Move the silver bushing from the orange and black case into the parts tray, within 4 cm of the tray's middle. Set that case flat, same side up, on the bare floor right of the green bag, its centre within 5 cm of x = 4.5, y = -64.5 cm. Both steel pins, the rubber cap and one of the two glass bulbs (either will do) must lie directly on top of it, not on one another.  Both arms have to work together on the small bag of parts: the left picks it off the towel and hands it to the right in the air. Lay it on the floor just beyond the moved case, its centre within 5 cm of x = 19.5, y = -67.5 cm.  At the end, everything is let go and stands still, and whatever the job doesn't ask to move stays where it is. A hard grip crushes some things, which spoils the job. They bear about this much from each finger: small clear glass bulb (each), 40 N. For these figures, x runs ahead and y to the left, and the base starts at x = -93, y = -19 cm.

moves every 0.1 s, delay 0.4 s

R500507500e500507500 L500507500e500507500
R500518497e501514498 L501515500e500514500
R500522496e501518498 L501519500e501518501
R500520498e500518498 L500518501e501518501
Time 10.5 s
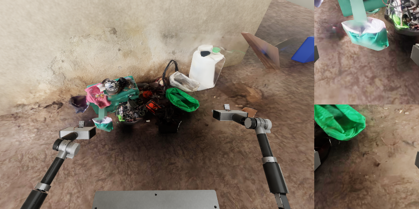C551 R597691396496568574600503503082e609652252 L393703370496570572600502503082e392654227 E500550

R500520498e500518499 L500518501e500518501
R500520498e500518499 L500518500e500518500
R500520498e501518499 L500518500e500518500
R500519498e501518499 L500518500e500518500
R501520498e500518499 L500518500e500518500
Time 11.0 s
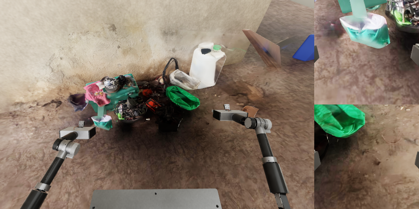C551 R602696395496568574600503502082e613657251 L397709371497570572600502503082e396660227 E500550

R500520498e500518499 L501518500e500518500
R500520498e501518499 L501518501e500518501
R500520498e500518499 L500518501e500517501
R500520497e500518498 L500518500e500517500
R500520497e501518498 L500518500e501518500
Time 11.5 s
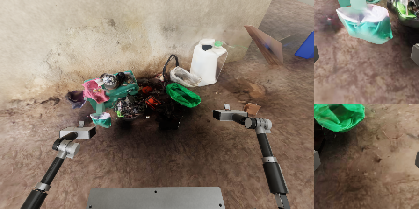C550 R599691392498568574600503500082e606652248 L393703373498570572600502500082e388654230 E500550

R500520498e501518499 L500518500e501518500
R500520498e500518499 L501518500e500518500
R500520498e500518499 L500518500e500518500
R500514498e500512499 L500513500e500512500
R500508498e501506499 L500507500e500505500
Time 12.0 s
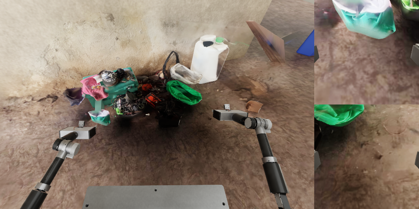C551 R600690395497567574600503502082e609651251 L395703372497570572600502502082e392654229 E500550

R500505498e501503499 L501503500e500503500
R501505498e500504499 L500503500e500504500
R500505498e500505499 L500503500e500505500
R500505498e501506499 L501503500e500506501
R500505498e501505499 L500504501e500505501
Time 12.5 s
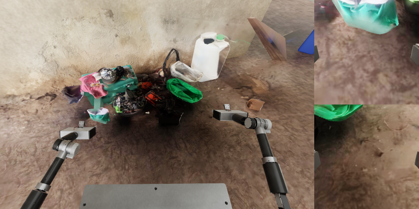C550 R603691395497567574600503501082e612651251 L398703373497570571600502501082e395654230 E500550

R500505497e501504498 L500503501e500504501
R500505498e501505499 L500503500e500505500
R500505498e500506499 L500504500e500506500
R500506498e500505499 L501504500e500505500
R500505498e501504499 L501502500e500504500
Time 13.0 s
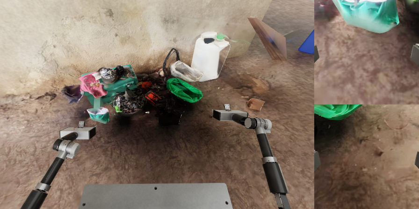C550 R603691395497567574600503501082e612651251 L398704373497570571600502502082e395654230 E500550

R500505498e501505499 L500503500e500505500
R500505498e501506499 L500503500e500506501
R500506498e500504498 L500504501e500504500
R500505498e500504498 L500503501e500503501
R500505498e501504499 L500503500e500504500
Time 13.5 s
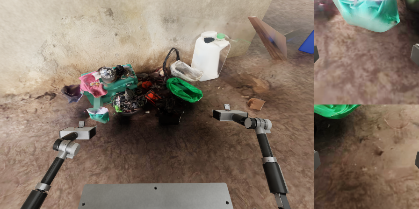C550 R600690395497568574600503501082e609651251 L394703373497570571600502502082e391653229 E500550

R500505497e501505499 L500504500e500505500
R500505497e501506499 L501503500e500506500
R500505498e500504499 L501502500e500504500
R500504498e500502499 Le500502500
R500503498e501502499 Le500502500
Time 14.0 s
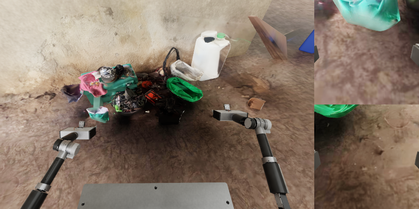C550 R600691395497567574600503501082e609651251 L394703373497570571600502502082e391653230 E500550

R500502498e501502499 Le500502500
R500503498e500502499 Le500502500
R500503498
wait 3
R509501491496499499494 L505492507498499500500
R517502482492498499494 L510482513495498499500
R529501473489497499488 L517466524494497499500
R538501465485496498489 L521457531492496499500
R544500461483496497485 L525451536491496498495
R545500459483495497487 L526448537491495498495
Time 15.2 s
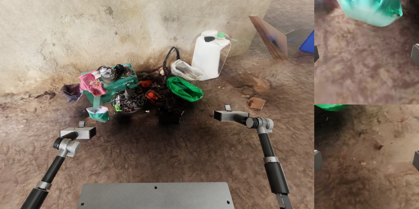C551 R604692393497571570600502502077e614651252 L398703374496573568600502503082e395654234 E500550

R546500459483495497484 L527446538491495498500
R547500458482495497487 L527446539491496498500
R542499463484496497487 L523451535492496499495e507462566
R537499469486497497490 L521456530493496499495e502461557
R526500478490497498493 L514467523495498500500
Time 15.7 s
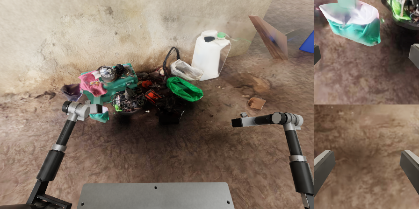C551 R625694371495590544599500511051e630647251 L409680389493584553599501512078e405648265 E500550

R518500485494498499495 L510477516497499499500
R509500492497499500500 L505489508
R503500499 L501497503e495498504
Le494500501
hold
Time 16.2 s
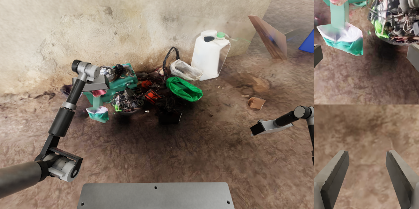C551 R643693354497598519598500518031e643642253 L419658405492591541598501518075e410630295 E500550

hold
hold
hold
B503501506
B507502512
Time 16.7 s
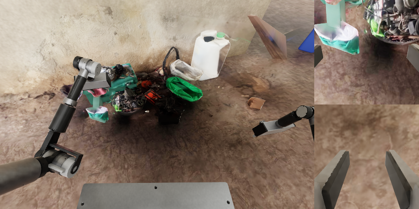C551 R645693353497598518598500519030e644641254 L421658405493592539598500518074e410628297 E500550

B510503516
B513504519
B514505520
B514505521
B514505521
B514505521
B514505521
B514505521
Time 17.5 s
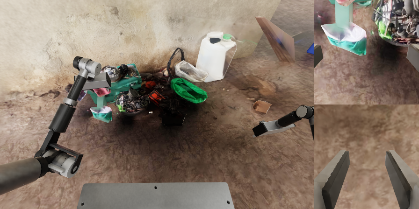C550 R642692355497598518598500519030e642640256 L418657407493592539598500518074e408627299 E500550

B514505521
B514505521
B514505521
B514505521
B514505520
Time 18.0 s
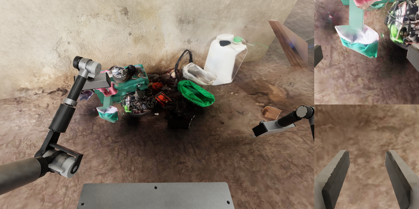C550 R642694354497598517598500520030e643641255 L418658404493592539598500519074e409629296 E500550

B514505520
B514505520
B514505521
B514505521
B514505521
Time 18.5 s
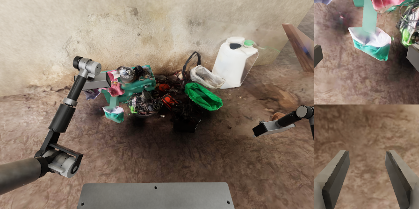C550 R643692355497598517598500520030e644640255 L419656404493592539598500519074e410627296 E500550

B514505521
B514505521
B514505521
B514505521
B514505520
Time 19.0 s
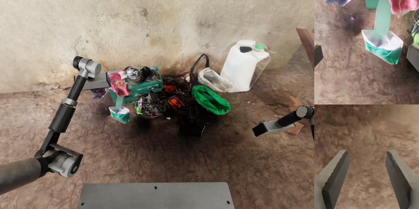C550 R642693353497598517598500520030e643641254 L418658403493592539598500519074e409628294 E500550

B514505520
B514505521
B514505521
B514505521
B514505521
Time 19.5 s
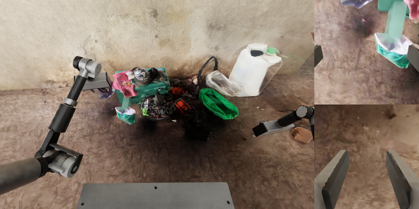C551 R642692350497598518598500518030e641640251 L418656403493592539598500518074e407627295 E500550

B514505520
B514505521
B514505521
B515505521
B515505521
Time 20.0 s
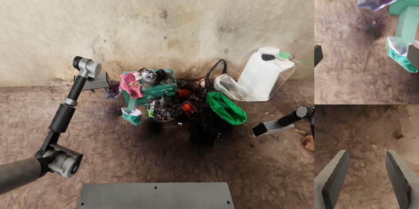C550 R643693356497598517598500520030e644640257 L419657406493592539598500519074e410627298 E500550

B515505520
B514505520
B514505520
B514505521
B514505521
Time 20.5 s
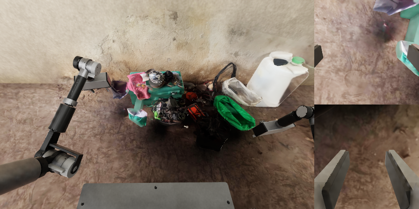C550 R640693352497598518598500518030e639640253 L417657406493592539598500518074e406627298 E500550

B514505521
B514505521
B514504521
B515504521
B515504521
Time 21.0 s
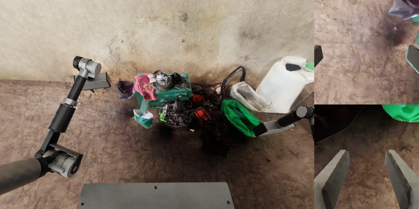C550 R641695349497598518598500518030e639642250 L418659403493592540598500517074e406630295 E500550

B515505521
B515505521
B514505521
B514505520
B514505520
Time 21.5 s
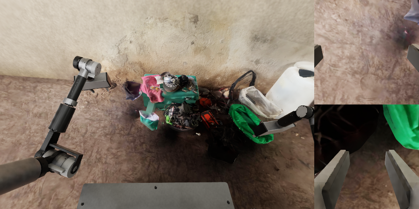C550 R641693351497598518598500519030e640640252 L417657404493592539598500518074e406627295 E500550

B514504520
B515504521
B515504521
B515505521
B515505521
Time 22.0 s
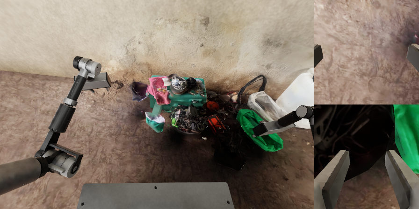C550 R641692350497598518598500518030e640640251 L418657404493592540598500518074e406627296 E500550

B514505521
B514505521
B514504521
B514504520
B515504521
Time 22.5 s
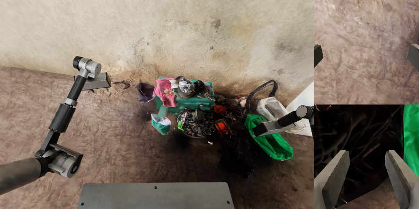C550 R644690353497598518598500519030e643638254 L420654406493592539598500518074e409625298 E500550

B515504521
B515505521
B515505521
B514505521
B514504520
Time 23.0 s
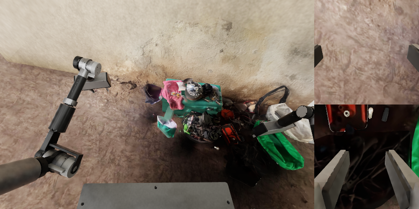C551 R644693352497598518598500519030e644641253 L420658403493592539598500519074e410628295 E500550

B514504520
B511503515
B508502509
hold
hold
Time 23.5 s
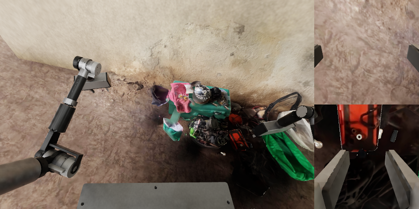C551 R641694350497598518598500518030e640642250 L418658403493592540598500518074e407629295 E500550

hold
hold
hold
R500511498498501499500
R499521496496501499500
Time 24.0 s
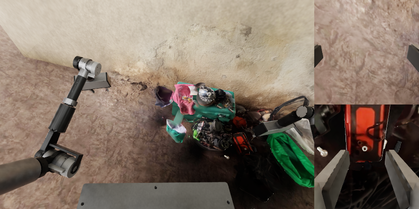C550 R644692351497598518598500518030e643640252 L421656405493592539598500518074e409627297 E500550

R498531495494500499500
R499538494493500499500
R498538494493500499500
R498536494493500499500
R497527496494500500500
R498519497496500500500
R499510499
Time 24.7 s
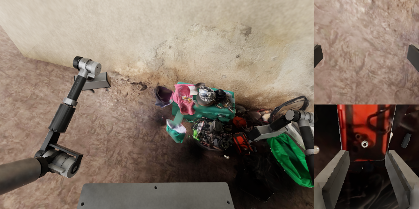C550 R639708350499600508599500516030e635642256 L416657408494592540599500517074e404628300 E500550

R500503499
hold
hold
R500512501
R499524501
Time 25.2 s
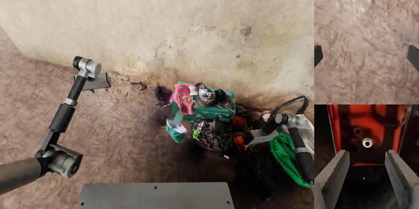C550 R639719348500600500599500516030e631642259 L416657408494592540599500517074e404628300 E500550

R499523499
R499518499
R499513500
R499510500
R500505499500500500481
R500501500500500500481
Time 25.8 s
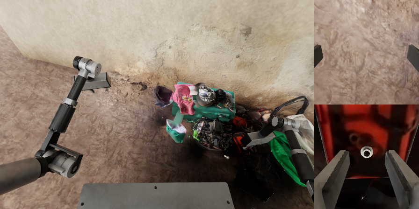C550 R639726348500600501599500516030e630643260 L416657408494592540599500517074e404628300 E500550

R500501500500500500483
R500501500500500500487
R500501500500500500490
R500500500500500500490
R500501499500500500490
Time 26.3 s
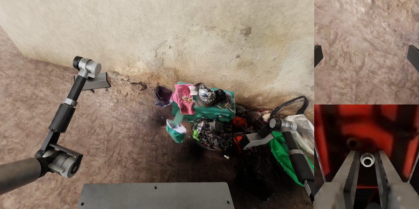C550 R639730349500600501599500516011e629643260 L416657408494592540599500517074e404628300 E500550

hold
R500485500
R500469501
R498454508502501500490
R495443515503501500490
R491441525505501500490
R488442534507502501490
R486446541508502501490
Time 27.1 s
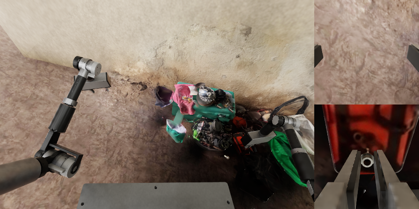C550 R638720349500600501599500517010e630642261 L416657408494592540599500517074e404628300 E500550

R484451547508502501490
R483462555510502501490
R484472562512502501490
R484482564511503501490
R484489566510503501490
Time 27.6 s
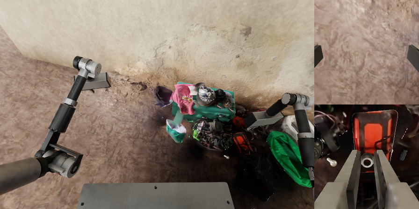C550 R632690365498599511599500514010e630638271 L416657408494592540599500517074e404628300 E500550

R483492565510502502490
R484492564510502502490
R488501549507502501490
R491511534505501501490
R495520516
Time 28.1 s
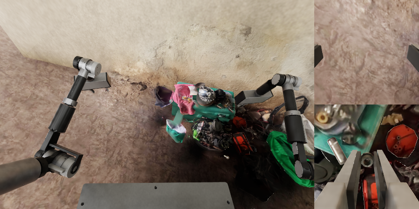C550 R624678400498595532600499509010e622630289 L416657408494592540599500517074e404628300 E500550

R498526502
R500521499
R499515499
R500507500
R500502499
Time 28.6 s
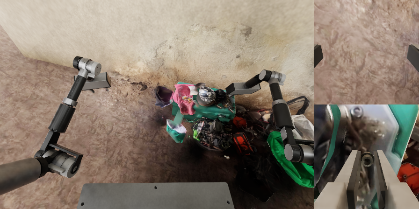C550 R620682420497591542600500506010e615624300 L416657408494592540599500517074e404628300 E500550

hold
hold
hold
R500501500500500500514
R500501500500500500512
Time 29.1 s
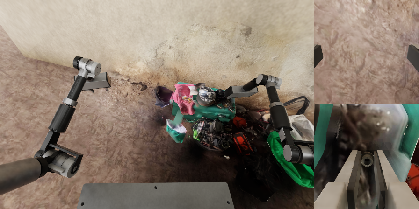C550 R619687420497591542600500506010e614624300 L416657408494592540599500517074e404628300 E500550

hold
hold
R500486500
R500472499
R503466483501498494500
R506465466502496489500
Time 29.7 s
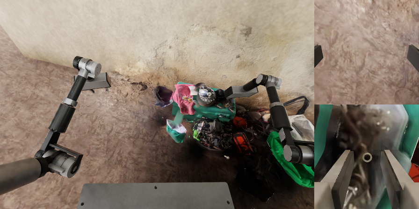C550 R619687420497591542600500506022e615625299 L416657408494592540599500517074e404628300 E500550

R508483450502494485500
R510499439502493482500
R509507434502492482500
R509510435502492482500
R508518436502491477504
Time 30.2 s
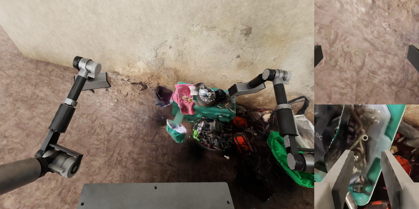C550 R620672409505590543599489511022e618630291 L416657408494592540599500517074e404628300 E500550

R506523437503489473500
R502531439503487470509
R501536442503487468508
R499540446502487469509
R498541451502487470507
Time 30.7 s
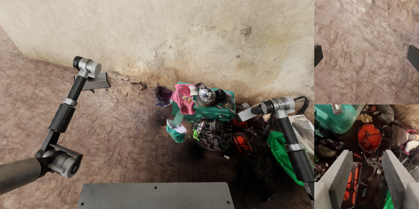C550 R625677375533580551584451524025e629643258 L416657408494592540599500517074e404628300 E500550

R498540465501491480500
R497538478500495490500
R499535489500499496500
R499536495
R499536498
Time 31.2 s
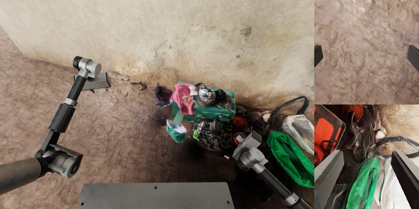C550 R627695348558549566536413533040e635645229 L416657408494592540599500517074e404628300 E500550

R500535500
R499530500
R499526500
R500515500
R500504500
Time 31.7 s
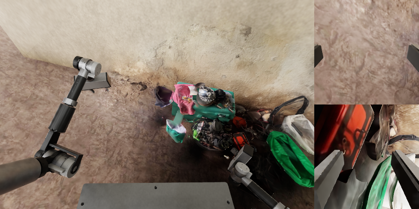C550 R626715343559545567530411534040e631647226 L416657408494592540599500517074e404628300 E500550

hold
hold
R504510506
R508520511
R509517512
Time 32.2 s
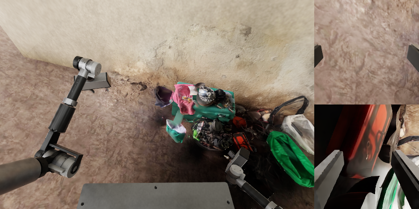C550 R626723343559546567530411534040e627649228 L416657408493592540599500517074e404628300 E500550

R509511512
R508507509
R506504507
R505502506
R504501505
R504501505
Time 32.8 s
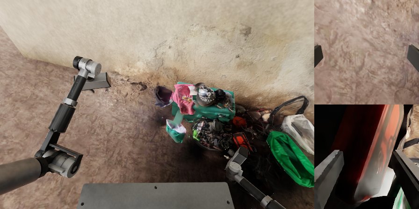C550 R630730348559546567530411534040e626650233 L416657408494592540599500517074e404628300 E500550

R504501506
R502500503
hold
hold
hold
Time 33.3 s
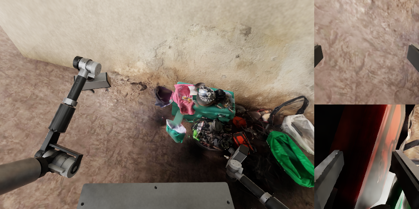C550 R632731352559545567530411534040e625650235 L416657408494592540599500517074e404628300 E500550

R500497500501501499490
R500494500501501499490
R500495500502500499480
R500495500502500498482
R499494501502500497480
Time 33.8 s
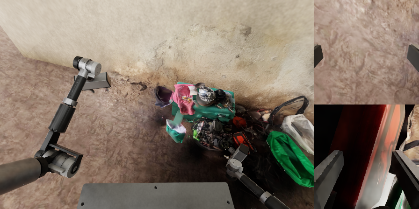C550 R633731352559545567530411534037e625649236 L416657408494592540599500517074e404628300 E500550

R500493502503500497482
R500491503503500498483
R500490504503500498483
R500491505503500498484
R500492504502500498490
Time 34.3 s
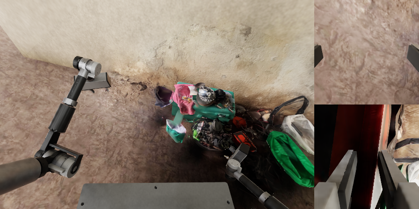C550 R633727353561540568527408530017e625650236 L416657408494592540599500517074e404628300 E500550

R500495503
hold
hold
hold
R499489501
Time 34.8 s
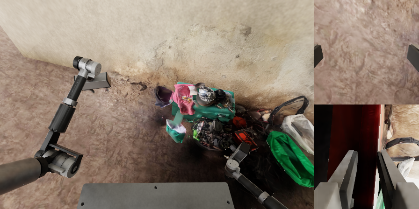C550 R633723354563535570523406526016e625650236 L416657408494592540599500517074e404628300 E500550

R499478503
R500470502
R501466501
R503462497
R506458493
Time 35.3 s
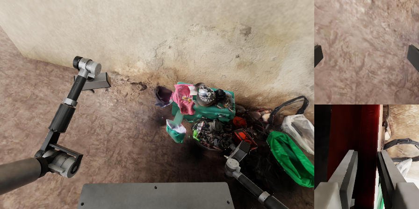C550 R632719355562535570524406525016e626649235 L416657408494592540599500517074e404628300 E500550

R510466490
R512475487
R507488491
R502498498
hold
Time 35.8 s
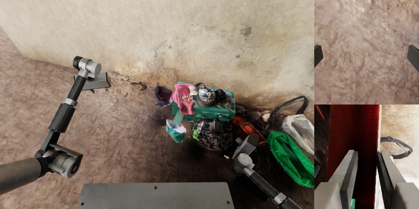C550 R634699354563534570524406525016e633646231 L416657408493592540599500517074e404628300 E500550

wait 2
R508501492
R517500484500499500490
R530500473500498500490
R538500466
R544500461499498499490
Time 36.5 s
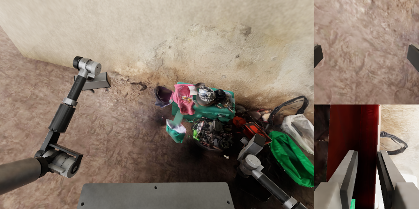C550 R637694351563534570523406525015e639643226 L416657408493592540599500517074e404628300 E500550

R545500458
R547500458499498499490
R546501458
R547500457499498499490
R546500458
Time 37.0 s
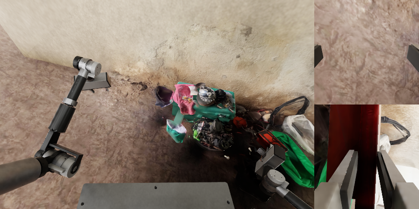C550 R654694334560534572523406526015e654631213 L416657408493592540599500517074e404628300 E500550

R546500458499498500490
R545500458499497500490
R546499457
R546500457499498499490
R545500458499497499490
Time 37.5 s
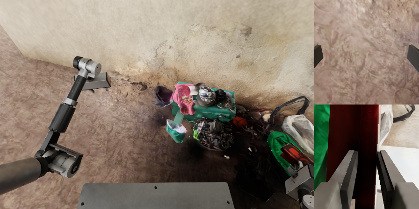C550 R678694312557535574522406527015e669609199 L416657408493592540599500517074e404628300 E500550

R545500458
R545500458498498500490
R545501458
R542509461499498499490
R537518465499497499490
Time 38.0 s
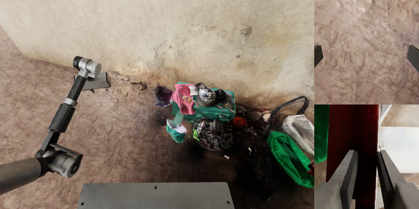C550 R703693290554535576521406528015e678589195 L416657408493592540599500517074e404628300 E500550

R528528474
R519535483
R513540489
R509542492
R506536495
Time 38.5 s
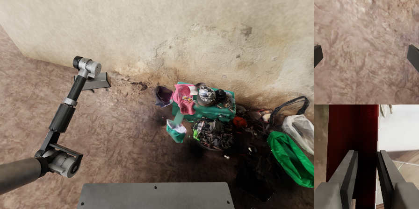C550 R725699269551537578520407531015e679585193 L416657408493592540599500517074e404628300 E500550

R504529497
R502522499
R500518500
R499513499499501501514
R498510498498501502500
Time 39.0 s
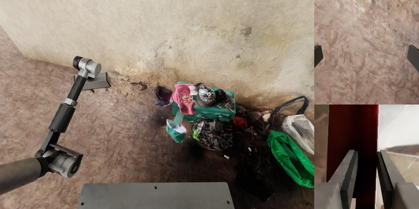C550 R731719263551537578520407531015e670605193 L416657408493592540599500517074e404628300 E500550

R498509498497500502505
R498510498497500502500
R499510498497500502508
R499509499497500502508
R500507500498500502506
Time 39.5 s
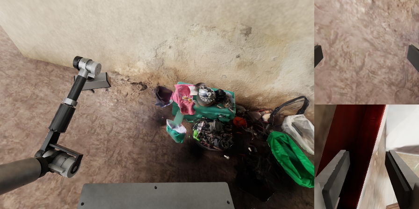C550 R731726263551540576522408533030e666612195 L416657408493592540599500517074e404628300 E500550

R501507500498500501505
R501504500
hold
hold
hold
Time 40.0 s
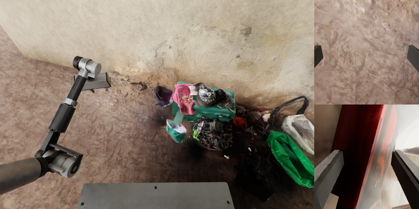C550 R730731262549545574525411538041e666612196 L416657408493592540599500517074e404628300 E500550

R493495490
R487489481
R486480483497499504500
R486471490494498508500
R484457503488496514500
R480448512482495520500
R469459526484495518500
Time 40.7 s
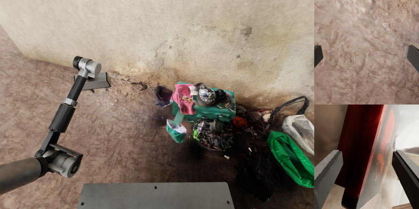C550 R726728258548547574526412539042e669605194 L416657408493592540599500517074e404628300 E500550

R457476536487496514500
R450489541489496513500
R454497539490497511500
R473497527496499507500
R483500516497499504500
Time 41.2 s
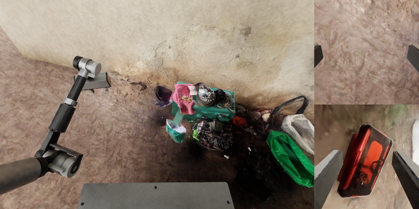C550 R712709263526576560547436561042e687565202 L416657408493592540599500517074e404628300 E500550

R482502513495499504500
R482497520498500505500
R483501517499500504500
R484503512498500503500
R485498513498501503500
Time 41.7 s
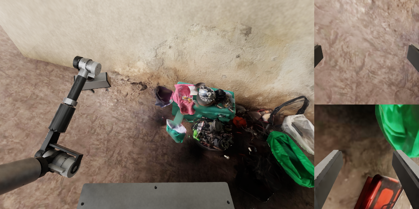C550 R693708276511587549552453571042e689559209 L416657408493592540599500517074e404628300 E500550

R491496515498499504500
R486499517496499505495
R478500521495499507495
R460500533493498511500
R449500540491498512500
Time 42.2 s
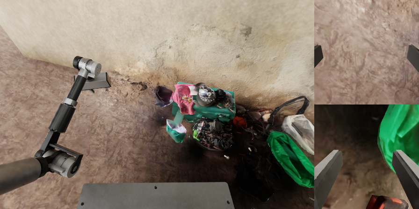C550 R684708283505589546554459573042e689562210 L416657408493592540599500517074e404628300 E500550

R446500544492497512500
R446500546495498509500
R446500544497499505500
R445499545498499505500
R444500544498499505500e482556526
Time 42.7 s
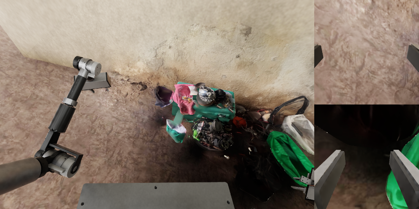C550 R666708297488594531557480580038e688574213 L416657408493592540599500517074e404628300 E500550

R444500544498499505500e478556530
R443501543498499505500
R449511539498499504500
R454520535497499505500
R467532524498500503500
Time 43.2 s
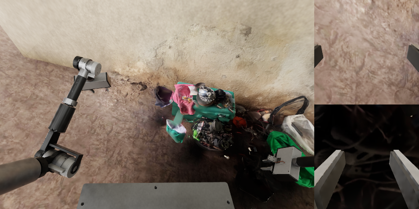C550 R637709319478595523556493582038e680601225 L416657408494592540599500517074e404628300 E500550

R479540516
R488536506
R494528502
R498515501
R500504499
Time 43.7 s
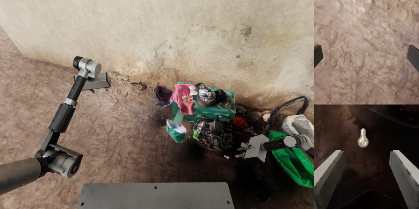C550 R615719337472594520556499583038e667621242 L416657408493592540599500517074e404628300 E500550

hold
hold
hold
R496512501500501500500
R491524501500503500500
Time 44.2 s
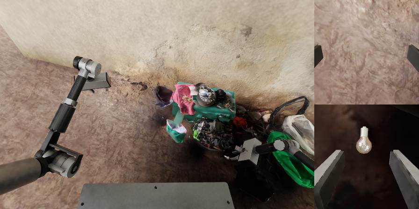C550 R614729337472594519556500583038e661627244 L416657408494592540599500517074e404628300 E500550

R490523501
R493519501
R495514502
R496510501
R498505501500500500495
R499501500500500500495
R500500500500500500492
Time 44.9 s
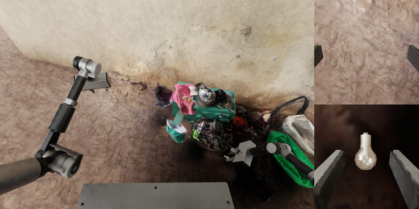C550 R610739339472594520559500581038e657631246 L416657408494592540599500517074e404628300 E500550

R500500500500500500492
R500500500500500500495
hold
hold
hold
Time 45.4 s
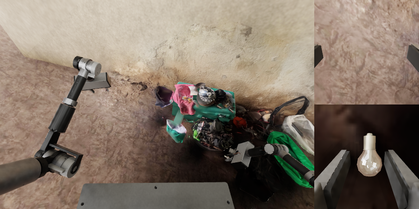C550 R610741338472594520559500581028e655632247 L416657408494592540599500517074e404628300 E500550

hold
R500501500500500500495
R500501500500500500495
R500500500500500500492
R500500500500500500492
R500501500500500500493
R500501500500500500495
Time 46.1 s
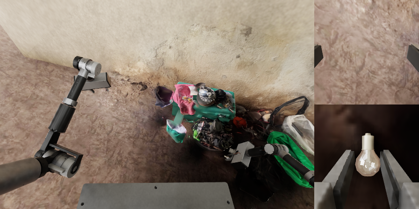C550 R610741339472594520559500581020e655632247 L416657408494592540599500517074e404628300 E500550

R501500500500500500495
R500500500500500500506
R504487497
R508473494
R515458491
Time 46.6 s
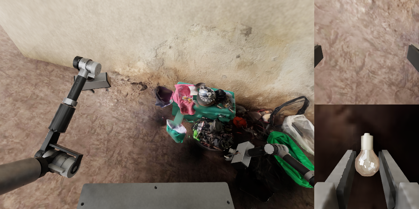C550 R610741339472594520559500581018e656631246 L416657408494592540599500517074e404628300 E500550

R518446489
R526444486501502500500
R533446483501504500500
R547467477500518499500
R559486473500531499500
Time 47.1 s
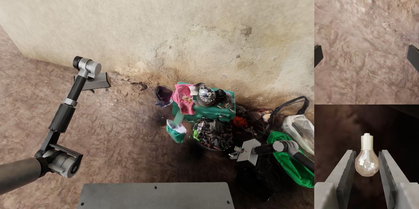C550 R613726336472594520558500582018e663625242 L416657408494592540599500517074e404628300 E500550

R562496468499532499500
R564500468499531499500e514464464
R563501468499531500500e511464469
R562501467499531500500
R563501467499531499500
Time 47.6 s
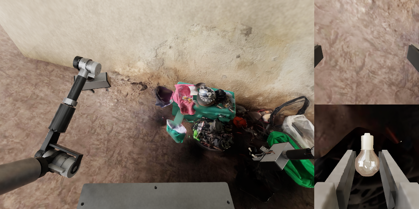C550 R636707325480593530582500557018e678605225 L417657408494592540599500517074e404628300 E500550

R563500468499531499500
R562500469499531500500
R562500469499531500500
R562500469499531499500
R561500469499531499500
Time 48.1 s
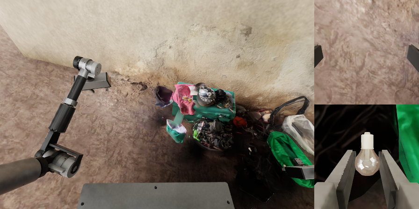C550 R670707309500593536600501499018e685585212 L417657408493592540599500517074e404628300 E500550

R561500470500531500500
R561499470500531500500
R557503471499531500500
R554507474500530499500
R531516486500516499500
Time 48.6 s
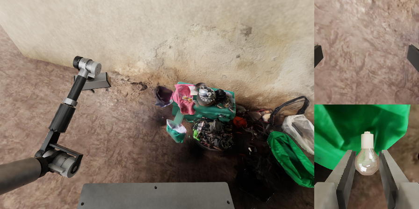C550 R703707293520594529581501441018e687573209 L416657408493592540599500517074e404628300 E500550

R509524496500503500500
R501516500
R500505501e497509497
Re498505497
hold
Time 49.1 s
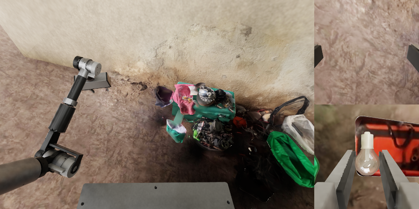C550 R729711281531594516547500412018e686577208 L416657408493592540599500517074e404628300 E500550

hold
hold
hold
hold
hold
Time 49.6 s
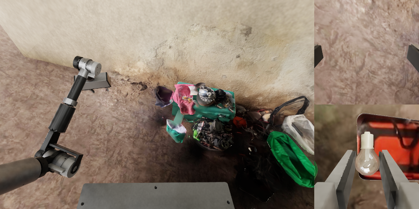C550 R729714281531594517547501412018e685582207 L416657408493592540599500517074e404628300 E500550

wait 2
R502510497
R504521494
R503523494
R502520497
R501514498
R500509500
R500507500
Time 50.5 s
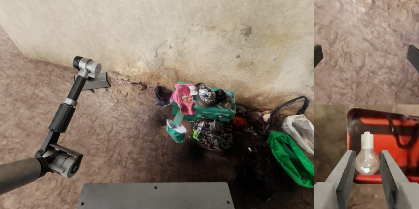C550 R730719279531594516547500412018e683586207 L416657408493592540599500517074e404628300 E500550

R500507500
R500505500
R499502501
hold
hold
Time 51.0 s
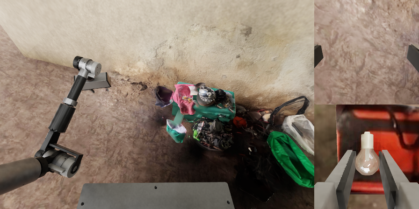C550 R731725278531594517547500412018e681593207 L416657408493592540599500517074e404628300 E500550

hold
R500500500500500500514
R500500500500500500510
hold
hold
R500485501
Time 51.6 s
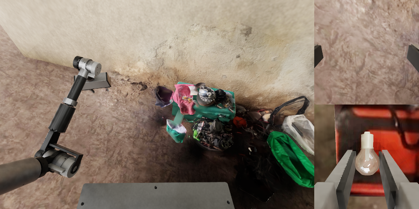C550 R731726278531594517547500412023e681594207 L416657408493592540599500517074e404628300 E500550

R499470501
R488461513499494500500
R476458526499488501500
R465475539499483502500
R457493547498479501500
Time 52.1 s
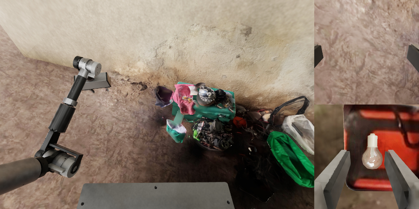C550 R730722279530594517547501412029e682591207 L416657408493592540599500517074e404628300 E500550

R452499553499479502495
R451499553499479503495
R451499553499480503500
R451499553499481502500
R451499554499483502500
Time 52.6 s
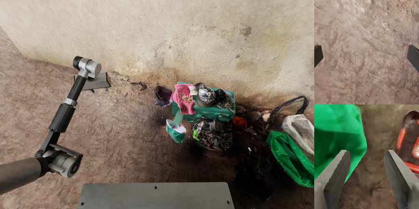C550 R713709296523595521570499429027e685584211 L416657408493592540599500517074e404628300 E500550

R451499554499484502500
R450499554499484501500
R451499554499485501500e476538543
R454508550499484502500e473536544
R456517545498484502500
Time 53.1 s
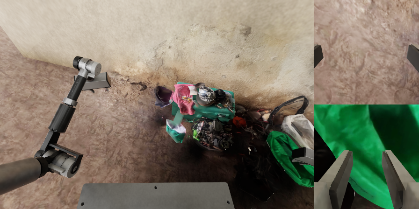C550 R687709323511597523591499459024e678604223 L416657408493592540599500517074e404628300 E500550

R471532529499492501500
R484542518
R492539505
R496531500
R499516500
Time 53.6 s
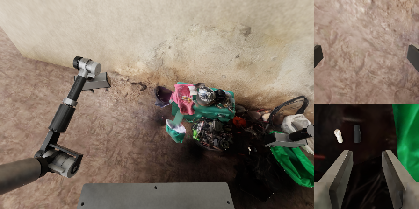C550 R664715348503598522599500486024e666621244 L416657408493592539599500517074e404628300 E500550

R500504499
hold
hold
hold
R500512502
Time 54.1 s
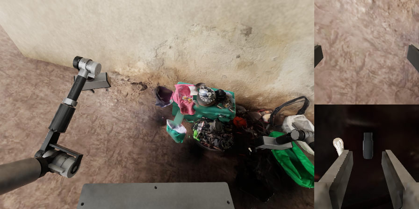C550 R661730350503598521599500487024e658628250 L416657408493592540599500517074e404628300 E500550

R501525503
R500524502
R499519502
R499513503
R499510502
R500505501500500500487
R500501500500500500487
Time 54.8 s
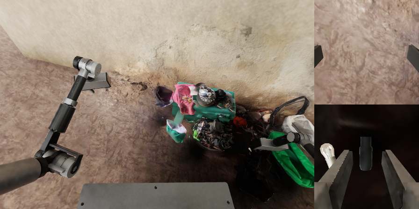C550 R662738351503598521599500487024e655630253 L416657408493592540599500517074e404628300 E500550

R500500499499500500484
R499500500500500500487
R500500500500500500490
R500501499500500500490
R500500500500500500490
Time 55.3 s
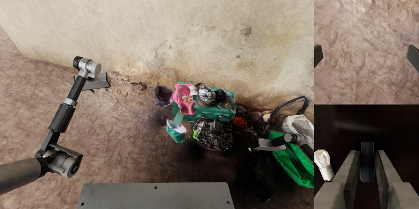C550 R662741352503598521599500487011e653631255 L416657408493592540599500517074e404628300 E500550

hold
hold
hold
hold
R500487497
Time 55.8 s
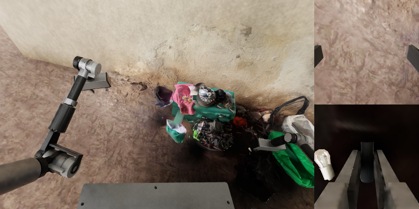C550 R662741352503598521599500487010e653631254 L416657408493592540599500517074e404628300 E500550

R500473495
R501457492
R500447488
R506444483
R512444477500501500490
R528464465500508499490
R542485455501515499490
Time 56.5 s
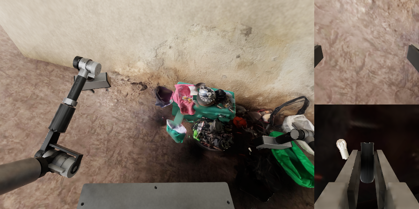C550 R660727350502598521599500487010e660626248 L416657408493592540599500517074e404628300 E500550

R545496449500515500490
R547499449499514499490e515473461
R547500449498515499490e512472465
R545501449499515500490
R546500450499514500490
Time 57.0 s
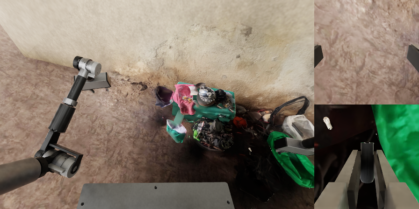C550 R673707333505597522596501473010e674611230 L416657408493592540599500517074e404628300 E500550

R546500449498514499490
R546500449499515499490
R546500448499515500490
R547501448499514500490
R546500448499514499490
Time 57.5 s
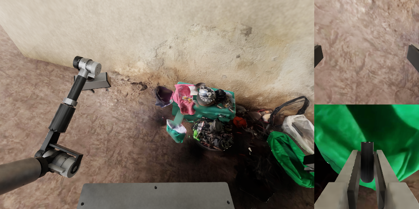C550 R697707307511598519585501447010e682594213 L416657408493592540599500517074e404628300 E500550

R545500448498514499490
R545500448498514500490
R544503451499515500490
R542506452499515500490
R528521467500510500490
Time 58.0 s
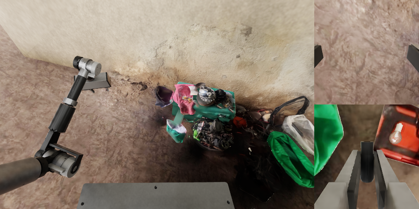C550 R722707281515598516566502425010e685576206 L416657408493592540599500517074e404628300 E500550

R515535482500504500490
R504538495
R500537502
R498527503e487534504
R498516503
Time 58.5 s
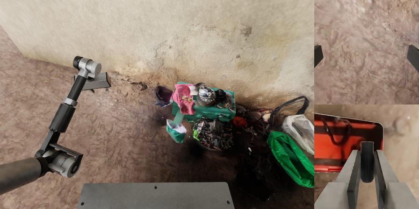C550 R742712258519598510547500412010e683579202 L417657408493592540599500517074e404628300 E500550

R499511502
R499510501
R499505500
hold
hold
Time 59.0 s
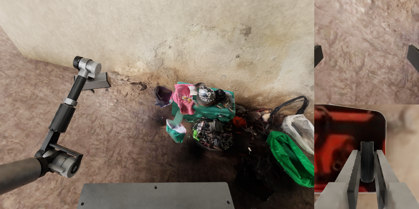C550 R743726257518598510547501411010e677597203 L416658408493592540599500517074e404628300 E500550

hold
R499502502
R499504503
R499502502500500500514
R500500501500500500511
R500500499
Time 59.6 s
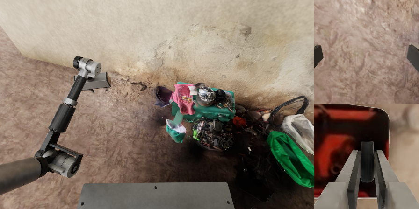C550 R743728258518598510547501411010e676599204 L416658408493592540599500517074e404628300 E500550

hold
R500487500
R500472501
R495458506500498499500
R488449512499497499500
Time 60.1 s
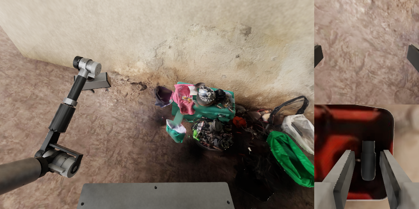C550 R742729258518598511547501412021e677598204 L416658408493592540599500517074e404628300 E500550

R475458524499488500500
R465470536499479500500
R460478542499479500500
R458482544500480500500
R457483547501480500500
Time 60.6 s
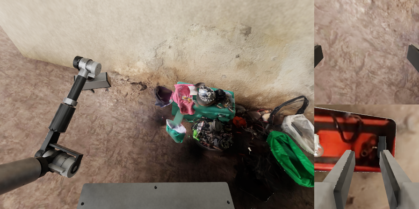C550 R737710265518598512551501414021e683579202 L416658408493592540599500517074e404628300 E500550

R458484547500480500500
R457484549500480500505e497523505
R457483551501480500505
R456483551502480500500
R456483551502481500500
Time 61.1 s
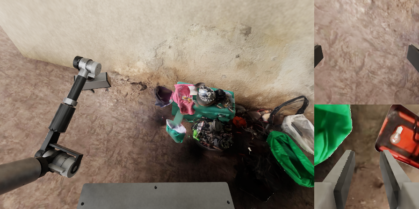C550 R715699287512598517580500440020e687570208 L416657408493592540599500517074e404628300 E500550

R456484550501481501500
R455484552501481501500
R455486552502483501500
R454487552502485501500
R454487551501485500500
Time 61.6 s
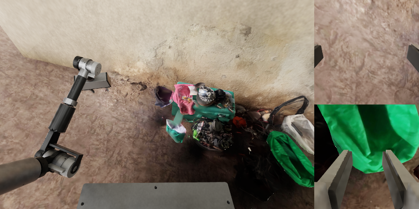C550 R692690312506598519597499475025e684587214 L416658408493592540599500517074e404628300 E500550

R454487552501485501500
R454488552501485501500
R454488551502485501500
R453488550501485501500
R453489549501485500500e470517555
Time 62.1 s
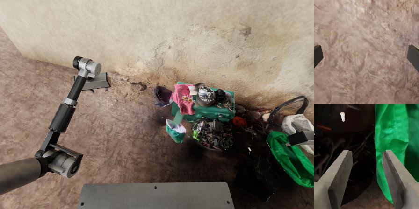C550 R668684337499598520600500506025e676608234 L416658408493592539599500517074e404628300 E500550

R453488550501484500500
R453489550500484501500
R455493547501487501500
R457497544501489501500
R462502539500494500500
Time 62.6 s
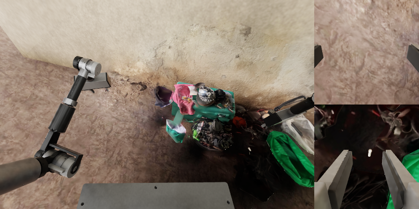C550 R644678363493598520594499535025e662619262 L416658408493592539599500517074e404628300 E500550

R465505535
R471507526
R478507520
R488504510
R497501502
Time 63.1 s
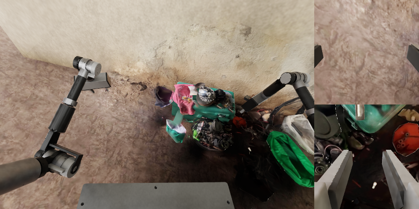C550 R623677387489598518585500552025e647619286 L416658408493592539599500517074e404628300 E500550

hold
hold
R502512501500499500500
R504524502
R502524501500499500500
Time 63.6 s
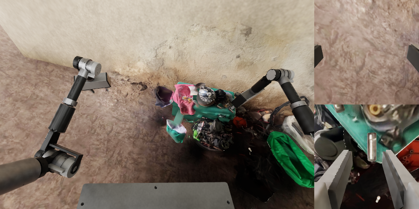C550 R615679394489598518585500552025e639619293 L416658408493592539599500517074e404628300 E500550

R500520501
R499514501
R499511500
R499506500499500500486
R499502500499500500486
R500500501500500500484
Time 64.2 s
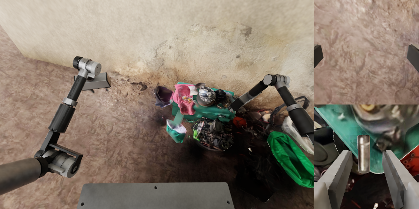C550 R616688395489598519585499553025e637620293 L416658408493592539599500517074e404628300 E500550

R500501500500500500487
R500501499500500500489e496504498
R500500499500500500489e497504498
R499500500500500501489
hold
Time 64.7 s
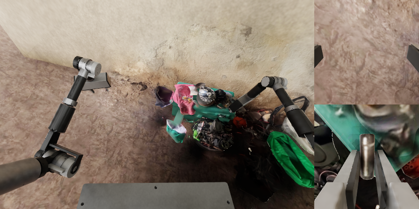C550 R616691395489598518585500553011e636621294 L416658408493592539599500517074e404628300 E500550

hold
hold
hold
hold
hold
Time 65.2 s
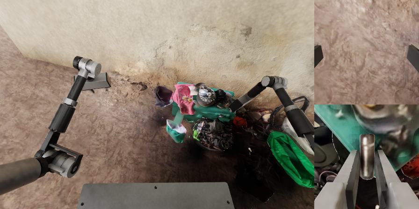C550 R616690395489598518585500553011e635621294 L416658408493592539599500517074e404628300 E500550

R502486496
R505472493
R522476478501507500490
R536483463501513500490
R545499454500515499490
R547509452500517499490
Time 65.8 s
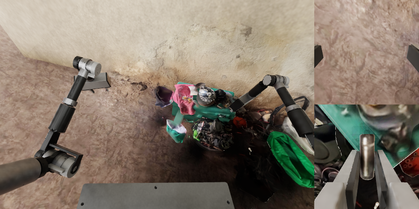C550 R616686394489598517584500554011e638621291 L416658408493592539599500517074e404628300 E500550

R548512450499518500490
R548512450499518500490
R548512450500517499490
R548513449500517499490e521496445
R548513449499518500490e518493447
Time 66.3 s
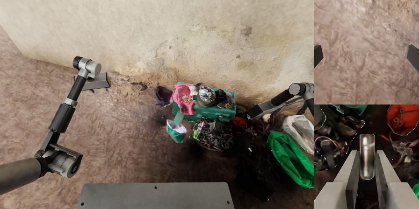C550 R636682373494598521595500530011e653623271 L416658408493592539599500517074e404628300 E500550

R547512449499518500490
R548512449499517500490
R547512448499517500490
R547511448499518499490
R547512448499517499490
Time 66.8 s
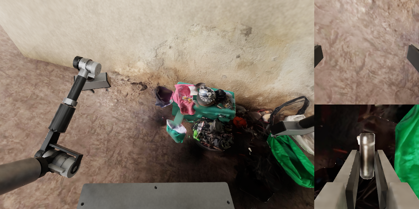C550 R661688347501597522600500496011e666620242 L416658408493592539599500517074e404628300 E500550

R547512448499517500490
R547512448499518500490
R547512448498518499490
R547512447498517500490
R546511448499517500490e498485473
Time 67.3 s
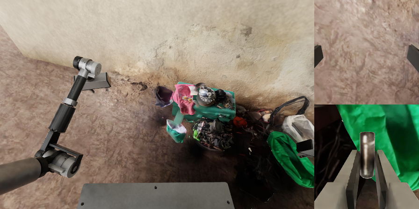C550 R686694321507597521593501463011e675608218 L416658408493592539599500517074e404628300 E500550

R546512447499518500490e495491475
R545512449500518500490
R545512449499518500490
R544513450499518500490
R543514452500518500490
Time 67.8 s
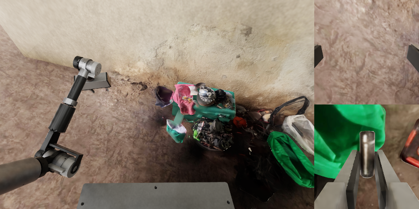C550 R712700294514598517575501434010e677596202 L416657408493592539599500517074e404628300 E500550

R530525466500512500490
R517536480500506500490
R506540492500503500490
R501539500
R499528502
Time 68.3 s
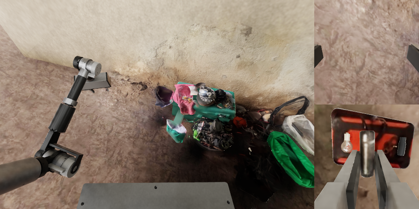C550 R736708268519598511550500413010e674596196 L417657408493592539599500517074e404628300 E500550

R498516502
R499511501
R500510501
R500506501
hold
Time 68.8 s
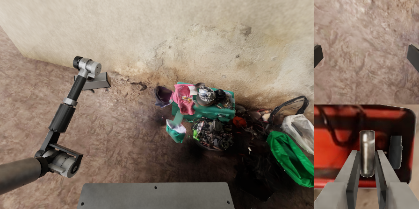C550 R738725264519598510546500411010e669609201 L416657408493592539599500517074e404628300 E500550

hold
hold
R500500500500500500514
R500500500500500500510
hold
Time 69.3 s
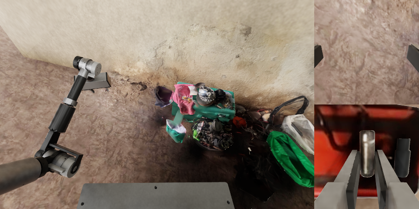C550 R739728265519598510546500411010e668611203 L416657408493592539599500517074e404628300 E500550

hold
R500485500
R500471500
R493458507500497500500
R484449515501494500500
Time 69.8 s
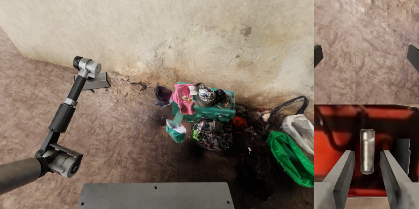C550 R739728265519598510546500411021e669610202 L416657408493592539599500517074e404628300 E500550

R472460528501484498500
R460474537502476498500
R455481542503475499500
R455484544502476498500
R454485545502476498500
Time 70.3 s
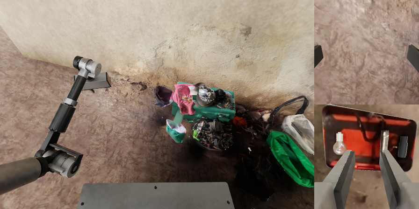C550 R733709271518597513554501416020e673598196 L416657408493592539599500517074e404628300 E500550

R454485546503476499500e501508510
R455484546503477499505e501512513
R454484548503477499505
R454484547503476499500
R454483548504476498500
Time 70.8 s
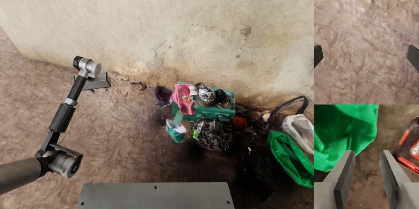C550 R709699294513596525586502449020e676593197 L416657408493592539599500517074e404628300 E500550

R454485548504477499500
R454485548503478500500
R453486550504480500500
R453487551504482501500
R452488549504483502500
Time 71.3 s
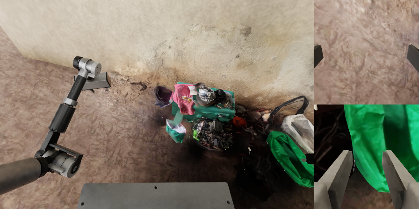C550 R683691319502594533600501493025e676600208 L416658408493592539599500517074e404628300 E500550

R452487550504482502500
R452488549503482502500
R451487550504482502500
R451488550504482502500
R451488549503482502500
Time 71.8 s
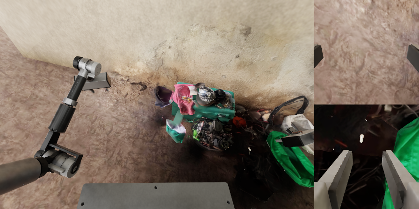C550 R658684344488592536595501531025e671615228 L416658408493592539599500517074e404628300 E500550

R451488549503482502500
R451488549504483502500
R453492546503484502500
R455496544502485502500
R459501540502493501500
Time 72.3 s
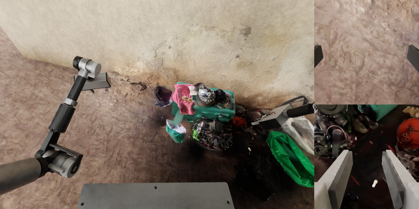C550 R632679369473590533579501562025e659625256 L416658408493592539599500517074e404628300 E500550

R463505536
R471506527
R477506520
R488503510
R496500502
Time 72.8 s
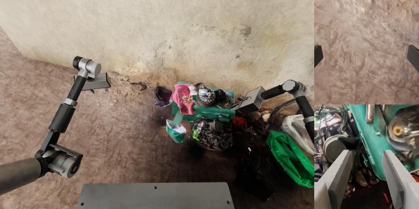C550 R609678392464588530562499578025e644625281 L416658408493592539599500517074e404628300 E500550

hold
hold
R499512503
R498524505499502500500
R495522505
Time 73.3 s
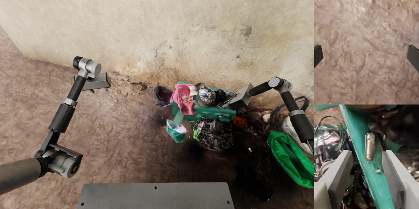C550 R601680399463588530562499578025e636625289 L416658408493592539599500517074e404628300 E500550

R493517504
R495512503
R496509503
R498504502500500500486
R499501500500500500486
R500500500500500500484
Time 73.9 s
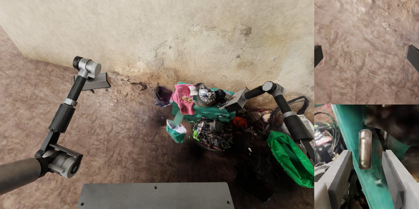C550 R600689402464588530564500577025e633626290 L416658408493592539599500517074e404628300 E500550

R500500500500500500487
R500501500500500500490
R500501500500500500490
R500500500500500500490
hold
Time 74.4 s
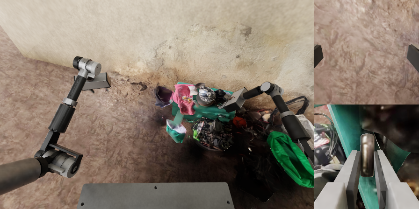C550 R600690403464588530564500577010e632626291 L416658408493592539599500517074e404628300 E500550

hold
R504490496 L489501490497493499500
R508480493 L479502479493487498500
R512474485501506500490 L472502472491482496500
R513471477501511500490 L466503468489478495500e489499501
R512479469500519500490 L472502474491483496500e486499502
R510486466500527500490 L478500482494488498500
R506493470500521500490 L490500491497494499500
R504495477500515500490 L498500499
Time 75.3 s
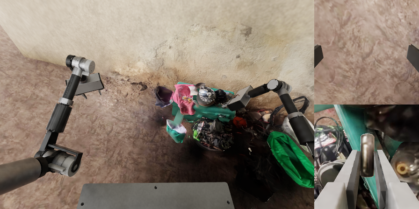C550 R602680398465588533568499573010e637626285 L406659397490596526592499539074e404628300 E500550

R502498488500508500490
R500500497 Le494501500
Le494501500
hold
hold
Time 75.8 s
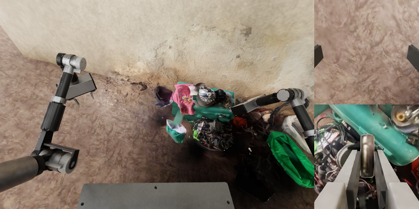C550 R606674384479588543590500543010e644632269 L399659391489598516585500553074e401627300 E500550

hold
B503497495
B505494489
B507491485
B508489481
B507488480
B507488480
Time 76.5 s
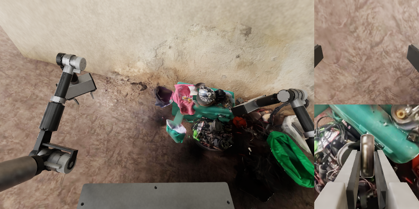C550 R606674384479588543591500542010e645632268 L399659391489598516585501552074e400627301 E500550

B507488479
B508487480
B508487479
B508487479
B507487479
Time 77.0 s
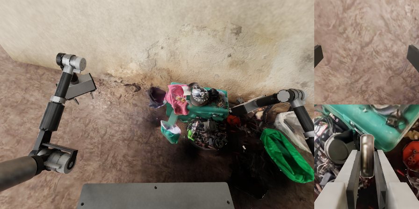C550 R614672381479588543590500543010e653630265 L407657388489598516585501553074e408626297 E500550

B507487479
B507487479
B508487480
B508487480
B508487479
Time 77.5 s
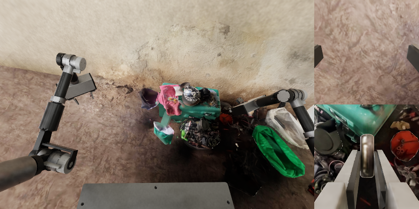C550 R609675385479588543590500543010e648633270 L402660392489598516585501553074e403629302 E500550

B508487479
B507487479
B507487479
B507488479
B508488479
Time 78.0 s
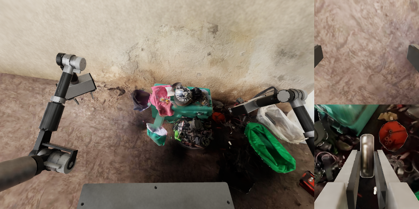C550 R606668383479588543590500543010e646626268 L399653389489598516585501553074e400621298 E500550

B508488480
B508487480
B508487480
B508487479
B508487479
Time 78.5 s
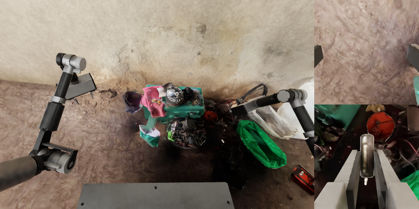C550 R611674383479588543590500544010e651631268 L404659388489598516585501553074e406627298 E500550

B508487479
B508487479
B508487479
B508487479
B508487480
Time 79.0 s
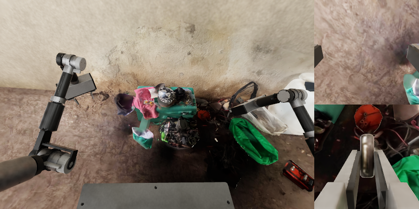C550 R606673384479588543590500543010e645631269 L399658391489598516585501553074e400626300 E500550

B508487480
B508487480
B508487479
B508487479
B508488479
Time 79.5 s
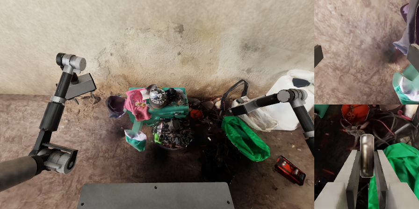C551 R611670382479588543590500543010e649628267 L403655389489598516585501553074e404623299 E500550

B508488479
B508488479
B508487479
B508487479
B508487480
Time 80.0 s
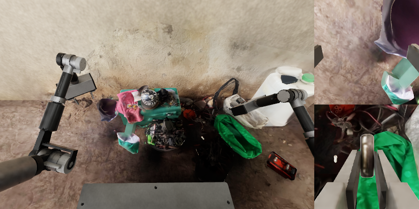C551 R612675380479588543590500543011e651633265 L404660386489598516585501553074e406629295 E500550

B508487480
B508487479
B508487479
B508487479
B508487479
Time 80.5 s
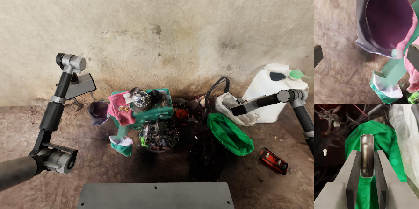C551 R611672383479588543590500543011e651630267 L404657388489598516585501553074e405625298 E500550

B508487480
B508488480
B508488479
B508488479
B508487479
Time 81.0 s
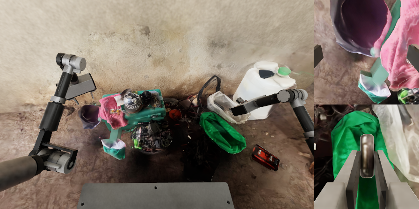C550 R613672385479588543590500543011e652630270 L406657391489598516585501553074e407626301 E500550

B508487479
B508487480
B508487480
B508487479
B509487479
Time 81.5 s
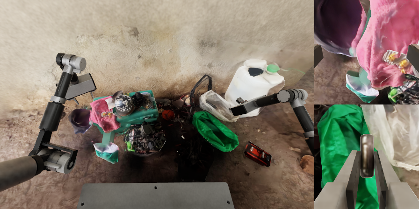C550 R610673382479588543591500542011e648631266 L402658390489598517585501552074e403626300 E500550

B509488479
B507491485
B504494491
hold
hold
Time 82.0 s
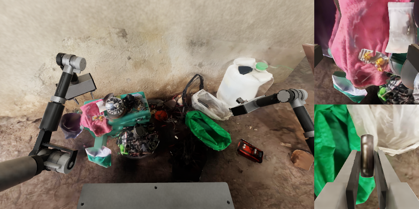C550 R611674383479588543590500543011e650632268 L404659388489598516585501553074e405628297 E500550

hold
hold
hold
R508508492500507500490 L507502503
R517515484500514500490 L515503505499499499500
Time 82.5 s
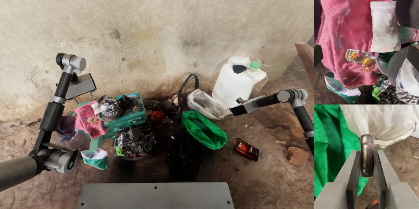C551 R610678380478588543590500544011e651636264 L402663384489598516584501554074e405631294 E500550

R527525474499522499490 L517503505498498499500
R534531467499529500490 L517503506
R536535462500531500490 L517503506499499499494e500494506
R538537460499532500490 L516503505499499499494e498494507
R537538461499532500490 L507502503
R536538462500533500490 L502501501
R524540471499523501490
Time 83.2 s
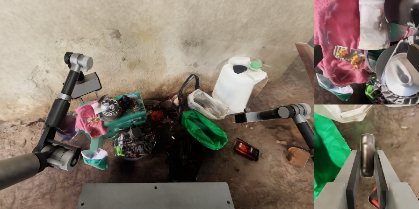C551 R624689369497588548600500506010e652640250 L410665387490598514583500556072e408629296 E500550

R514542482499512500490
R507535491500505500490 Le490499502
R501529496 Le488499502
R500516498 L498499500
R499504499
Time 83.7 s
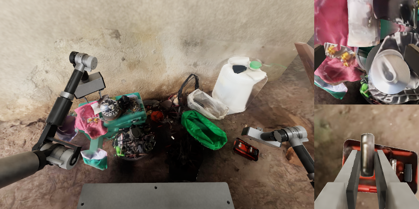C551 R642709352522588543589500454010e648645234 L413665388490599514583500556069e408628297 E500550

hold
hold
hold
hold
hold
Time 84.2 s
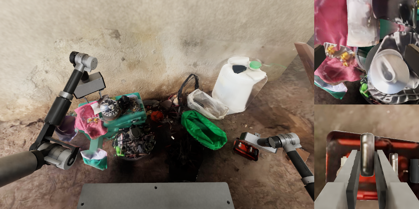C551 R643719350522588542588501452010e645647232 L413665388490599514583501556069e406627298 E500550

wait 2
R499511496500501500490
R499522492
R499523491
R499519493499501500490
R499513496
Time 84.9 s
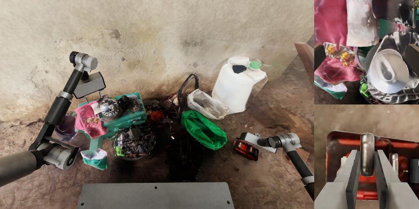C551 R643720351523588542587501452011e645647231 L413665388490599514583500556069e405627298 E500550

R499509499
R500508500
R500508500
R499505500
hold
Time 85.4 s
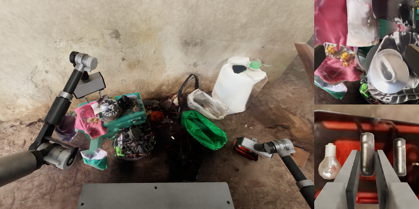C551 R643729348523588541587500451011e642648230 L413665388490599514583500556069e405627298 E500550

hold
hold
R500500500500500500514 L498505501498499499500
R500500500500500500510 L497508503496499497500
L496508504495499497500
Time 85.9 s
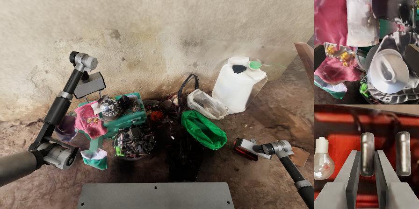C551 R643732347523588541587500450011e641649230 L413665388490599514583500556069e405627298 E500550

L496508504495499497500
R498488495 L496508504496499497500
R495476490 L495508504496498497500
R497466494498500502500 L496508504495499497495e492488509
R500461499494500504500 L496508504496499497495e491487510
R502464503494500503500 L495507504496499497500
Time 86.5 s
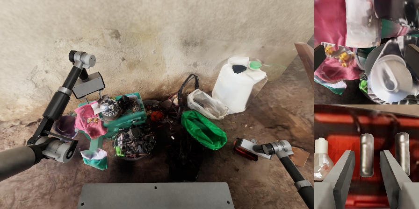C551 R643730347523588541587500451021e642649230 L412669389495600506582501558069e404623301 E500550

R502469505496500502500 L496508503495499497500
R502484503 L497504502
R501495503
hold
hold
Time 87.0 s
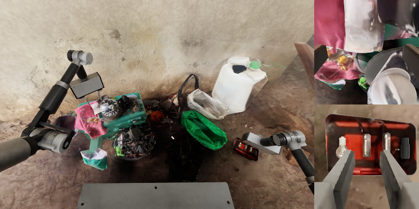C551 R641714344519592533586500450021e646646231 L410674391501600498580501559066e401617306 E500550

hold
L500508500
L500517500
L500520499
L501519499
L501519499
L500520498
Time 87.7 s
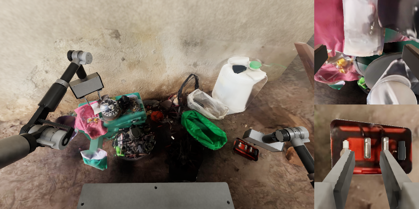C551 R642711345519593533586500450021e647646233 L409676392502600497580500560066e401615307 E500550

L500516498
L500512499
L500510500
L500509499
L500505499500500500485
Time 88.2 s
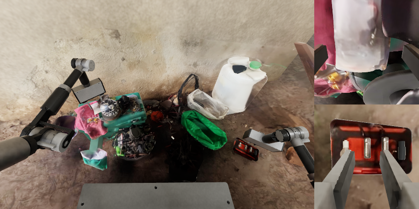C551 R642711345519593533586500450021e647646233 L409686392503600497580500560066e401617306 E500550

L500502500500500500485
L500501500500500500495
hold
hold
hold
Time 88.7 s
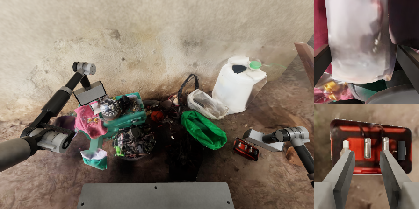C551 R642711345519593533586500450021e647646233 L409690392502600497580500560054e401618306 E500550

L500500500500500500479
L500500500500500500479
L500500500500500500483
L500500500500500500487
L500501500500500500495
hold
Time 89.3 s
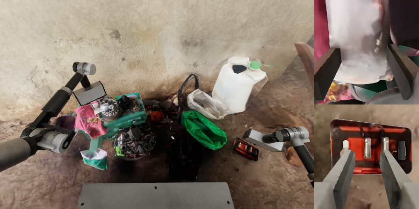C551 R642711345519593533586500450021e647646233 L409690392502600497580500560035e401618306 E500550

hold
hold
L500500500500500500536
L500500500500500500536
L500500500500500500511
hold
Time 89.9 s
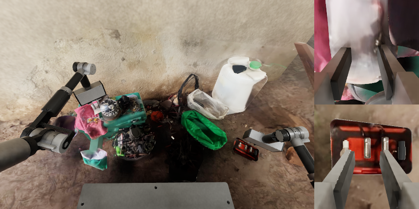C551 R642711345519593533586500450021e647646233 L409690392502600497580500560021e401618306 E500550

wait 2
L500502500
L500504500
L500506499
L500505500
L500503500500500500493
L500501500500500500493
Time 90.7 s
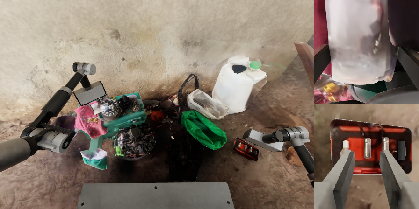C551 R642711345519593533586500450021e647646233 L409691392502600497580500560057e401618306 E500550

hold
hold
hold
hold
L500500500500500500479
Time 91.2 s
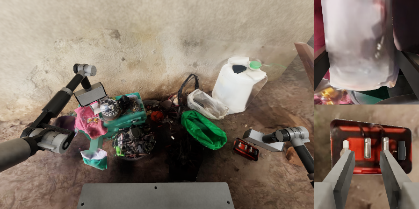C551 R642711345519593533586500450021e647646233 L409692392502600497580500560052e401618305 E500550

L500500500500500500479
L500500500500500500482
L501500500500500500484
L500500500500500500484
L500500500500500500484
hold
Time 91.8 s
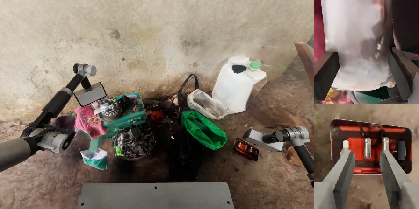C551 R642711345519593533586500450021e647646233 L409692392502600497580500560037e401618305 E500550

hold
R497496501500497500500 L497496498
R493492501500493500500 L493493495
R490487501500490500507 L489493493
R489484502500488500507 L487494491
R486480503500486500508 L489486492
R484477503500484500507 L491477494
R482476503499482500509 L494469497502501501490
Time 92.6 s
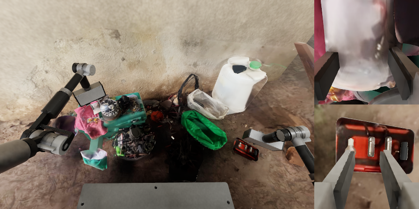C551 R639708345516593534590500456023e648645234 L408690391503600497580500560037e400619304 E500550

R480474503499481500508 L497464499502503501490
R479473505500481500509 L500451500504506502490
R479473505500480500508 L501439501506508503490
R478474504500480500509 L519446494509517503490
R478474504500481500508 L536455488512524503490
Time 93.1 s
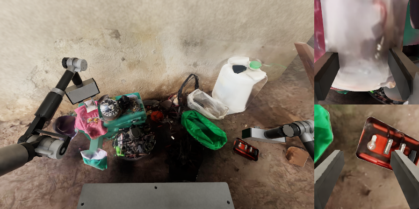C551 R630697346505593536599500486040e654641236 L403679387502600498581500559037e397623302 E500550

R477475505500480500510 L551476481513528503490
R476475505500480500508 L561492478513531502490
R477475505500480500500 L565498476513532502490
R477476505501480501500 L565501477513531502490
R477478505502481502500 L565504478508528500490
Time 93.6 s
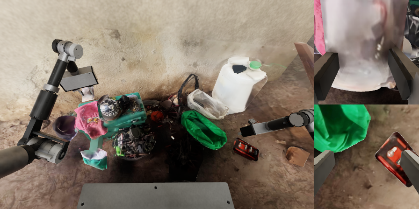C551 R617683347491594534597500525059e658638244 L413652383497599514595498531037e398625300 E500550

R478479505502481502500 L565505480504525499490
R477479505502480502500 L566505484502523498490
R476479504502480502500 L567506485501522498490
R476479504501481503500 L566507486501522498490
R475479505501481503500 L566507487502522498490
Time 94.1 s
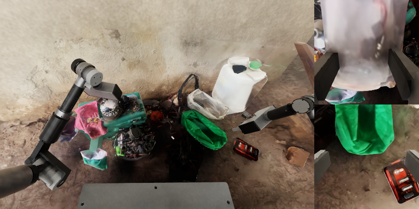C551 R604670349477593529580501560064e658635254 L448651372509594533596500474037e402635290 E500550

R475480505502480502500 L566507487502522498490
R475480505502480502500 L566507486501523498490e514486514
R474480505502481502500 L566507486501522498490e514482517
R474481505502481502500 L564507488502522499490
R476483504501482502500 L566507487502522499490
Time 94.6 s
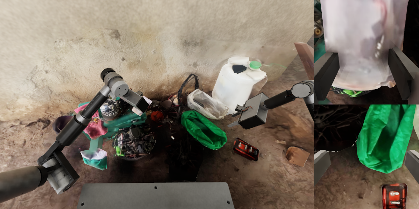C551 R591659350463591519551502586064e655632267 L485655365527592528576498435037e412634291 E500550

R479484504501484502500 L566506487502522498490
R482487503501487502500 L566506487502522498490e532472514
R485490502501489501500 L566506487502522498490e537466513
R489492502501492501500 L556504490502519499490
R492493502501494501500 L549503490501516499490
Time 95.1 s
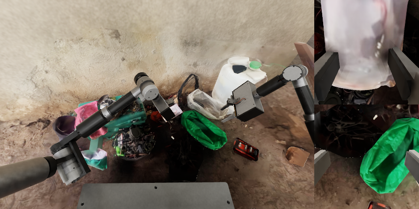C551 R578649352455589506516501599064e648629280 L521660358540590516541498409037e425625298 E500550

R496497501 L535502493501511499490
Re495503501 L518502500502507501490
L508501500501504501490
L498499504
hold
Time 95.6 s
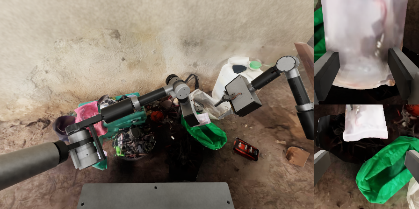C551 R571645353453588500499499600064e643626287 L553663351548588501506498400037e441607305 E500550

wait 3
R495513498
R491526497
R491527496
R491523497499501500500
R492519498
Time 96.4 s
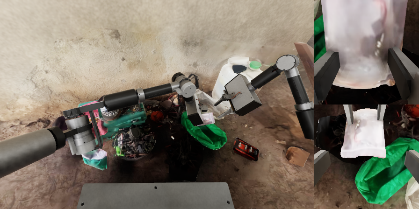C551 R571645353453588501499499600064e642627287 L557662352547588501501500400036e442596310 E500550

R493515498
R496508499500500500491
R499503500500500500491
hold
hold
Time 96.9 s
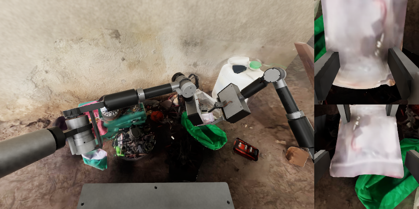C551 R566657352453588500500499600064e640631283 L557662352547588501501500400036e442596310 E500550

hold
hold
R500500500500500500474
R500500500500500500474
R500500500500500500481
R500500500500500500481
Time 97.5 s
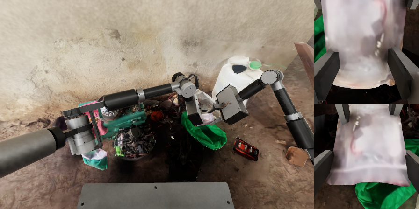C551 R566658352453588500500500600055e640632283 L557662352547588501501500400036e442596310 E500550

R500500500500500500481
hold
hold
hold
L501500500500500500520
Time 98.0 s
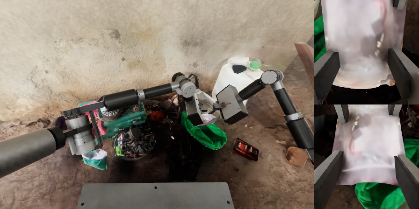C551 R566658352453588501500499600039e640632283 L557662352547588500500500400036e442596310 E500550

L501500500500499500520
L500500500500500500522
L500501500500500500516
L495491500
L490482499
R515501500 L488479501e491511499
R530501500 L488477502e494515496
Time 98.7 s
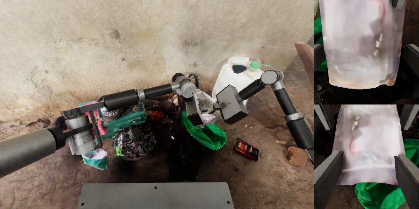C551 R566658352453588501500499600039e640632282 L557662352547588500501500400071e442596310 E500550

R546506503500505500490 L492480499
R556510505501510501490 L492483499
R557519509502524502490 L495490501
R554525513502536503490 L499498501e505510493
R553529511501538503490 Le507512491
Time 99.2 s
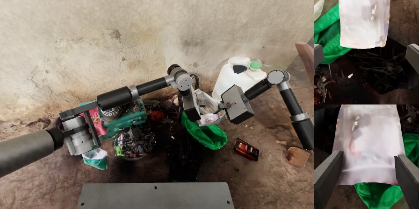C551 R574659352453588501501499600039e645632279 L552652351547588500501500400072e438599311 E500550

R552531512502539504490 L502501498
R550533512502539504490
R549534511501538504490
R546536513502537503490
R544538515503536503490e478519478
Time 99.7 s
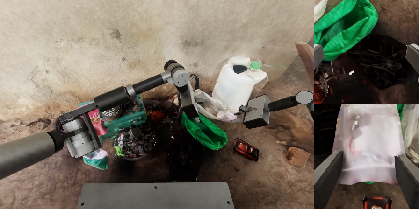C551 R603670360457584532555497584039e657635256 L549649352547588501501500400072e437601310 E500550

R541543517504529503490e474519486 Le504505496
R539547519505523502490 Le504505496
R538550521505522501490
R535552522505522501490
R529549519505520501490
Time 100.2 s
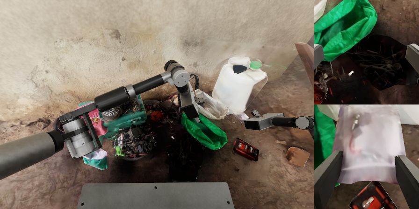C551 R630688370485579559596498527039e653641239 L549649352547589501501500400072e438601310 E500550

R524547516504519501490
R514541511502511501490
R505537506
R503536503
R500536501
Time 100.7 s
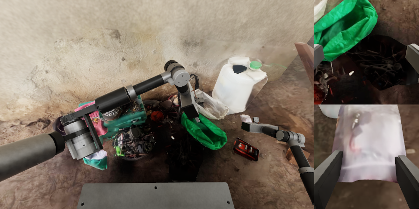C551 R651715381511573568599499485039e638649241 L549649352547588501502500400072e438602309 E500550

R499530500
R500524499
R500517500
R500513500
R499506500
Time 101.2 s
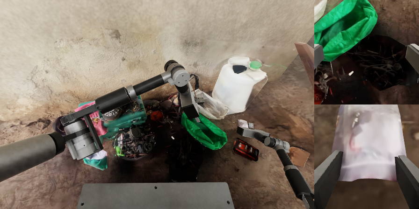C551 R654735384515572568598500479039e632650249 L549649352547588501502500400072e438602309 E500550

R499502500
hold
hold
hold
R500501499500501500514
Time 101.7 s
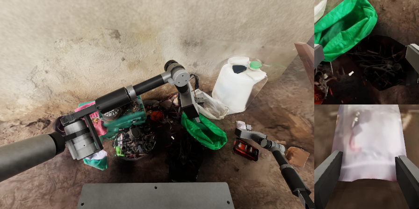C551 R654741385515571569598500479039e631650253 L549649352547588501502500400072e438602309 E500550

R500500500500501500511
R499500500500500500519
R500500500500500500517
R500489500
R500478500
R500474497498500500500
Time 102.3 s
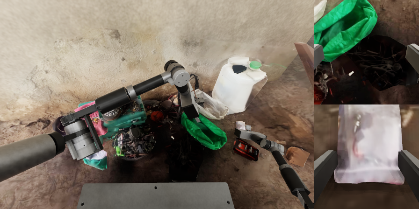C551 R654741385515572568598500479057e631650252 L549649352547588501502500400072e438602309 E500550

R500472495495500501500
R499466493489500502500
R499461490485500503500
R500460490485500504500
R500461491485500503500
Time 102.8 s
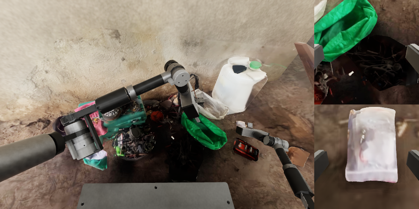C551 R653732384514574566598500479067e632650250 L549649352547588501502500400072e438602309 E500550

R500469495489501502500
R500476498492501502500
R501488499496500501500
R502496502
hold
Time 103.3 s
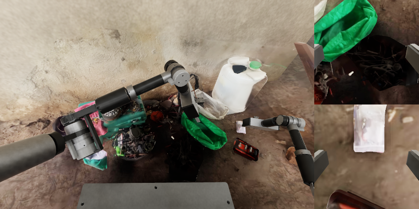C551 R651715377508590542598500479067e637646255 L549649352547588501502500400072e438602309 E500550

hold
hold
hold
hold
hold
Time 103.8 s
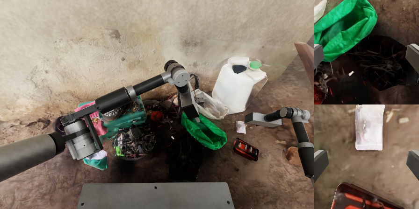C551 R651709377508592538598501479067e638644260 L549649352547588501502500400072e438602309 E500550

hold
hold
hold
hold
hold
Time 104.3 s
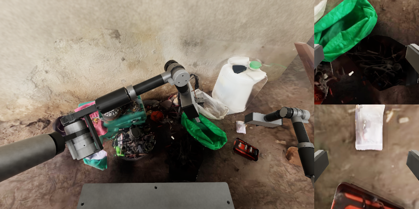C551 R651709377508592538598501479067e638644260 L549649352547588501502500400072e438602309 E500550

hold
hold
hold
hold
hold
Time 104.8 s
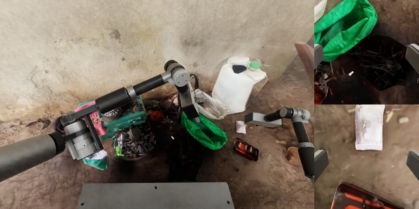C551 R651709377508592537598501479067e638644260 L549649352547588501502500400072e438602309 E500550

done
